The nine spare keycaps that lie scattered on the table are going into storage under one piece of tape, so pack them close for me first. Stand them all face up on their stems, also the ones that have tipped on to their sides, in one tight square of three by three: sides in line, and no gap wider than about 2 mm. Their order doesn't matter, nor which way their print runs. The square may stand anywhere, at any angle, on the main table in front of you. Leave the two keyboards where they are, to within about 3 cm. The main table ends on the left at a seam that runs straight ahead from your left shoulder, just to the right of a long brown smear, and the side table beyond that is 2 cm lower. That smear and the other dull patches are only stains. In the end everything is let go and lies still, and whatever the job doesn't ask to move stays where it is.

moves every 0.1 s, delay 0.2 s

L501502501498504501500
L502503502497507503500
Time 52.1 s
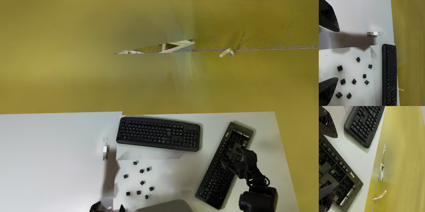C561 R585822365475557578595497532093e578784233 L446824305509558581599502488093e429752175

L503503506496512505500
L505506507494516506500e461507526
L504506511494517507500e458510534
L506508512494518507500
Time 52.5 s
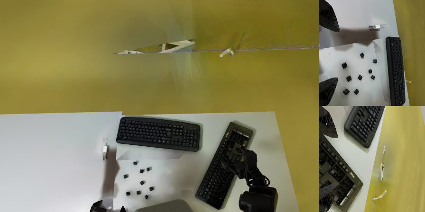C561 R585822365475557578595497532093e578784233 L448827306518565574596505472093e421755181

L507509513494518506500
L508511512494517506500
L508512513494517507500
L509513512493518507500
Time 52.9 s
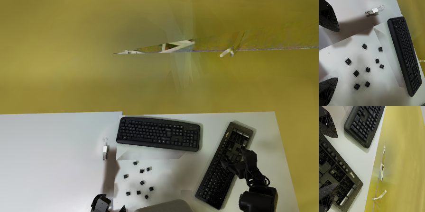C561 R585822365475557578595497532093e578784233 L450831310529574560585509448093e406758197

L508512512493518507500
L507512512493518506500
L507512512493517506500
L505512511494515507500
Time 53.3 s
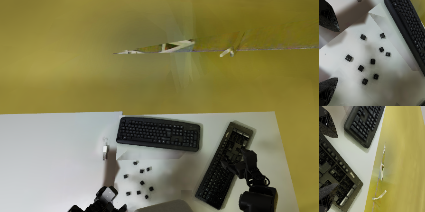C561 R585822365475557578595497532093e578784233 L454837314536583543568509427093e396760216

L504508508497510505500
L503507506497510504500
L503507504495511504500
L501506506496510504500
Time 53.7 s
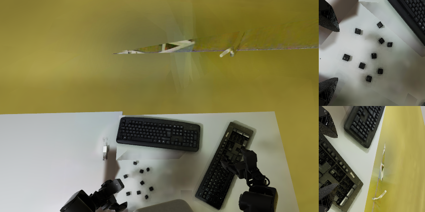C561 R585822365475557578595497532093e578784233 L456841317537588530553507416093e392760232

L501505504498506503500
L501505503497509504500
L502506502494513505500
L501504505496511504500
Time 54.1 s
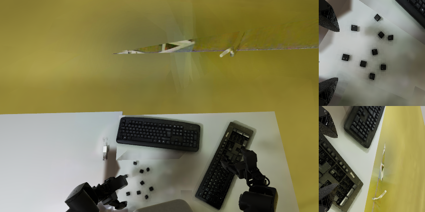C561 R585822365475557578595497532093e578784233 L457843318536591520541504409093e391758242

L501503504497508503500
L500503501497507503500
L500502502499504502500
hold
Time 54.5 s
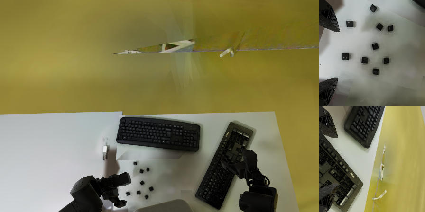C561 R585822365475557578595497532093e578784233 L457844319533594510529500404093e391757249

hold
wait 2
Le495489510
Le490478519
L495499501e489472522
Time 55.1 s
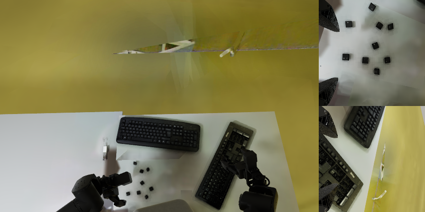C561 R585822365475557578595497532093e578784233 L458845319534594510528500404093e391755253

L495500501e491472522
L496500501e493471523
L495500500e495471523
L494500501e497470523
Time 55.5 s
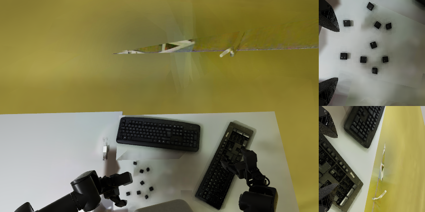C561 R585822365475557578595497532093e578784233 L459845319534594510528500404093e387745261

L494501500e499474520
L495501500
L496501500
hold
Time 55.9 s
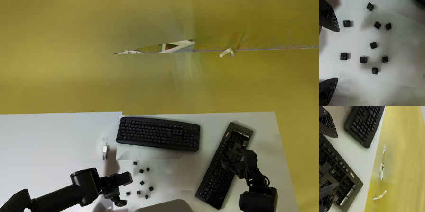C561 R585822365475557578595497532093e578784233 L458845320533594510527501404093e386736268

hold
hold
hold
L499499499499500500481
L499499498499501500481
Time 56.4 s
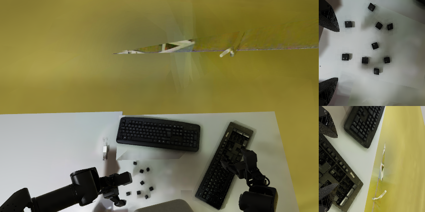C561 R585822365475557578595497532093e578784233 L457845320533594510528500404093e386735269

L501504499500501500467
L503508499500501500476
L503508498500501500485
L503507497500501500477
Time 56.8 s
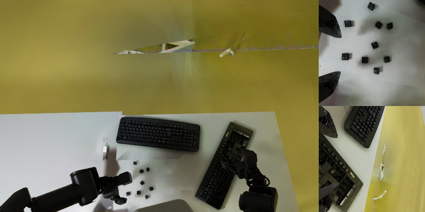C561 R585822365475557578595497532093e578784233 L458846319533594509527500404061e386736269

L503507498500501500481
L503507498500501500486
L502507498500501500483
L502508498500501500487
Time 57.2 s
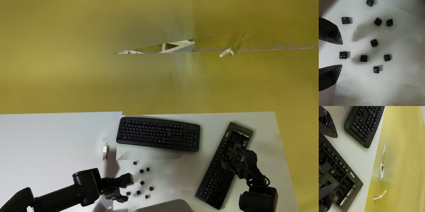C561 R585822365475557578595497532093e578784233 L459848319533594509525500403040e387737270

L502505499500501500491
L501502499
hold
hold
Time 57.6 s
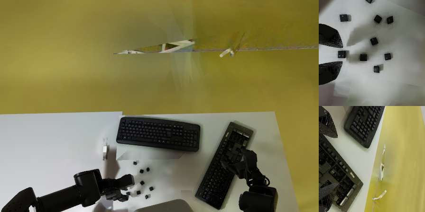C561 R585822365475557578595497532093e578784233 L460850319533594508524500403028e388738270

hold
L500504499
L500507500
L500508499
L500508500
L500506500
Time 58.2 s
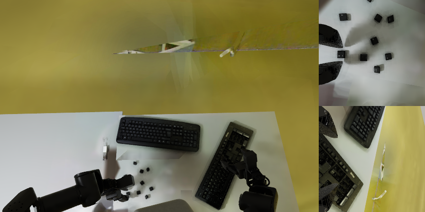C561 R585822365475557578595497532093e578784233 L460852318534594508524500403028e389739270

L499504500
L500502500500499500482
L500501500500499500482
L500500500500500500486
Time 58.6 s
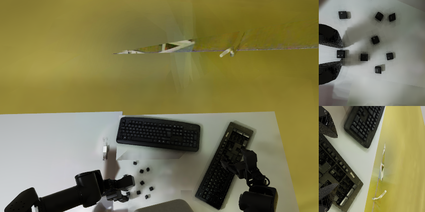C561 R585822365475557578595497532093e578784233 L460854318533594508524500403023e389740270

L500500500499500500494
L500498500499500500494
L500497500500500500494
L500493500500500500504
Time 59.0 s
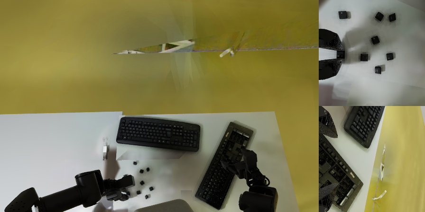C561 R585822365475557578595497532093e578784233 L460854318534594508524499403015e389740270

L499491501
L504489504501498500500
L510488505501496500500
L522489507500495500500
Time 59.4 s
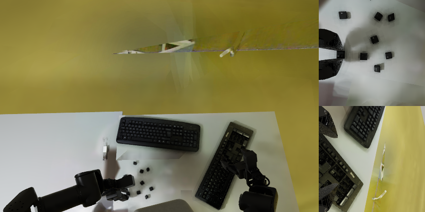C561 R585822365475557578595497532093e578784233 L460851318533594508525499403015e389739271

L531491510500494500500
L537494511501494499500
L537497511501494499500
L532499508500495500500
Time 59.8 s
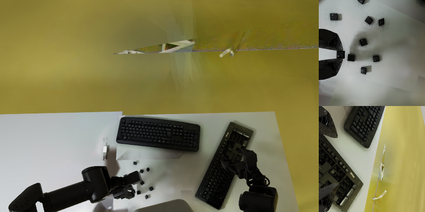C561 R585822365475557578595497532093e578784233 L470848321532594511534500406015e394742276

L532499509500496500500
L534499510500495500500
L537499510500495499500
L537499510500495499500
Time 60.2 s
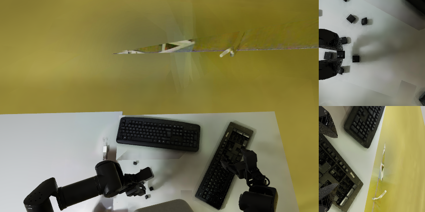C561 R585822365475557578595497532093e578784233 L483848325530594513540500409015e404749282

L532499509500495500500
L528498507500496499500
L518499504
L513501503500497500500
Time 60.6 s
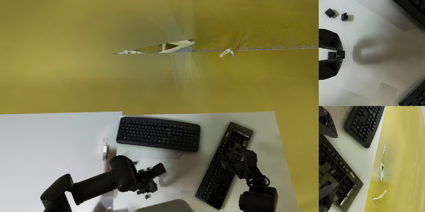C561 R585822365475557578595497532093e578784233 L496848329530594515546500411015e414754286

L512503504500496501500
L514502503500496500500
L511502503500497499500
L508502502499498499500
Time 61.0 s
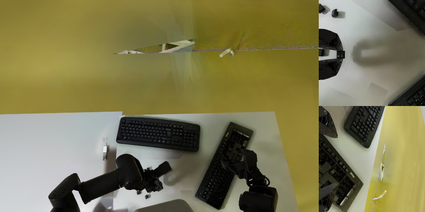C561 R585822365475557578595497532093e578784233 L501849331529594517550500414015e419757287

L506502502500498500500
L506503502500498500500
L506504500499498500500
L505504502
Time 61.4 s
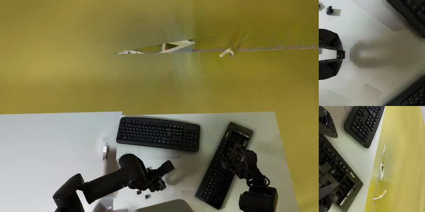C561 R585822365475557578595497532093e578784233 L504850331529594518552500415015e422758287

L504502501
hold
hold
hold
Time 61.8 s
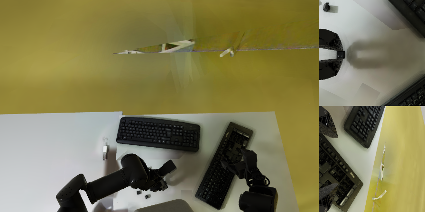C561 R585822365475557578595497532093e578784233 L506851332529594517553499416015e424759287

hold
L500502501501499500500
L501504501
L502505501
L502505501
L502505500
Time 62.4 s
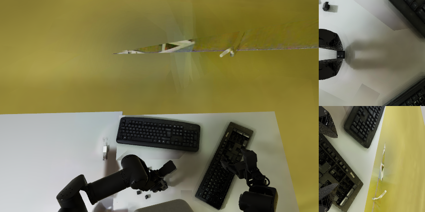C561 R585822365475557578595497532093e578784233 L506852332529594519554500416015e425760287

L501503500
L501502500
hold
L501500500500500500514
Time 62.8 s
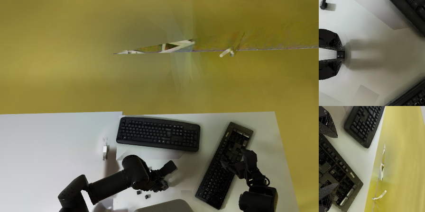C561 R585822365475557578595497532093e578784233 L506854332529594519554500416015e426760287

L500500500500500500506
L500499500
hold
L500497500
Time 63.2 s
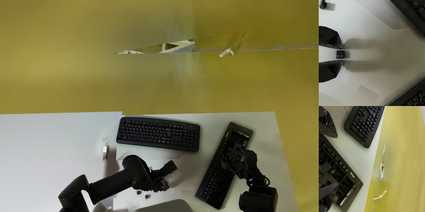C561 R585822365475557578595497532093e578784233 L506854332529594519554500416022e426760287

L500496500
L500493500
L499491501
L494489505500495500505
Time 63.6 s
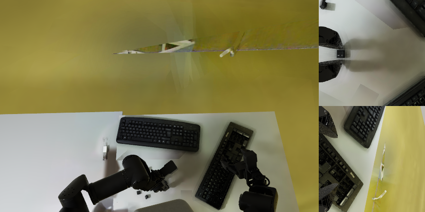C561 R585822365475557578595497532093e578784233 L507853332529594518554500416022e426760287

L490488507500491500505
L481491511500486500500
L475494513500482500500
L468497516500481500500
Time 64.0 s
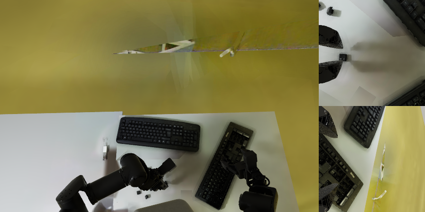C561 R585822365475557578595497532093e578784233 L504849334527594521562500421025e424761286

L467499517499482499500
L472500515500486500500
L473500514500487500500
L475500512500487499500
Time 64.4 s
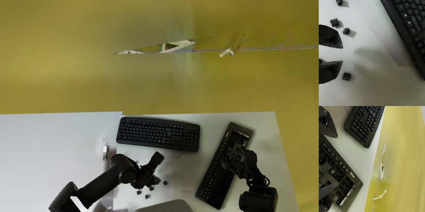C561 R585822365475557578595497532093e578784233 L491848340520594528580501441026e419763280

L474501513500488500500
L483501508499492500500
L487500507500491500500
L487501507500490500500
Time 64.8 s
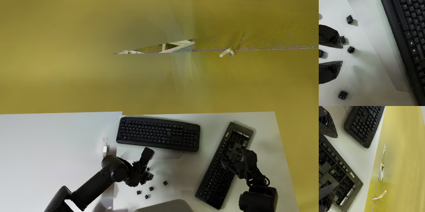C561 R585822365475557578595497532093e578784233 L482848344516594530588500453026e416764277

L488502505500491500500
L489501505500492500500
L492501503500494500500
L493502503500495500500
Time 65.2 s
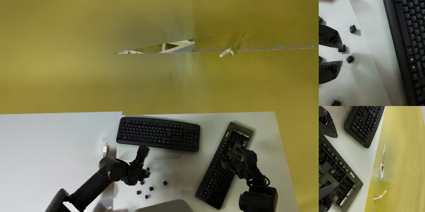C561 R585822365475557578595497532093e578784233 L478848346512594532594500465026e416765276

L494504503500495500500
L493505503500494500500
L495504502499495500500
L498501501
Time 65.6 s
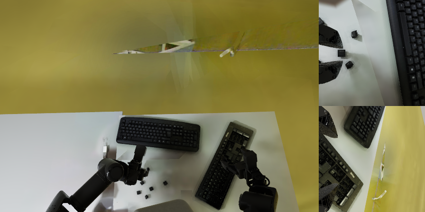C561 R585822365475557578595497532093e578784233 L476850347509594533596501472026e416766274

hold
hold
hold
L501502501
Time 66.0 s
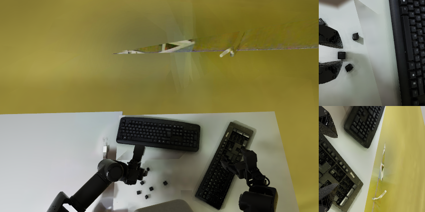C561 R585822365475557578595497532093e578784233 L475850347508594532597500474026e416766274

L501505500
L501507499
L501508498
L501507498
L501506498
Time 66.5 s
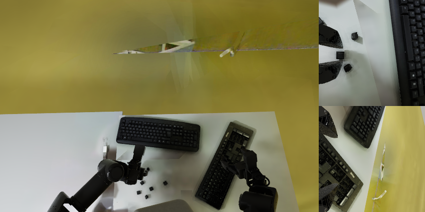C561 R585822365475557578595497532093e578784233 L475852348509594533597500475026e416767274

L501503498500500500483
L500502498500500500483
L500501499500500500487
L500500499500501500494
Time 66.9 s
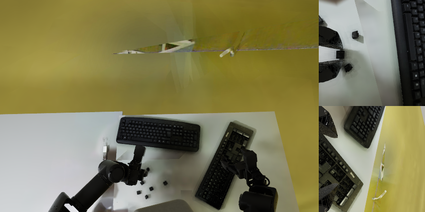C561 R585822365475557578595497532093e578784233 L476853348508594533597500475015e417767274

L500499499500501500494
L499497500500500500494
L499494500500500500504
L499491501
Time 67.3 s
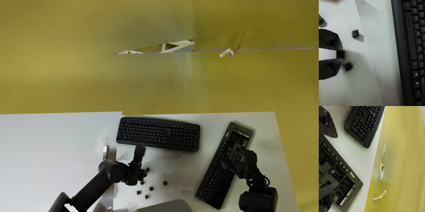C561 R585822365475557578595497532093e578784233 L476853347509594532597500474015e417767274

L502489498501504500500
L506488495501508500500
L513491489500515500500
L519494485500519500500
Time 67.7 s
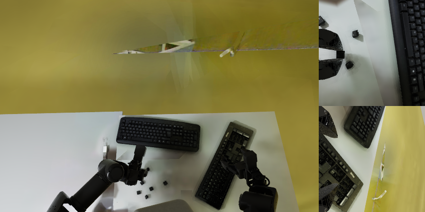C561 R585822365475557578595497532093e578784233 L477849346511594532595500469015e416766275

L523496482501519501500
L526499479501519501500
L521500483500513500500
L519500484500512500500
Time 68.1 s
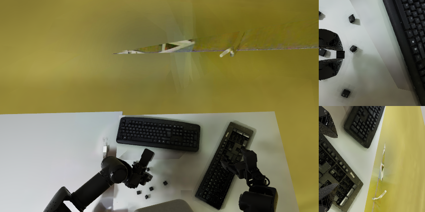C561 R585822365475557578595497532093e578784233 L487848340519594529583500445015e416764277

L519500485500513500500
L520499484500513500500
L512499491500508500500
L509502492500508500500
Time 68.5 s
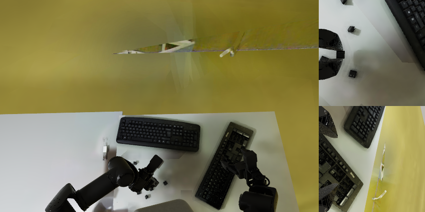C561 R585822365475557578595497532093e578784233 L494848334524594525573500432015e417763280

L509504493500510501500
L509503492500510501500
L507502494500508500500
L504502495500506500500
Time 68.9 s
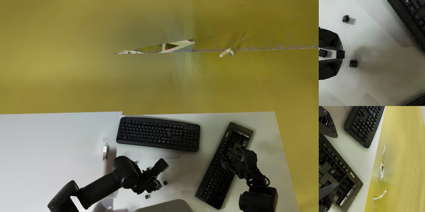C561 R585822365475557578595497532093e578784233 L498848331526594522564500423015e419761282

L504503496500505500500
L504504497500506500500
L505505496500506500500
L503504497501504500500
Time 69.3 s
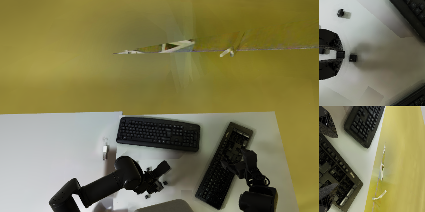C561 R585822365475557578595497532093e578784233 L500850330528594519557499418015e419760284

L501503498
hold
hold
hold
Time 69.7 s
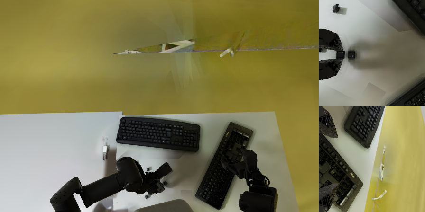C561 R585822365475557578595497532093e578784233 L502851329529594519554500416015e419760284

hold
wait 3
L501502500
L502504500
L503506500
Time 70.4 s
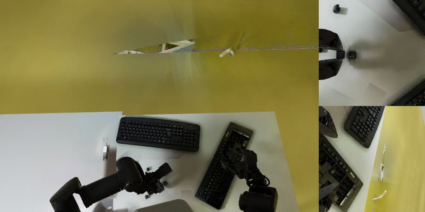C561 R585822365475557578595497532093e578784233 L501851329529594519554500416015e419760284

L505507500
L504506500
L503504499
L502502499
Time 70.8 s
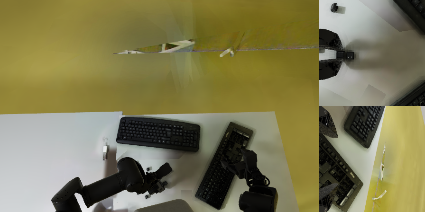C561 R585822365475557578595497532093e578784233 L502853330529594519554500416015e420760284

L502501499
L501501499499500500514
L501500499499500500506
hold
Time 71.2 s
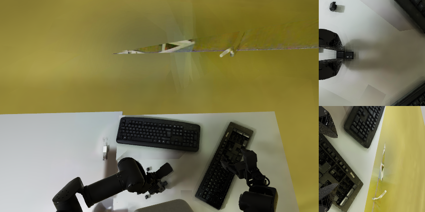C561 R585822365475557578595497532093e578784233 L502853330529594519555500416017e421760285

hold
L501497500
L501496500
L501493501
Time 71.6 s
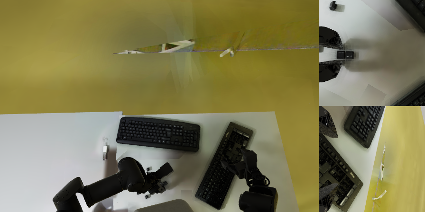C561 R585822365475557578595497532093e578784233 L502853329529594518554499416022e421760285

L501491500
L493489499501502500505
L484489498501504500505
L478493496500505501500
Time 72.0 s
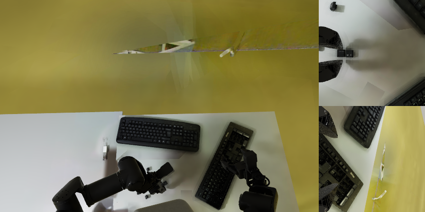C561 R585822365475557578595497532093e578784233 L502850329530594518553499415022e419759285

L478498495500505501500
L481500496500505501500
L485500496500504500500
L489499498
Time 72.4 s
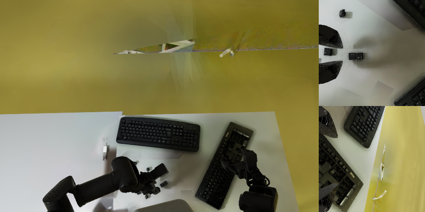C561 R585822365475557578595497532093e578784233 L494848327530594515547499412026e413756284

L492500498500501501500
L494501499500502501500
L494503499
L492504499501502500500
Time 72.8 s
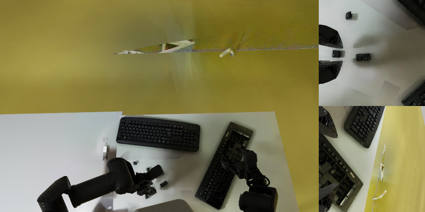C561 R585822365475557578595497532093e578784233 L492848326531594515545500411026e410754283

L492504498
L493504497500502500500
L496502498
L498501500
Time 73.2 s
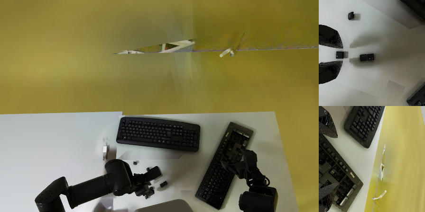C561 R585822365475557578595497532093e578784233 L489850325531594514542500409026e408753283

hold
hold
L500503500
L500506500
L500508498
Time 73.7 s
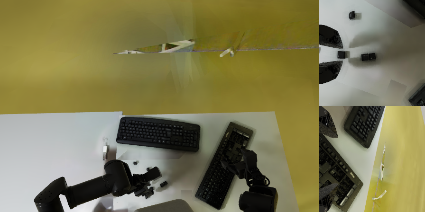C561 R585822365475557578595497532093e578784233 L489850325531594515542500409026e408752282

L501508497
L501507498
L501505498
L500503499499499500483
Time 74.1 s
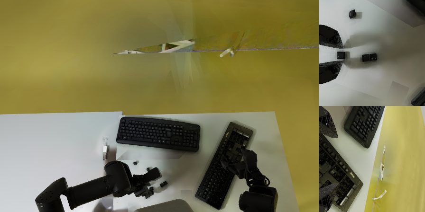C561 R585822365475557578595497532093e578784233 L489853325531594515542500409026e408753282

L501501499500500500483
L501500499500500500487
L501500499500500500494
L501498499500500500494
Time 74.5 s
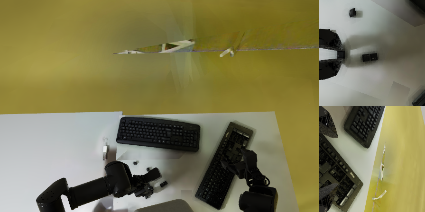C561 R585822365475557578595497532093e578784233 L489854325531594515542500409015e408754282

L501496499500500500494
L501493500500500500504
L500491501
L506491503500496500500
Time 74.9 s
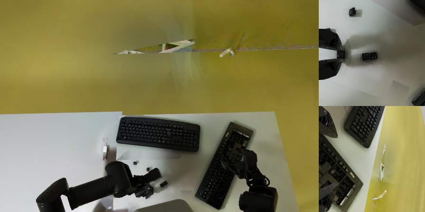C561 R585822365475557578595497532093e578784233 L489853324531594514542500409015e409754282

L512492503500494500500
L516493502500495499500
L511496501500496499500
L508500501500496500500
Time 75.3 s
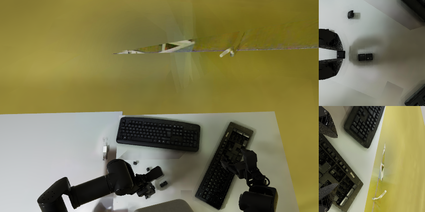C561 R585822365475557578595497532093e578784233 L492850326530594516546500411015e410755283

L507502500500497500500
L508503499499497499500
L507503500499496500500
L508503501500496500500
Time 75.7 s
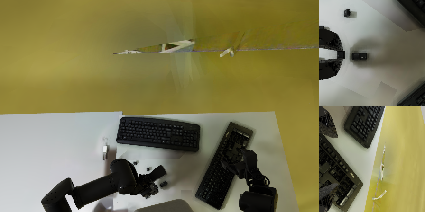C561 R585822365475557578595497532093e578784233 L495850326529594517551500414015e413757283

L508502500
L504501499
hold
hold
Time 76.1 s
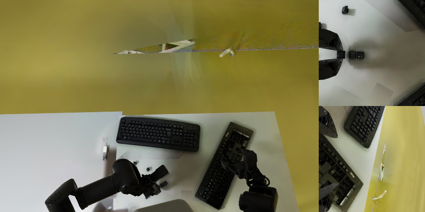C561 R585822365475557578595497532093e578784233 L497851326528594518554500416015e416759282

hold
L501502500
L501504500
L502506501
L502507500
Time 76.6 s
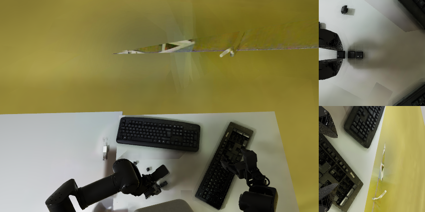C561 R585822365475557578595497532093e578784233 L498851327529594519554500416015e416759282

L502506500
L501504500
L501502499
L500501499
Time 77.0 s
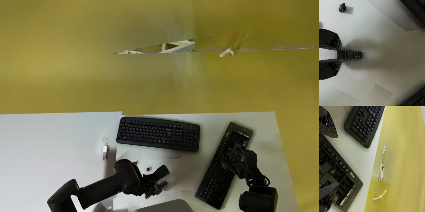C561 R585822365475557578595497532093e578784233 L498853327529594519554500416015e417760283

L500501500500500500514
L500501500500500500506
hold
L500500499
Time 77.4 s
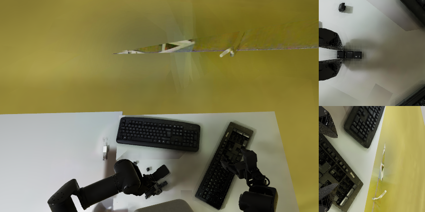C561 R585822365475557578595497532093e578784233 L498853327529594519555500416022e417760283

L500498499
L500496499
L500494500
L499492501
L490490500500503500505
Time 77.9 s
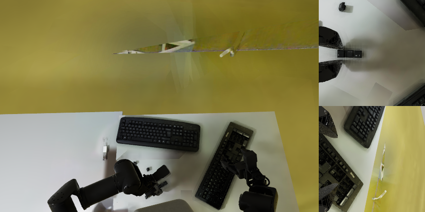C561 R585822365475557578595497532093e578784233 L499852327529594518554500416022e417760283

L482488498500507500505
L470492497501510501500
L464495494501511501500
L464498493501510501500
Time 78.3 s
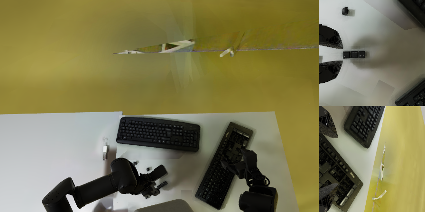C561 R585822365475557578595497532093e578784233 L493848325531594515546499411026e411755282

L470500493500509501500
L476501493500508501500
L479501496500507500500
L483501496500506500500
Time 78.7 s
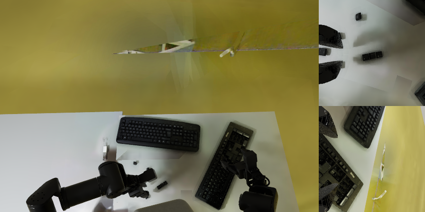C561 R585822365475557578595497532093e578784233 L482848322532594512534500406026e401748280

L485502497500504501500
L492501497
L493501499500502500500
L493502499500503500500
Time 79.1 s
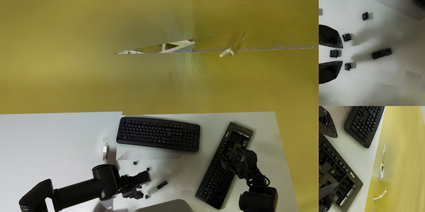C561 R585822365475557578595497532093e578784233 L477848321533594509528499404026e397744279

L491504499500503501500
L491504499500503501500
L491504499500503500500
L493502499
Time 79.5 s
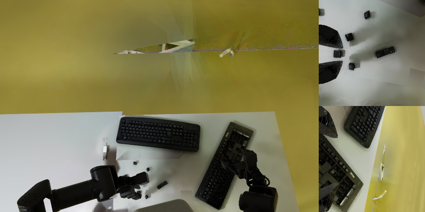C561 R585822365475557578595497532093e578784233 L475849320534594508524499403026e396743278

L495501499
hold
hold
hold
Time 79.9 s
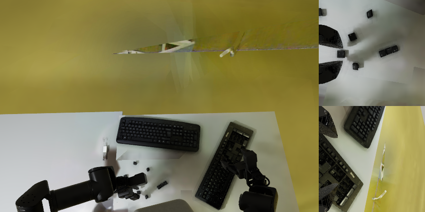C561 R585822365475557578595497532093e578784233 L473850320534594507522499403026e395743277

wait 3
L500503501
L500506501
L500509499
L501509498
L501507499
L501505499
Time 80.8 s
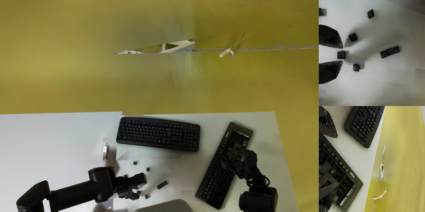C561 R585822365475557578595497532093e578784233 L473852320534594507522500403026e396743277

L501503499500500500483
L501502499500500500483
L501501499500500500487
L501501499500500500494
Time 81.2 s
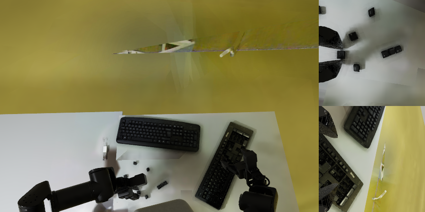C561 R585822365475557578595497532093e578784233 L473853320534594507522500403015e396744277

L501499499500500500494
L501497499500500500494
L500494500500500500504
L500491502
L505489507500497500500
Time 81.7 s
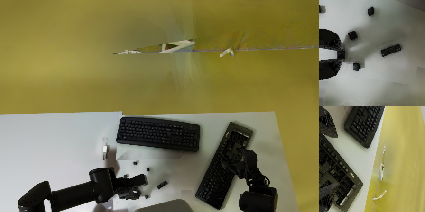C561 R585822365475557578595497532093e578784233 L473853320534594507522500402015e396744278

L511488511500494500500
L521490520501492500500
L527493525501491500500
L522496519500493499500
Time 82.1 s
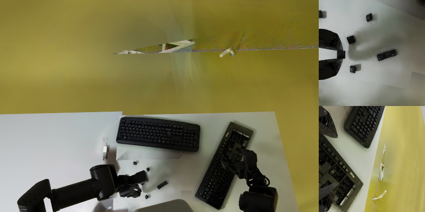C561 R585822365475557578595497532093e578784233 L476849324532594510529500404015e399744280

L521498520500494499500
L522500523500493500500
L528499524500493499500
L521499518500495499500
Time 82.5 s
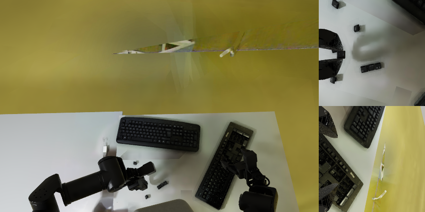C561 R585822365475557578595497532093e578784233 L483848332531594513538500407015e405748284

L516501514500494500500
L514503512499494500500
L514503510499495499500
L510503509500495500500
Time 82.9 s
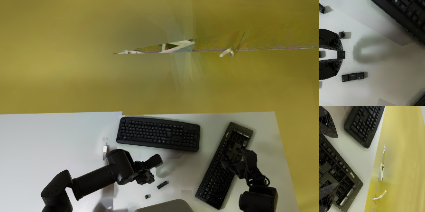C561 R585822365475557578595497532093e578784233 L491848340530594516546500411015e415751288

L509503506500496500500
L507501503
L505502502499498500500
L505503503
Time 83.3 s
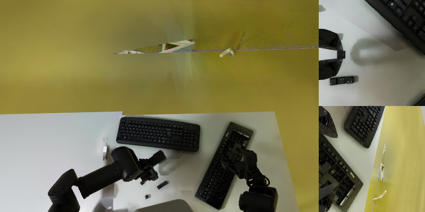C561 R585822365475557578595497532093e578784233 L494849343529594518551501414015e419753290

L506504504500497500500
L506504504500497500500
L506503502
L504501501
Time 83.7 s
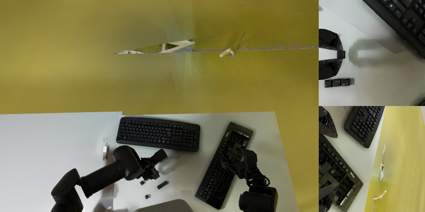C561 R585822365475557578595497532093e578784233 L496850345528594519554501416015e422754290

hold
hold
hold
hold
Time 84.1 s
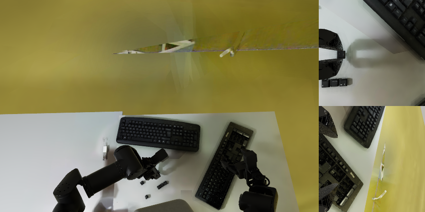C561 R585822365475557578595497532093e578784233 L496851345528594518554500416015e423755291

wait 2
L500502500
L501504500
L501507500
L502508498
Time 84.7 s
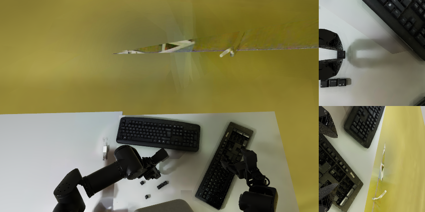C561 R585822365475557578595497532093e578784233 L497851346529594519554500416015e423755291

L501506498
L501504499
L500503499
L500503499
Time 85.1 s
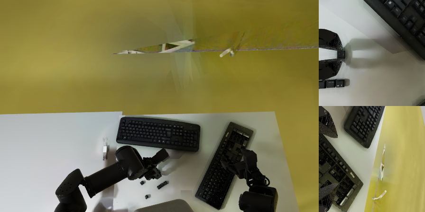C561 R585822365475557578595497532093e578784233 L498853346529594519554500416015e424755291

L500502499500500500514
L500501498500500500506
hold
L499500499
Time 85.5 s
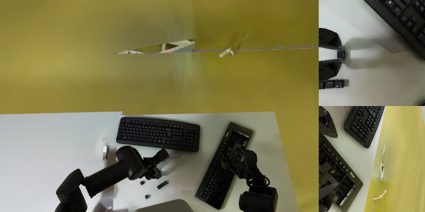C561 R585822365475557578595497532093e578784233 L498853346529594519554500416022e425756291

L499498499
L499497499
L498495500
L498493501
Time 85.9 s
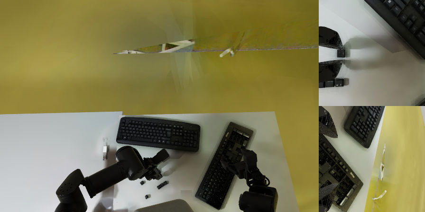C561 R585822365475557578595497532093e578784233 L498853346529594519554500416022e424755291

L492490501500500500505
L485489499500501500505
L472492498500502500500
L465494497500504500500
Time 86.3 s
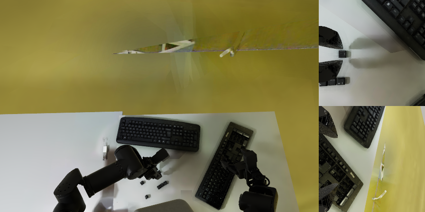C561 R585822365475557578595497532093e578784233 L496849345529594518553500415025e421754290

L473498499
L474500498
L469501495500503500500
L458502496500503501500
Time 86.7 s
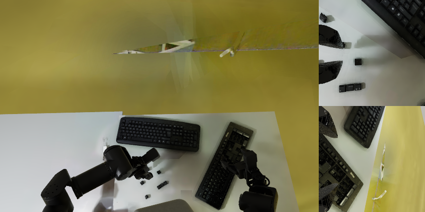C561 R585822365475557578595497532093e578784233 L486847345530594517551500414026e413750288

L472501497
L473501497500501501500
L470500496500503501500
L464502497
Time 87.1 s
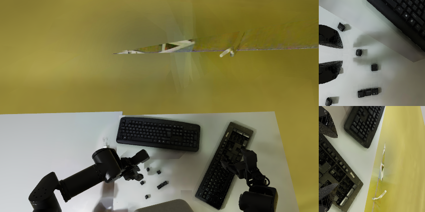C561 R585822365475557578595497532093e578784233 L474847343532594516547499412026e404746284

L476501497
L480502496500502500500
L483502497
L482503497500502501500
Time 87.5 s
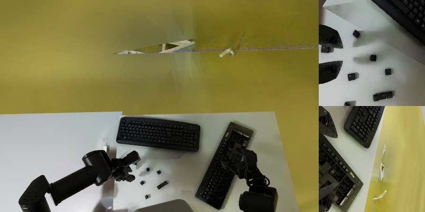C561 R585822365475557578595497532093e578784233 L464847342531594516545500410026e398743280

L486502498
L488501498
L493501498
L494502498
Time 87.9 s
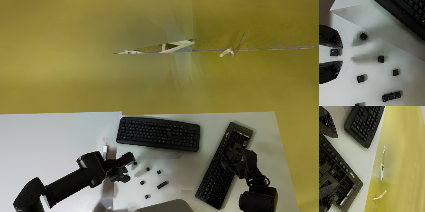C561 R585822365475557578595497532093e578784233 L459848341531594515543500410026e396741278

L494504498500501500500
L491506498
L491507497499501501500
L493505497
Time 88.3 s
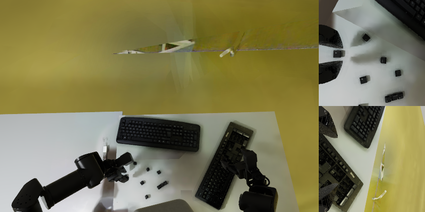C561 R585822365475557578595497532093e578784233 L457849341532594515542500409026e395741278

L496502498
L498501500
L498501500
L498501499
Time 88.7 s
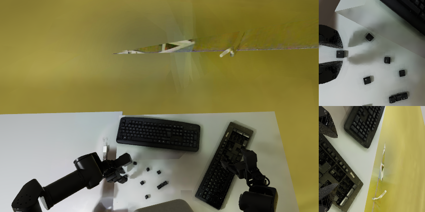C561 R585822365475557578595497532093e578784233 L455850341531594514542500409026e394741277

hold
hold
hold
hold
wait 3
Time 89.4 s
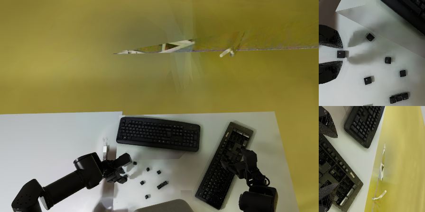C561 R585822365475557578595497532093e578784233 L455850340531594514542500409026e394741277

hold
L500503500
L500506500
L500509499
L501509499500499500500
L500507499
L501505499
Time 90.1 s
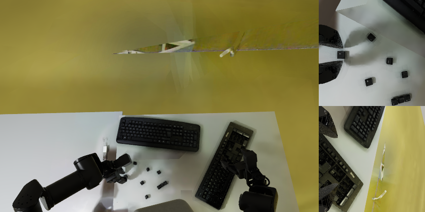C561 R585822365475557578595497532093e578784233 L454853341530594515542501409026e395742277

L502502500499500499483
L502501499499500499483
L501500499500500500487
L501500500500500500494
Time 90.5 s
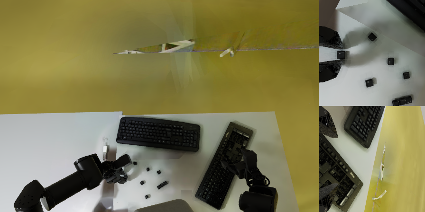C561 R585822365475557578595497532093e578784233 L455854340531594514542500409015e395743277

L501499499500500500494
L500497499500500500494
L500494499500500500504
L500491501
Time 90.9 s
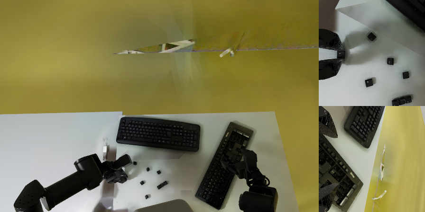C561 R585822365475557578595497532093e578784233 L455853340531594515542500409015e395742277

L506489502500499500500
L512488502500498500500
L525490502500497499500
L534492502500497499500
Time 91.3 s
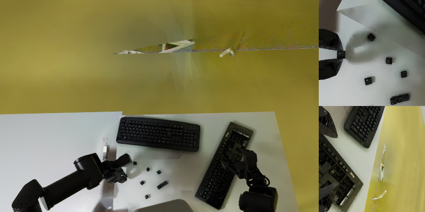C561 R585822365475557578595497532093e578784233 L456850340530594515544500410015e396742278

L540495501500498499500
L541498500500498499500
L537499500500498499500
L536499500499497499500
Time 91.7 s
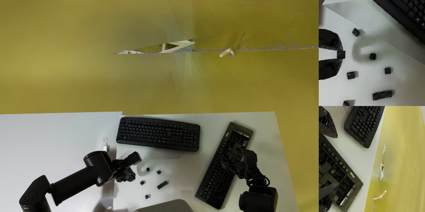C561 R585822365475557578595497532093e578784233 L468848341530594517547501412015e400744282

L534499501499497499500
L531499501
L520500500500499500500
L516502500500498500500
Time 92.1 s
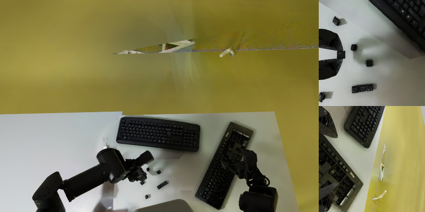C561 R585822365475557578595497532093e578784233 L481848342530594517550500413015e408749286

L516503499
L515503499499498499500
L512502499
L509502499
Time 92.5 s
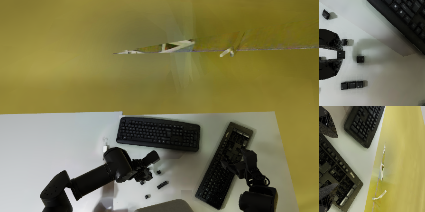C561 R585822365475557578595497532093e578784233 L488848343529594518552500415015e414752288

L509503499500499500500
L508504499
L508505498499499500500
L507504499
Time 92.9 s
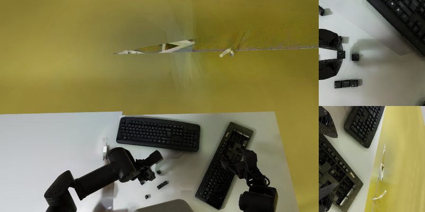C561 R585822365475557578595497532093e578784233 L491850343529594519553501415015e416753288

L505502499
L503501499
hold
hold
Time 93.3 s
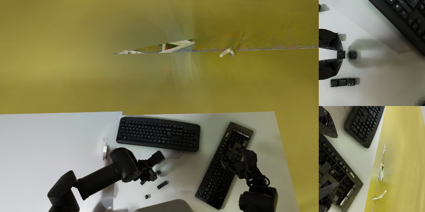C561 R585822365475557578595497532093e578784233 L492851343528594519554501416015e418754289

hold
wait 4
L500502500
L501504500
L502506501
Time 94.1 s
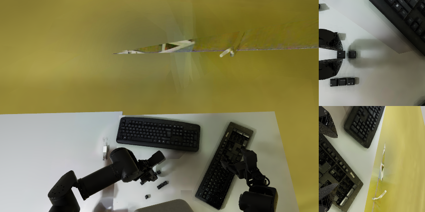C561 R585822365475557578595497532093e578784233 L493851343529594519554500416015e419754289

L503507500
L502505500
L501504500
L501502501
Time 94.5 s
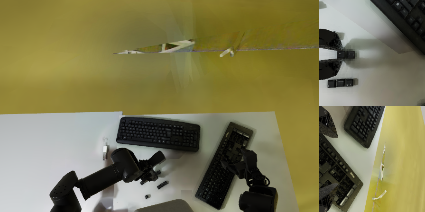C561 R585822365475557578595497532093e578784233 L494853343529594519554500416015e420755289

hold
L500501500500500500514
L500501500500500500506
L500500500
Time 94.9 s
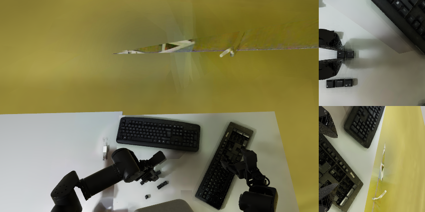C561 R585822365475557578595497532093e578784233 L494853343529594519554500416017e420755289

hold
L500497500
L500496500
L500493501
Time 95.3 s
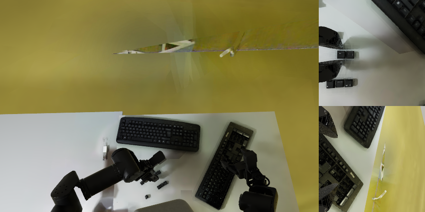C561 R585822365475557578595497532093e578784233 L494853343529594518554500416022e420755289

L498492502
L493489499501499500505
L487488495501498500505
L479492489500497500500
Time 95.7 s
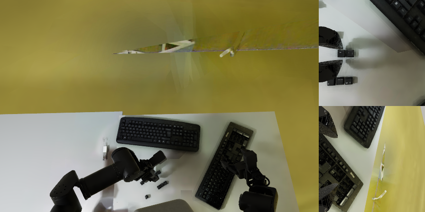C561 R585822365475557578595497532093e578784233 L493850343529594519555500416022e418755288

L475495486500497500500
L478498488
L483500490500498500500
L486500491
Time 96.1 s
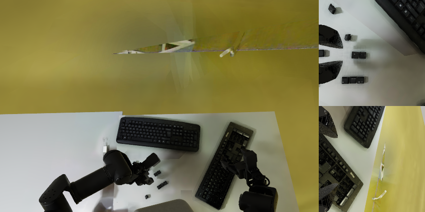C561 R585822365475557578595497532093e578784233 L485848338528594520557500418026e411754284

L486501492500498500500
L489501495
L491501495
L495500497
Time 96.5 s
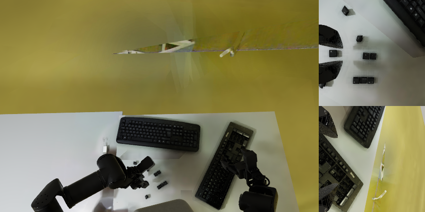C561 R585822365475557578595497532093e578784233 L480848334527594520559500420026e406753280

L496501498500499500500
L495503498
L494504497
L493504497500499500500
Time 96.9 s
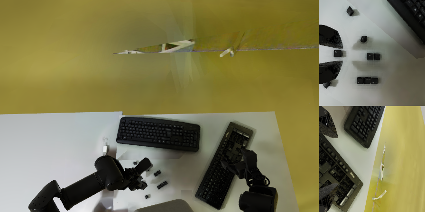C561 R585822365475557578595497532093e578784233 L479849333527594521560500420026e404753279

L496503497
L497502498
hold
hold
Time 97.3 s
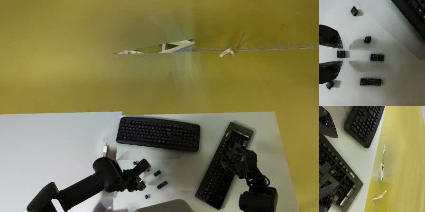C561 R585822365475557578595497532093e578784233 L477850332527594521561500421026e403753277

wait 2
L499503500
L500507500
L499509500
L501508499500499500500
L501506499
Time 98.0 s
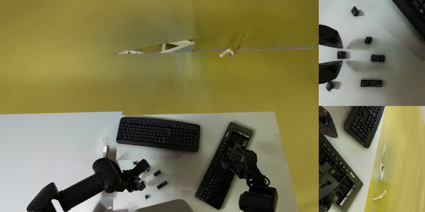C561 R585822365475557578595497532093e578784233 L477851332527594521561500421026e403754277

L502504499
L501502500500500500483
L501501500500500500483
L501500500500500500487
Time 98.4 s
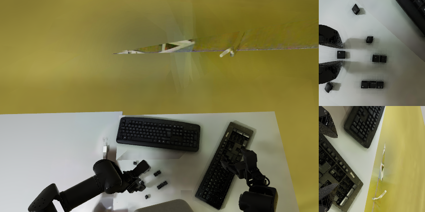C561 R585822365475557578595497532093e578784233 L477854332527594522562500421022e404755277

L501500500500500500494
L501498500500500500494
L501496500500500500494
L501493500500500499504
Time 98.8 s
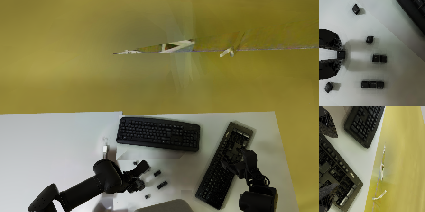C561 R585822365475557578595497532093e578784233 L477854332526594522562501421015e404754277

L501491502
L506489506500501500500
L513488510500503500500
L519491513500504500500
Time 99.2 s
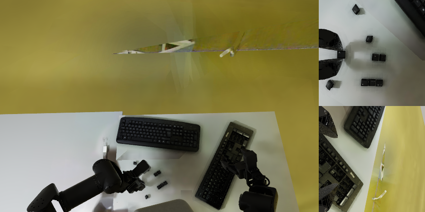C561 R585822365475557578595497532093e578784233 L477851332527594521561500421015e404754278

L517497513501503500500
L515500510500503500500
L512501507
L510499507500502500500
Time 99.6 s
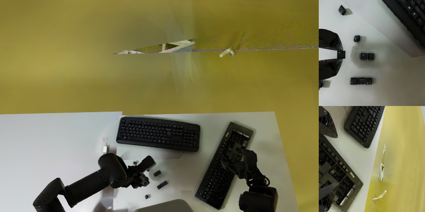C561 R585822365475557578595497532093e578784233 L483849336528594520558500419015e408754282

L506500503
L504501503
L505503503500501500500
L507503504
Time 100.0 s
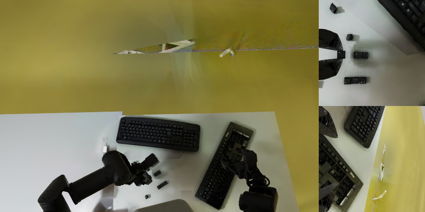C561 R585822365475557578595497532093e578784233 L486849338528594519556500417015e412754285

L507503504501502500500
L506503504
L503502502
hold
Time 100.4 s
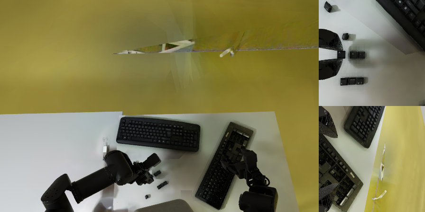C561 R585822365475557578595497532093e578784233 L488851340529594519555500416015e413754286

hold
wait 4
L501502500
L501504500
L502505500
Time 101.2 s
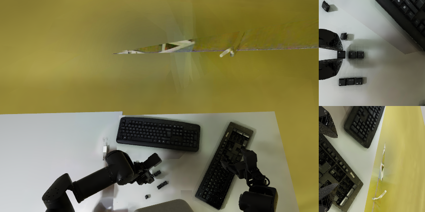C561 R585822365475557578595497532093e578784233 L489851340529594519555500416015e414754286

L502507500
L502505500
L501504499
L501502499
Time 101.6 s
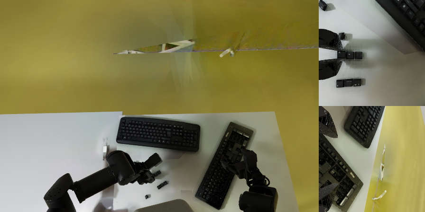C561 R585822365475557578595497532093e578784233 L489853341529594519554500416015e415755286

L500502499
L500501499499500500514
L500501499499500500506
L500500499
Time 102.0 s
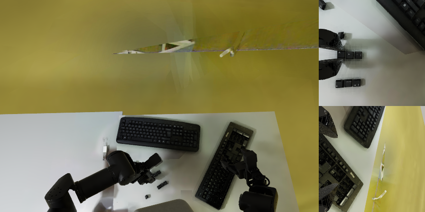C561 R585822365475557578595497532093e578784233 L490853341529594519555500416016e416755286

L500499499
L500498499
L500496500
L500493500
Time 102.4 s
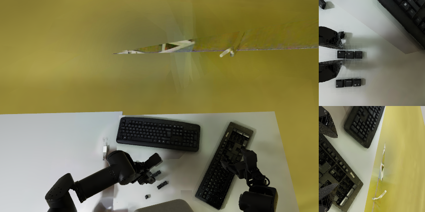C561 R585822365475557578595497532093e578784233 L490853341529594518554500416022e416755286

L499491501
L496490503503497498505
L494488505505494496505
L490492505508490494500
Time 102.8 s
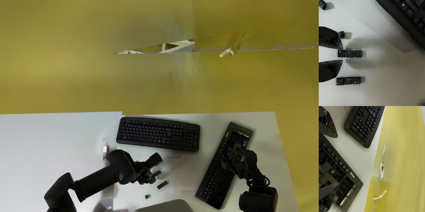C561 R585822365475557578595497532093e578784233 L490850341530593521555501417022e414755285

L488495508510487492500
L482500507510486491500
L479501511510486491500
L476502512510486491500
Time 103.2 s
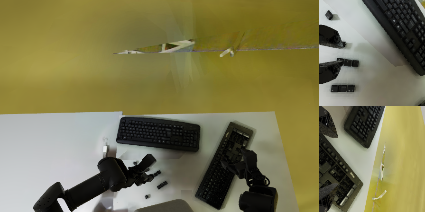C561 R585822365475557578595497532093e578784233 L486847346534585539569506428026e406757275

L476502513511486491500
L475503512511486492500
L477504511509487493500
L483504506505492496500
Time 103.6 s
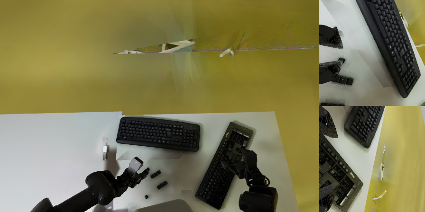C561 R585822365475557578595497532093e578784233 L478846352535572560583507444026e399759264

L486503506505492496500
L486500509507491494500
L486504506506492495500
L491504503503495498500
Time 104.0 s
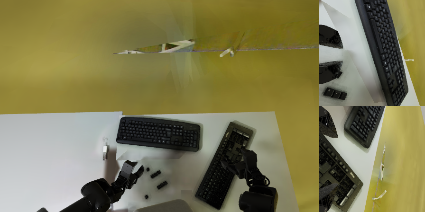C561 R585822365475557578595497532093e578784233 L473846355532564570589505454026e398761259

L494502503504494497500
L494499505506492495500
L493504502506492495500
L494503502504494496500
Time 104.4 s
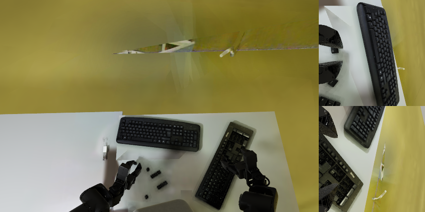C561 R585822365475557578595497532093e578784233 L469847358528555579593503464026e400764254

L495505501503495497500
L494505503504494497500
L496506501502496498500
L498504500
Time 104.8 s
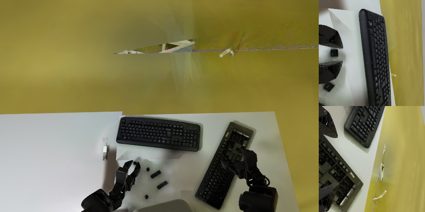C561 R585822365475557578595497532093e578784233 L467847359524547585596500472026e402768252

hold
hold
hold
hold
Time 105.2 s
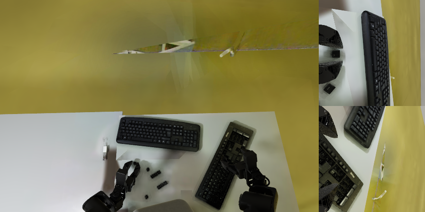C561 R585822365475557578595497532093e578784233 L467848359523547585596500473026e404769251

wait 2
L500503499
L500505500500499500500
L500508500
L500508500
L499508499500499500500
L500508499
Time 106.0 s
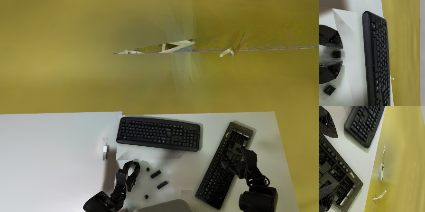C561 R585822365475557578595497532093e578784233 L466851359523547585597500474026e405770251

L501507498
L501505499
L501503499500500500483
L500501499500500500483
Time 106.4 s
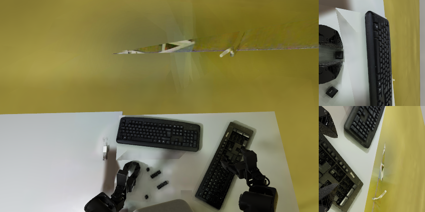C561 R585822365475557578595497532093e578784233 L466853359522547586597500475026e407771251

L500501498500500500487
L500501498500500500494
L500499499500500500494
L500497499499500500494
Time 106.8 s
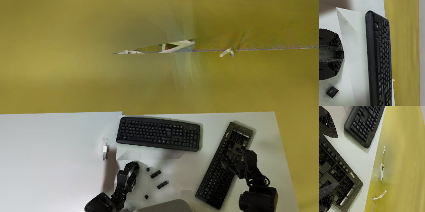C561 R585822365475557578595497532093e578784233 L466853359522546586597500475016e407771251

L500494499
L499492500
L501490499498502502490
L503489498495504504490
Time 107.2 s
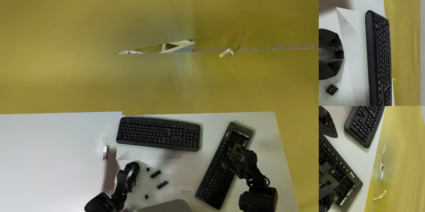C561 R585822365475557578595497532093e578784233 L467851359522547585597499475016e406770251

L508488497492508507504
L512490494490510509500
L516492492490510509490
L520495490489511508490
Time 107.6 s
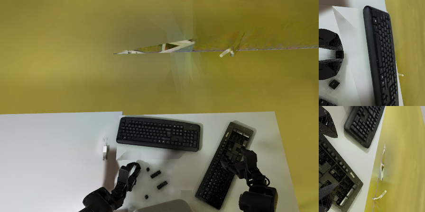C561 R585822365475557578595497532093e578784233 L470849356525559576594505466016e402766255

L523496488489511509504
L524495490489511509500
L527495488489511508490
L525496489490511508490
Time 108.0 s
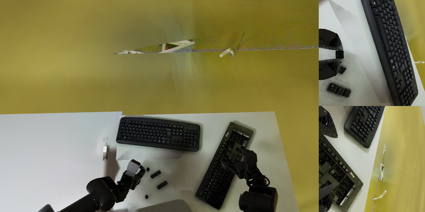C561 R585822365475557578595497532093e578784233 L478849351527575560586509451016e402762265

L525496489489511509504
L524497489489511509500
L525496491490510509490
L523498489489510509490
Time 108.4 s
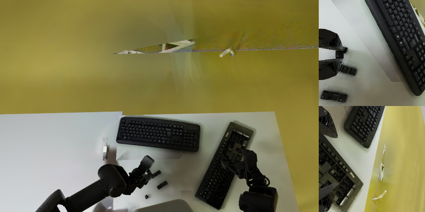C561 R585822365475557578595497532093e578784233 L488848346525587542576509436016e411761276

L516498494493506505504
L512498497494506504500
L510501492492507506490
L514498494494506506490
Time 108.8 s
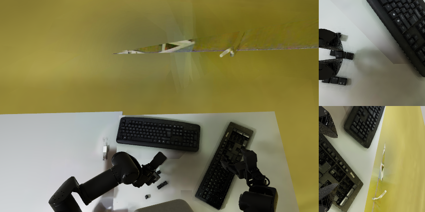C561 R585822365475557578595497532093e578784233 L494848342520594527568506427016e422759286

L511501495493506506504
L508503496493507506500
L505502499495506506490e522481519
L503502498496505504490e517482516
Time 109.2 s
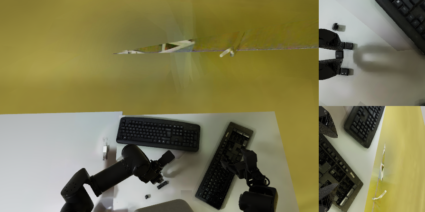C561 R585822365475557578595497532093e578784233 L499848339515598515561503421016e431755293

L500504500496504504504
L500506500496503504500
L501506499497503504490
L500503500499502503490
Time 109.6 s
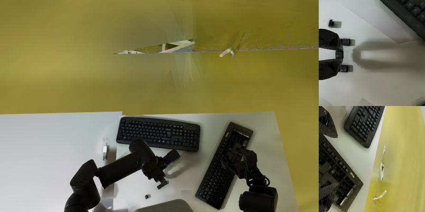C561 R585822365475557578595497532093e578784233 L501850338511599507556500417016e438750298

L499501500500501501504e502494504
Le499494503
L495500502500500501490
L497500501
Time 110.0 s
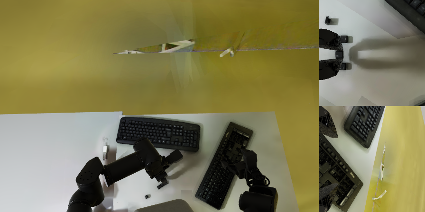C561 R585822365475557578595497532093e578784233 L502851338510599506554500416016e441749300

L498500500500500500504
hold
L498501499500500501490
L498501500
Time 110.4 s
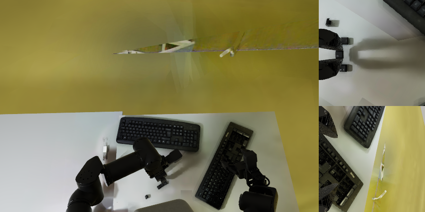C561 R585822365475557578595497532093e578784233 L502850338510599506554500416016e441748300

L499501499500500500504
hold
L498500499500500500490
hold
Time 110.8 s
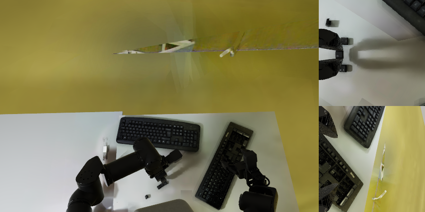C561 R585822365475557578595497532093e578784233 L501851339510599506555500416016e441748300

L499500499500500500504
hold
hold
L498500500500500500490
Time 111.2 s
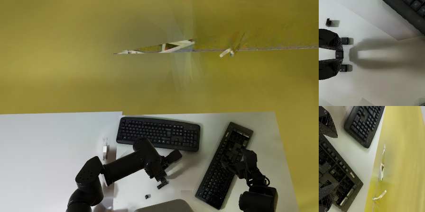C561 R585822365475557578595497532093e578784233 L501851338510599506554500416016e441748300

hold
L499500500500500501504
hold
hold
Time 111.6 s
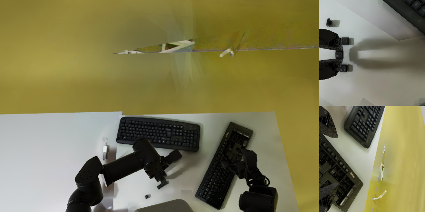C561 R585822365475557578595497532093e578784233 L501851338509599507555500416015e441748300

hold
hold
L501503501
L502505501
L502506501
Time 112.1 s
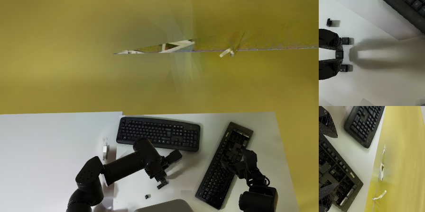C561 R585822365475557578595497532093e578784233 L501851338509599506555500416015e441748300

L502507501
L502506501
L501505500e504495503
L501503500e502494503
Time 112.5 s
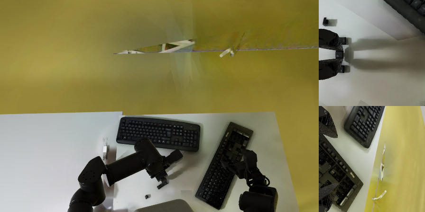C561 R585822365475557578595497532093e578784233 L502853339509599506555501416015e443748300

L498501502
L499500501500500500514
L500500500500500500506
hold
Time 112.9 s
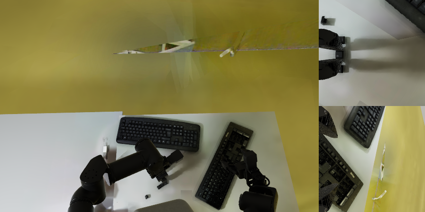C561 R585822365475557578595497532093e578784233 L503854339509599506554500416017e444747301

L499499500
L500498500
L500496500
L500494501
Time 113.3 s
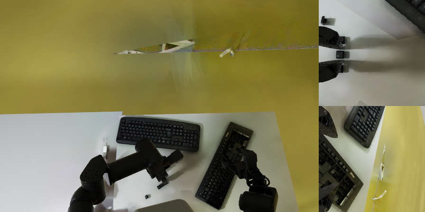C561 R585822365475557578595497532093e578784233 L502853339509599506554500416022e444747301

L499492501
L497490499501501496505
L496489496503502492505
L491492492505503487500
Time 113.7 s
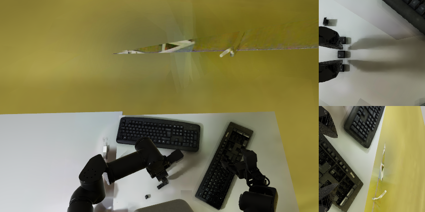C561 R585822365475557578595497532093e578784233 L503850339511599507554500416022e439746300

L489495487507505484500e435498482
L482499481507505483500e432497474
L479502476506505483500
L477503472506505484500
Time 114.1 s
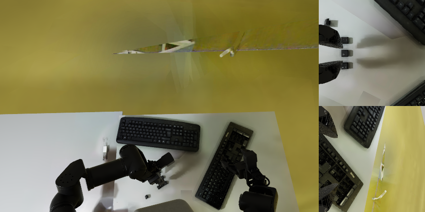C561 R585822365475557578595497532093e578784233 L500847336533593516548498413026e418746293

L477503471506505484500
L477504470506505483500
L477505472505504485500
L483506479502502492500
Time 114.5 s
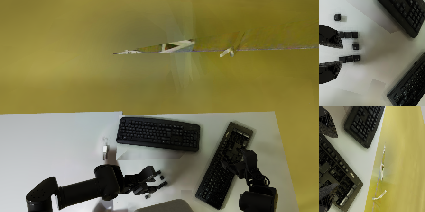C561 R585822365475557578595497532093e578784233 L494846329554581523542498409026e400745280

L487504485502502492500
L490501487504503489500
L483507485503502491500
L488506489502502495500
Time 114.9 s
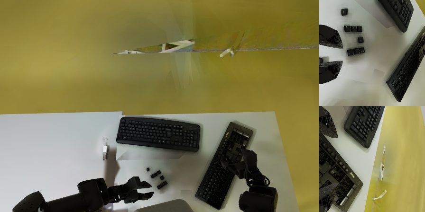C561 R585822365475557578595497532093e578784233 L490846322568569525537498407026e391745269

L492504492502502494500
L494501493503502492500
L491505492503502492500
L493504492503502493500
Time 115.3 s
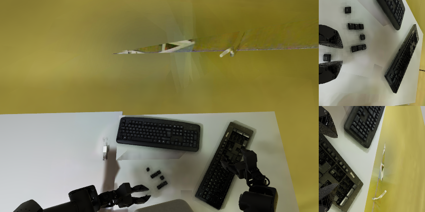C561 R585822365475557578595497532093e578784233 L487846318577558526533499406026e389747264

L494507493502502494500
L496507493502502494500
L496507496502502496500
L498505497
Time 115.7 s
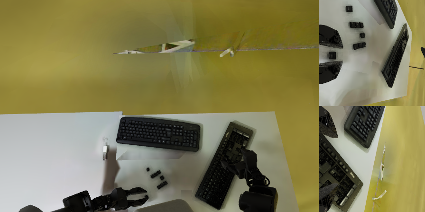C561 R585822365475557578595497532093e578784233 L484847316584548526530500405026e391750262

hold
hold
hold
hold
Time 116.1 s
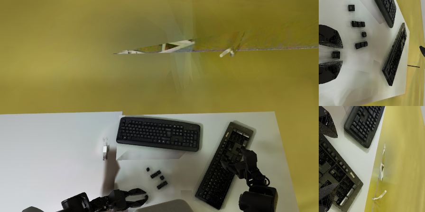C561 R585822365475557578595497532093e578784233 L484849315585547526529500404026e392753261

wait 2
L501502500
L501504500500499500500
L500507500
L500508500
L500508500500499500500
L501507500
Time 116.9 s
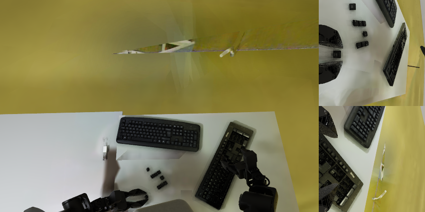C561 R585822365475557578595497532093e578784233 L484851315584547526530500405026e393754261

L500506500
L500504501
L499502501500499500483
L500500500500499500483
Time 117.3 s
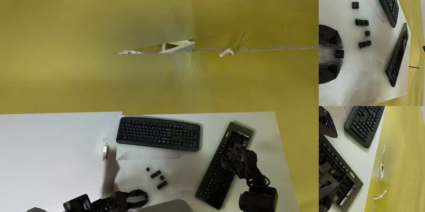C561 R585822365475557578595497532093e578784233 L484853315584546527530500405026e395756262

L499500500500500501487
L499500500500500501494
L498498500500500500494
L499497500499500500494
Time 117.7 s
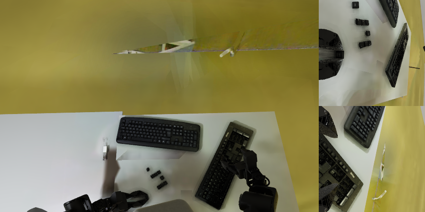C561 R585822365475557578595497532093e578784233 L485853315584547527531500405015e395756262

L498494500500500500504
L499492501
L499491502498498504500
L501490504496498508500
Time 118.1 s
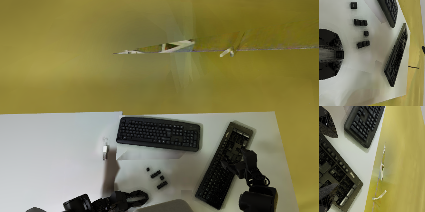C561 R585822365475557578595497532093e578784233 L485851315584546527531500405015e393753262

L505487508495497512500
L507489511494496515500
L513490513493496516500
L514493517493496516500
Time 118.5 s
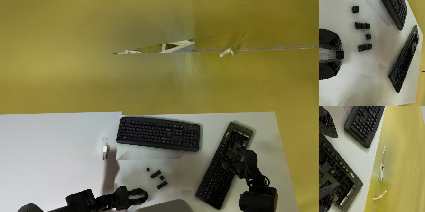C561 R585822365475557578595497532093e578784233 L485849318573563526536497407015e390747265

L518491520494497515500
L518493522494496516500
L519493522494496516500
L519493522495497516500
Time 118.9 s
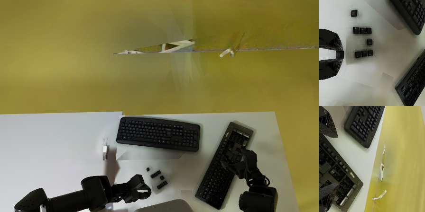C561 R585822365475557578595497532093e578784233 L489849324552582521544495410015e396745276

L511495516498499509500
L510496513497498508500
L504501511494496512500
L512496514497498510500
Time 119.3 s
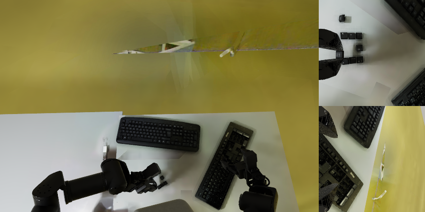C561 R585822365475557578595497532093e578784233 L492849329536592516548497412015e409745288

L508499512497498510500
L505502507496497510500
L506501508496497510500
L504501506497498507500
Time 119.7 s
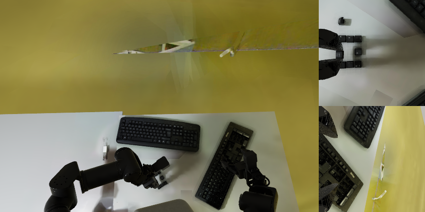C561 R585822365475557578595497532093e578784233 L496849333521597511552498414015e422746296

L503503506498499505500
L500506504498498506500
L501505502498499506500
L501502501499500503500
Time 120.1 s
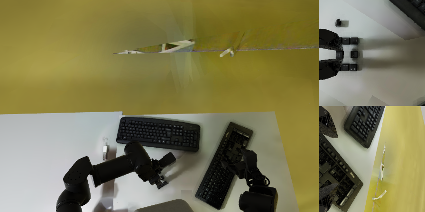C561 R585822365475557578595497532093e578784233 L497850335512599507554500416015e432746300

hold
hold
hold
hold
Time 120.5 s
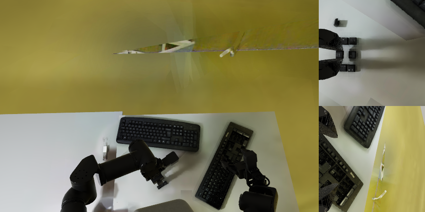C561 R585822365475557578595497532093e578784233 L497851336509599506554500416015e436746301

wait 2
L500503500
L501505501
L504507502
L505507501
L504505500
L503504500
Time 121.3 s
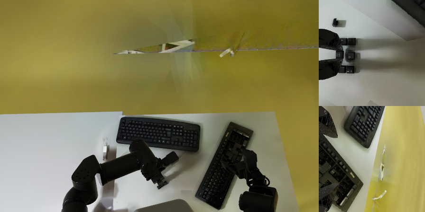C561 R585822365475557578595497532093e578784233 L498853336509599506554500416015e437746301

L502502500
L502501500
L502501500500500500514
L501500500500500500506
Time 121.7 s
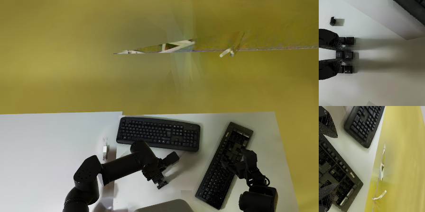C561 R585822365475557578595497532093e578784233 L498853337509599506554500416015e438746301

hold
L501499500
L501498500
L501496500
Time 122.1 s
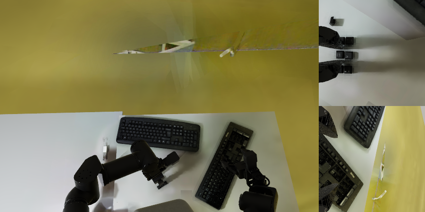C561 R585822365475557578595497532093e578784233 L498854337509599506555500416022e438746301

L502493500
L501491501
L500490503502500496505
L498489504504501492505
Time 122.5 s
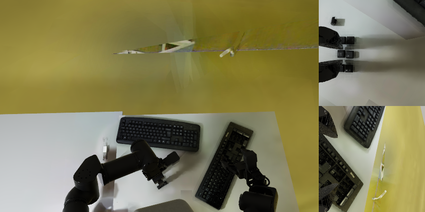C561 R585822365475557578595497532093e578784233 L498852336509599506554500416022e436746300

L494491506506502488500e456494492
L493493506508503484500e448494486
L486497508509503484500
L485501507508503484500
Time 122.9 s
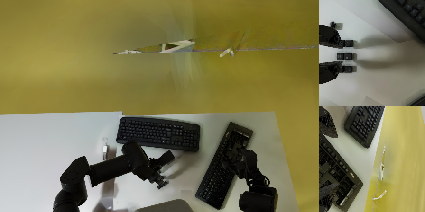C561 R585822365475557578595497532093e578784233 L498848339523596513553499415026e425745298

L484503506507503484500
L483503506507503484500
L483503508507502484500
L483504508507502485500
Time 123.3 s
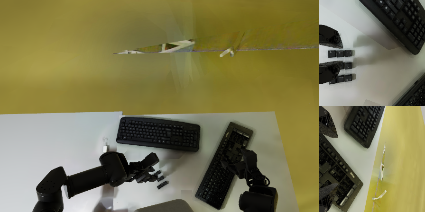C561 R585822365475557578595497532093e578784233 L493846344549583525547498412026e406744287

L486505504504501491500
L488505503504501492500
L494500506506502489500
L488504506504500491500
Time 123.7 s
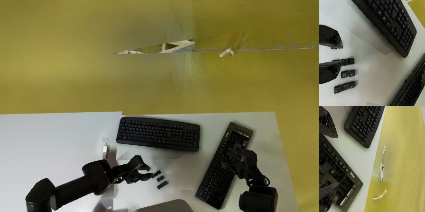C561 R585822365475557578595497532093e578784233 L489846347565570530544498410026e400747279

L490504505505501490500
L493501506507502488500
L494505503505501490500
L496506502503500492500
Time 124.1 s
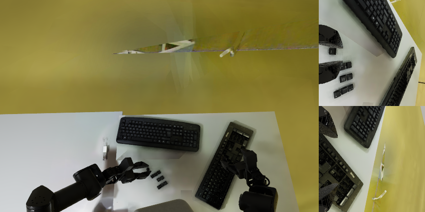C561 R585822365475557578595497532093e578784233 L486846349576556534541500409026e400752275

L498507502503501493500
L498506501502500496500
L500503501
L502499501
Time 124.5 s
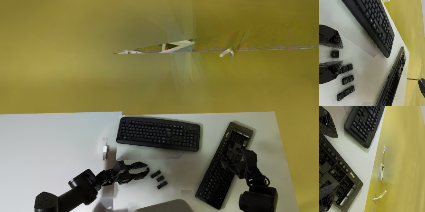C561 R585822365475557578595497532093e578784233 L484849350581548535540500408026e404757274

L502498501
L502499501
L502499501
L502499501
L501499501
L501498501
L502498500
L502499500
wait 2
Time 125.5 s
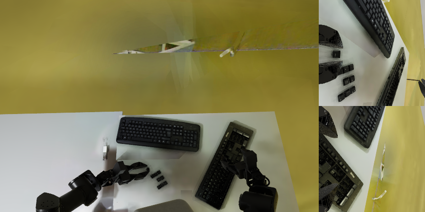C561 R585822365475557578595497532093e578784233 L484849350581547536540500409026e404758273

hold
hold
L502501500
L501504500500501500500
L501507500
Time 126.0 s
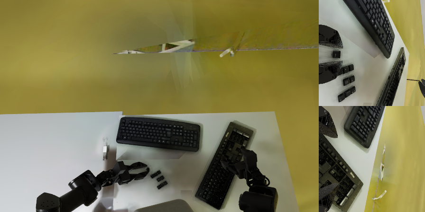C561 R585822365475557578595497532093e578784233 L484849350581547536541500409026e405758273

L500508501500501500500
L501508500
L500507500
L501505500
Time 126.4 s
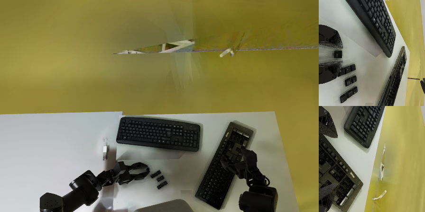C561 R585822365475557578595497532093e578784233 L485852350581547534539500408026e407760274

L501504500
L501501500500501500483
L500500500500501500483
L499500500500500500487
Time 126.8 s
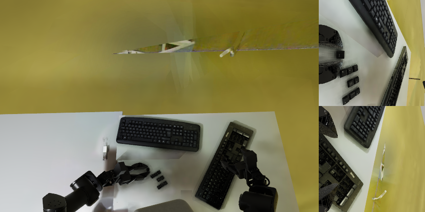C561 R585822365475557578595497532093e578784233 L485853350581547534539500408022e409761274

L500500500500500500494
L500498500500500500494
L500497500500500500494
L499494501500500500504
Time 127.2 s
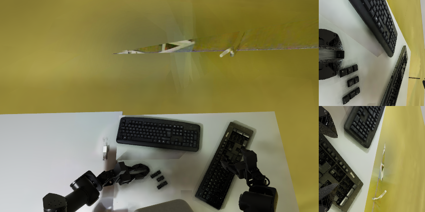C561 R585822365475557578595497532093e578784233 L485853350582547534538500408015e409761274

L498492501
L499490499499499504500
L500489497497498507500
L504488493494499511500
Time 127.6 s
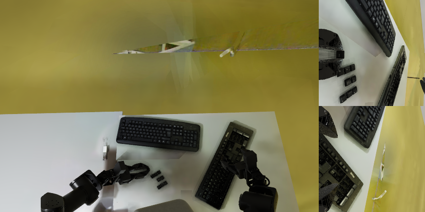C561 R585822365475557578595497532093e578784233 L485851350581548534539500408015e406759274

L505491490493498515500
L508491488493498516500
L509493485492499516500
L511494484492499516500
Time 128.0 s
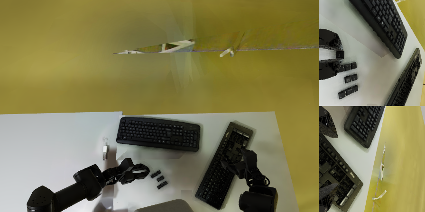C561 R585822365475557578595497532093e578784233 L485849347566568531544498410015e400749278

L512495485493498516500
L514495484493499516500
L513495486492499516500
L510494494496500509500
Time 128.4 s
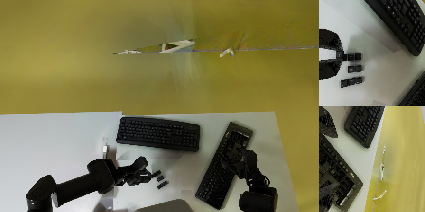C561 R585822365475557578595497532093e578784233 L488849340546586523549497413015e403744284

L509495496497499509500
L503500491495497513500
L510496494496499508500
L506499498496499508500
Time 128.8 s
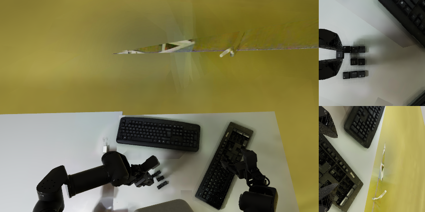C561 R585822365475557578595497532093e578784233 L491848335530594516551498414015e412743292

L501503498495498512500
L506502498495499511500
L505503500497499508500
L502505500498499506500
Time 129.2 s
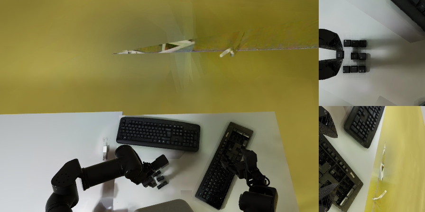C561 R585822365475557578595497532093e578784233 L492849333516598508553499415015e423744297

L501505499498499505500
L500503499499499503500
hold
hold
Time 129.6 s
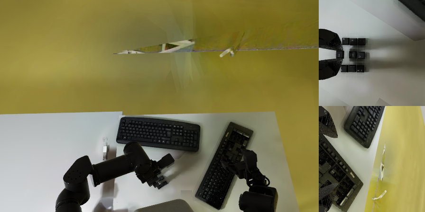C561 R585822365475557578595497532093e578784233 L493850333509599506555500416015e430745300

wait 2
L501502501
L502505501
L503507501
L503507501
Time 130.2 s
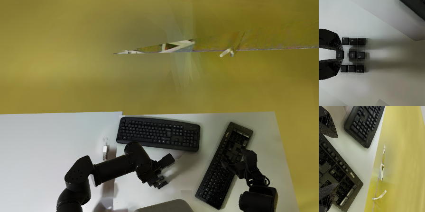C561 R585822365475557578595497532093e578784233 L493851333509599506555500416015e431745300

L502505501
L502504501
L501503500
hold
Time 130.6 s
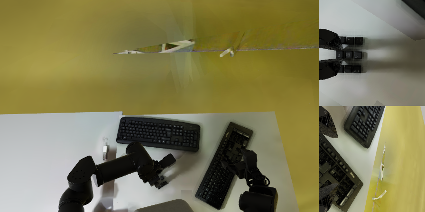C561 R585822365475557578595497532093e578784233 L494853334509599506555500416015e433746300

L500501500500501500514
L500500500500501500506
hold
L500499501
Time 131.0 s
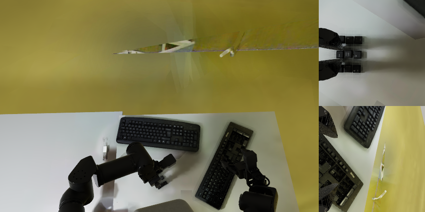C561 R585822365475557578595497532093e578784233 L494854334509599506554500416020e433746300

L500497501
L500496501
L499494500
L499492501
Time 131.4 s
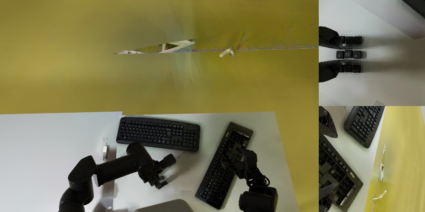C561 R585822365475557578595497532093e578784233 L494853334509599506554500416022e433746300

L499492502501499498517
L500492502502499497517
L499497501503500495531
L500502499504500493523
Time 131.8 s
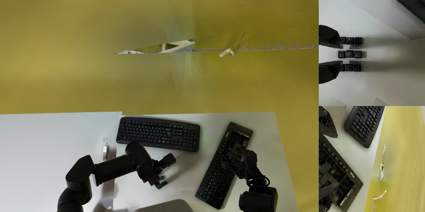C561 R585822365475557578595497532093e578784233 L494850334511599507555500416034e430745299

L498506499504500494533
L499507498503500494523
L500507498502500495532
L498509498501500498523
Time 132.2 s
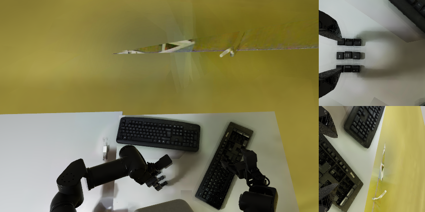C561 R585822365475557578595497532093e578784233 L495851335520597514554500416069e424746297

L500509499501500499515
L500508500500500499506
L499505499
L499502500
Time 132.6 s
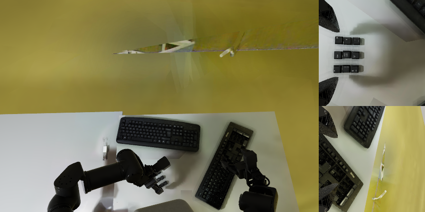C561 R585822365475557578595497532093e578784233 L495854335523596515554500416092e422747295

hold
hold
L500504499
L500507500
L500508499
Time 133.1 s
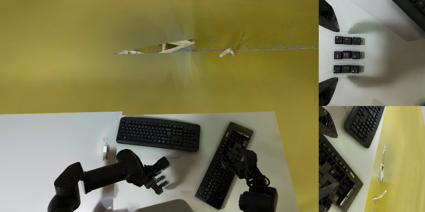C561 R585822365475557578595497532093e578784233 L495854335523596515554500416092e422748295

L500507500
L500506499
L500504500
L499499499500500500485
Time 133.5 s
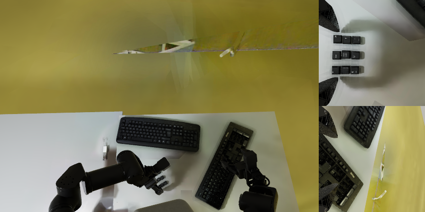C561 R585822365475557578595497532093e578784233 L495857335523596515554500416092e422749295

L498495499501500500485
L498493499500500500472
L498493500500500500479
L498494500500500500476
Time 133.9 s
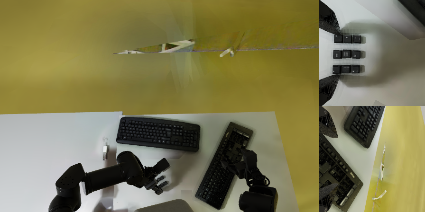C561 R585822365475557578595497532093e578784233 L495856334523596515554500416075e422749294

L498496500500500500485
L498497501500500500491
L499499500
L499500500500500500509
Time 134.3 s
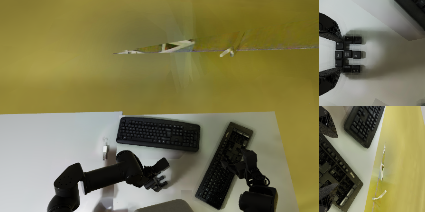C561 R585822365475557578595497532093e578784233 L495855334523596515554500416052e421748295

L500501500500500500510
L500502501500500500524
L501503501500500500519
L502505501500500500527
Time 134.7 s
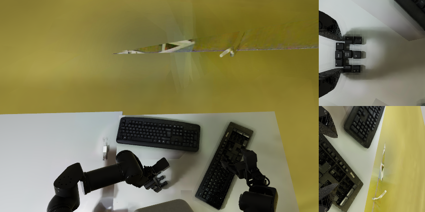C561 R585822365475557578595497532093e578784233 L495855334523596515554500416061e421748295

L504507502500500500519
L506506503500500500512
L509504504500500500505
L509502505
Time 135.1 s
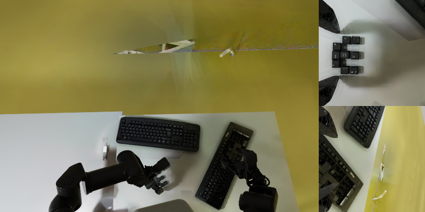C561 R585822365475557578595497532093e578784233 L496857335523596515554500416091e424749295

L508502505
L504498503500500500485
L500494501500500500485
L498492500500500500473
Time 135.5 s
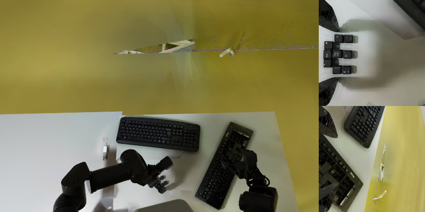C561 R585822365475557578595497532093e578784233 L499858337523596515554500416090e426749296

L497493501500499500479
L498494501500499500476
L498496500500500500484
L499497500500500500491
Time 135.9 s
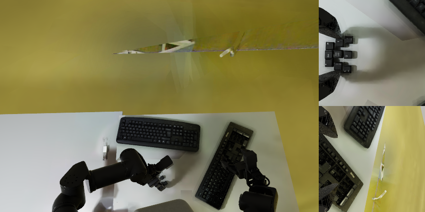C561 R585822365475557578595497532093e578784233 L499855337523596515555500416061e426748296

hold
L499500500500500500510
L500501501500500500510
L500502501500500500524
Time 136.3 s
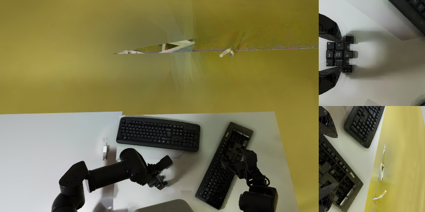C561 R585822365475557578595497532093e578784233 L499855336523596515554500416054e425748296

L501503501500500500519
L502506501500500500527
L503508502500500500519
L506506503500500500512
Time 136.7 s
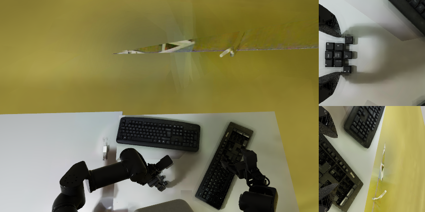C561 R585822365475557578595497532093e578784233 L499856337523596515554500416079e427749296

L509503505500500500505
L510502506
L509501506
L504497504500500500485
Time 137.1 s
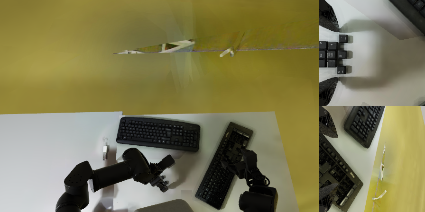C561 R585822365475557578595497532093e578784233 L502858339523596515554500416092e430749297

L500493501500500500485
L498492500500500500473
L498493501501500500479
L498495501501500500476
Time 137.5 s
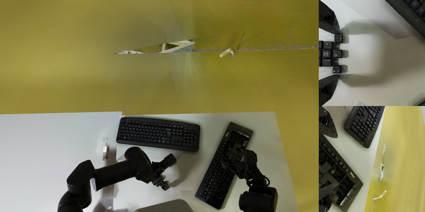C561 R585822365475557578595497532093e578784233 L503856339523596515554500416075e431749298

L498496499500500500484
L498497500500500500491
L498499501
L499500501500500500510
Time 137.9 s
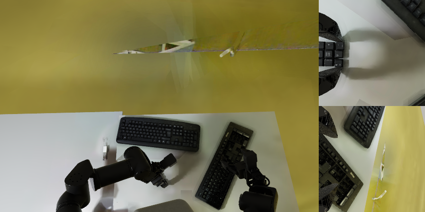C561 R585822365475557578595497532093e578784233 L503855339523596515554500416053e430748298

L499501502500500500510
L499500502500499500515
L500498501500500500510
L501493500500500500506
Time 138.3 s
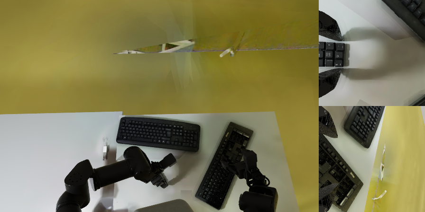C561 R585822365475557578595497532093e578784233 L502855339523596515554500416062e430748298

L501490501
L500490502500504500500
L498491502500508500500
L496495502501514500500
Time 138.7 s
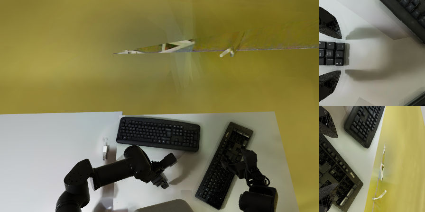C561 R585822365475557578595497532093e578784233 L503852339524596514552499415068e429747298

L495498501501518501500
L494500501500519501500
L495500501500519501500
L495500501501519501500
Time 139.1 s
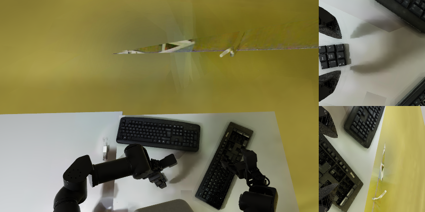C561 R585822365475557578595497532093e578784233 L503851339527596508531499405068e429742301

L496500500501520500500
L495500501500520501500
L493500501500519501500
L494500502501519501500
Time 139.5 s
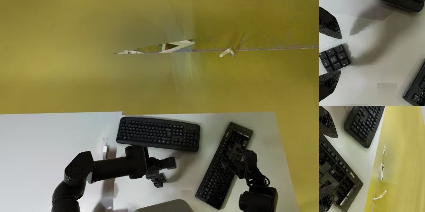C561 R585822365475557578595497532093e578784233 L501851339528596500502499400068e429736303

L493501502501519501500
L494501502500519501500
L493501502500518501500
L494500502501518500500
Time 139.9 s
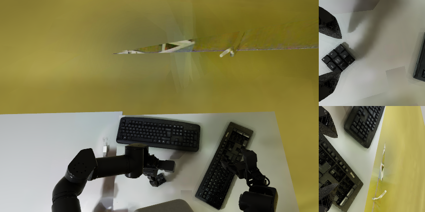C561 R585822365475557578595497532093e578784233 L500851339527596492473500404068e430733305

L494500502501519500500
L494500503500519501500
L495501503500519501500
L495501503501519500500e506507499
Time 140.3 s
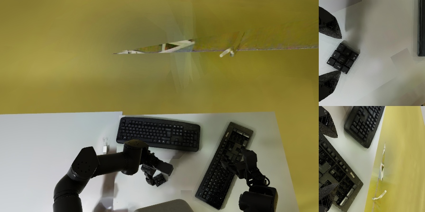C561 R585822365475557578595497532093e578784233 L498851339524596485448500415068e432732305

L495501502501519500500e506508499
L498500501500518500500
L499499503500518500500
L498503502500514500500
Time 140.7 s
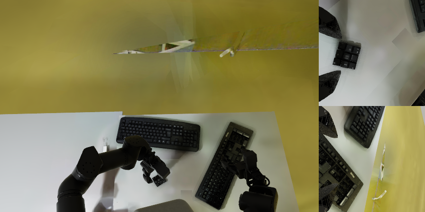C561 R585822365475557578595497532093e578784233 L497851339519596479425500434068e436734306

L497507502500509501500
L498505500500505501500
L499502500
Le497504498
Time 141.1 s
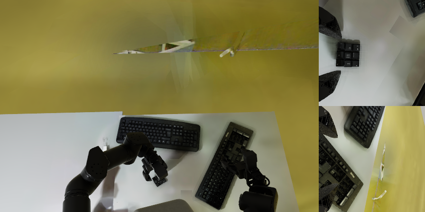C561 R585822365475557578595497532093e578784233 L496852340515596477416500446068e441737306

Le497504498
hold
hold
hold
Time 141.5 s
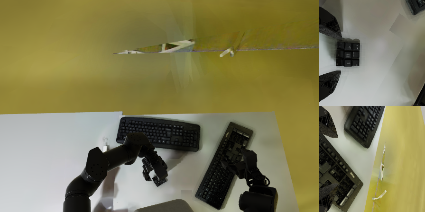C561 R585822365475557578595497532093e578784233 L496852340515596477416500446068e441738305

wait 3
L500503500
L501506500
L502507500
L502507499
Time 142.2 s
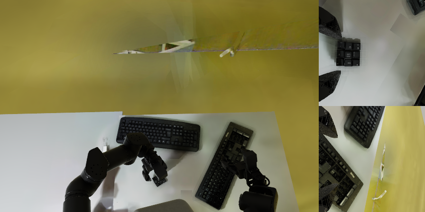C561 R585822365475557578595497532093e578784233 L496853340515596477416500446068e441738305

L501505500
L501504500
L501501500500500500492e498506497
L501499500500500500492e495505497
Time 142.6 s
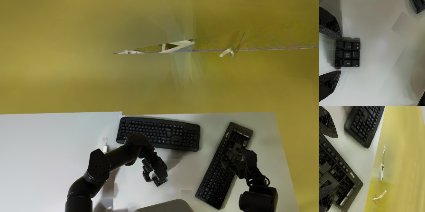C561 R585822365475557578595497532093e578784233 L496855340515596477416500446068e442740304

L503497501500499499484
L501497501500499499488
L500498500500500500492
hold
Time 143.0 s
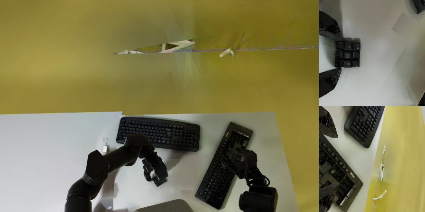C561 R585822365475557578595497532093e578784233 L496855340515596477416500446054e442742304

L501501500500500500517
L501503500500500500517
L504503496500500500513
L506501492500500500505
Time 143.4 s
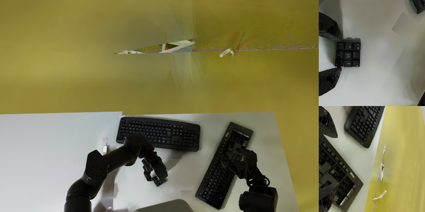C561 R585822365475557578595497532093e578784233 L496855340515596477416500445064e441741304

L507500489
L505500491e492503498
L503499495500501499492e493504497
L503498498500500499492
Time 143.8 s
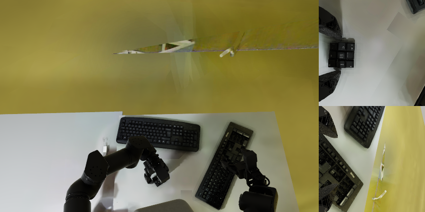C561 R585822365475557578595497532093e578784233 L498856337514596477416499446068e440742303

L500497501500500500484
L500497501500500500488
L499498501500500500492
hold
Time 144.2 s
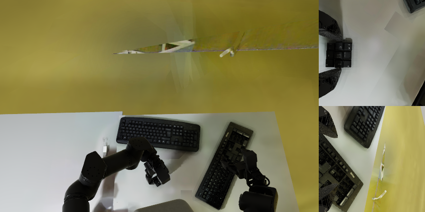C561 R585822365475557578595497532093e578784233 L499855336515596477416500446056e439742303

L500501500500500500517
L501503499500500500517
L503503495500500500513
L506501492500500500505
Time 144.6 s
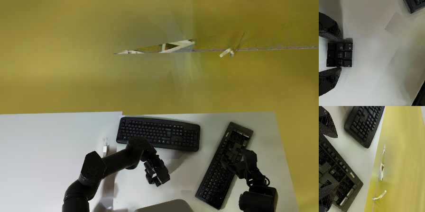C561 R585822365475557578595497532093e578784233 L498855336515596477416500445064e439742303

L506501490
L505501491e494505497
L503499495500501500492e495505497
L503498497499500499492
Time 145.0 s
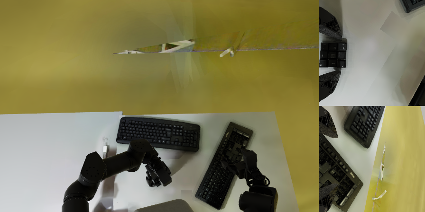C561 R585822365475557578595497532093e578784233 L500856333514596477416499446068e438743303

L501497500500500499484
L499497501500500500488
L500498501500500500492
hold
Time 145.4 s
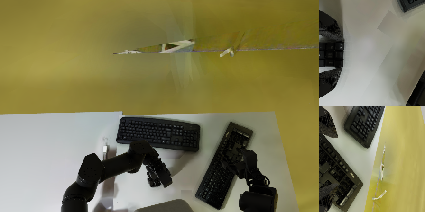C561 R585822365475557578595497532093e578784233 L501855332515596477416500446054e437743302

L500500500500500500510
L500501500500500500510
L501500500500500500515
L501499500500500500510
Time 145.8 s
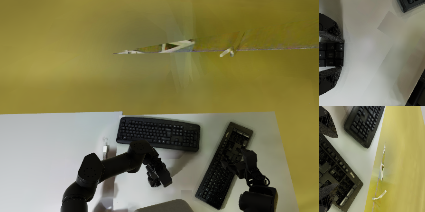C561 R585822365475557578595497532093e578784233 L501855332515596477416500446056e437743302

L501495499500500500506
L501491499
L499491503500500499517
L498494506500500499517e495501499
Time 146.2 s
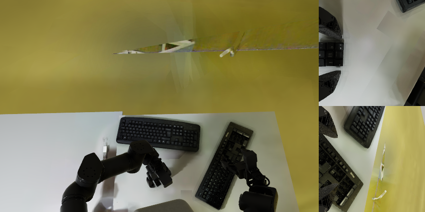C561 R585822365475557578595497532093e578784233 L501853332514596476416499446068e436743302

L494486511500499500513
L493478514500499500505
L493475517
L493476516
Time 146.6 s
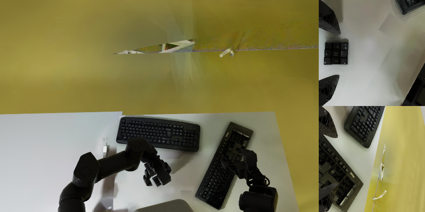C561 R585822365475557578595497532093e578784233 L498848335514596476416499446084e434741303

L495483511
L497488509
L499494503
L500497503
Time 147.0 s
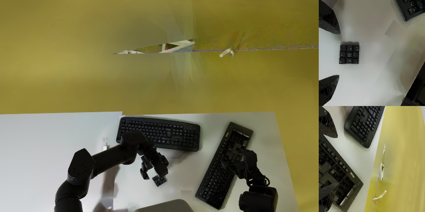C561 R585822365475557578595497532093e578784233 L496841339515596476416499446084e432737304

hold
hold
hold
hold
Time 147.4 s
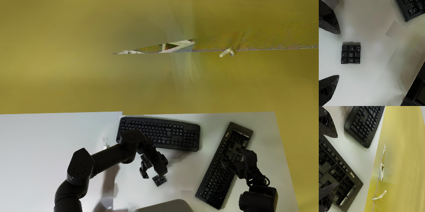C561 R585822365475557578595497532093e578784233 L496841340515596477416500446084e431737304

hold
hold
hold
hold
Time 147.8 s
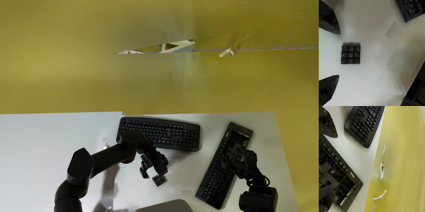C561 R585822365475557578595497532093e578784233 L496840340515596477416500446084e432737304

hold
hold
hold
hold
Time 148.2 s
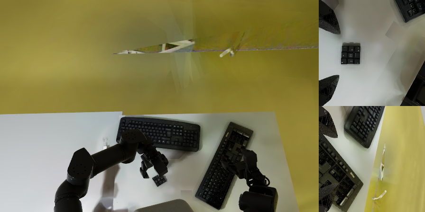C561 R585822365475557578595497532093e578784233 L496840340515596477416500446084e432737304

hold
hold
hold
hold
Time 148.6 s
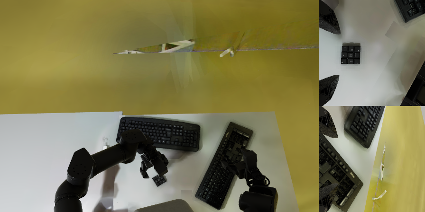C561 R585822365475557578595497532093e578784233 L496840340515596477416500446084e432737304

done
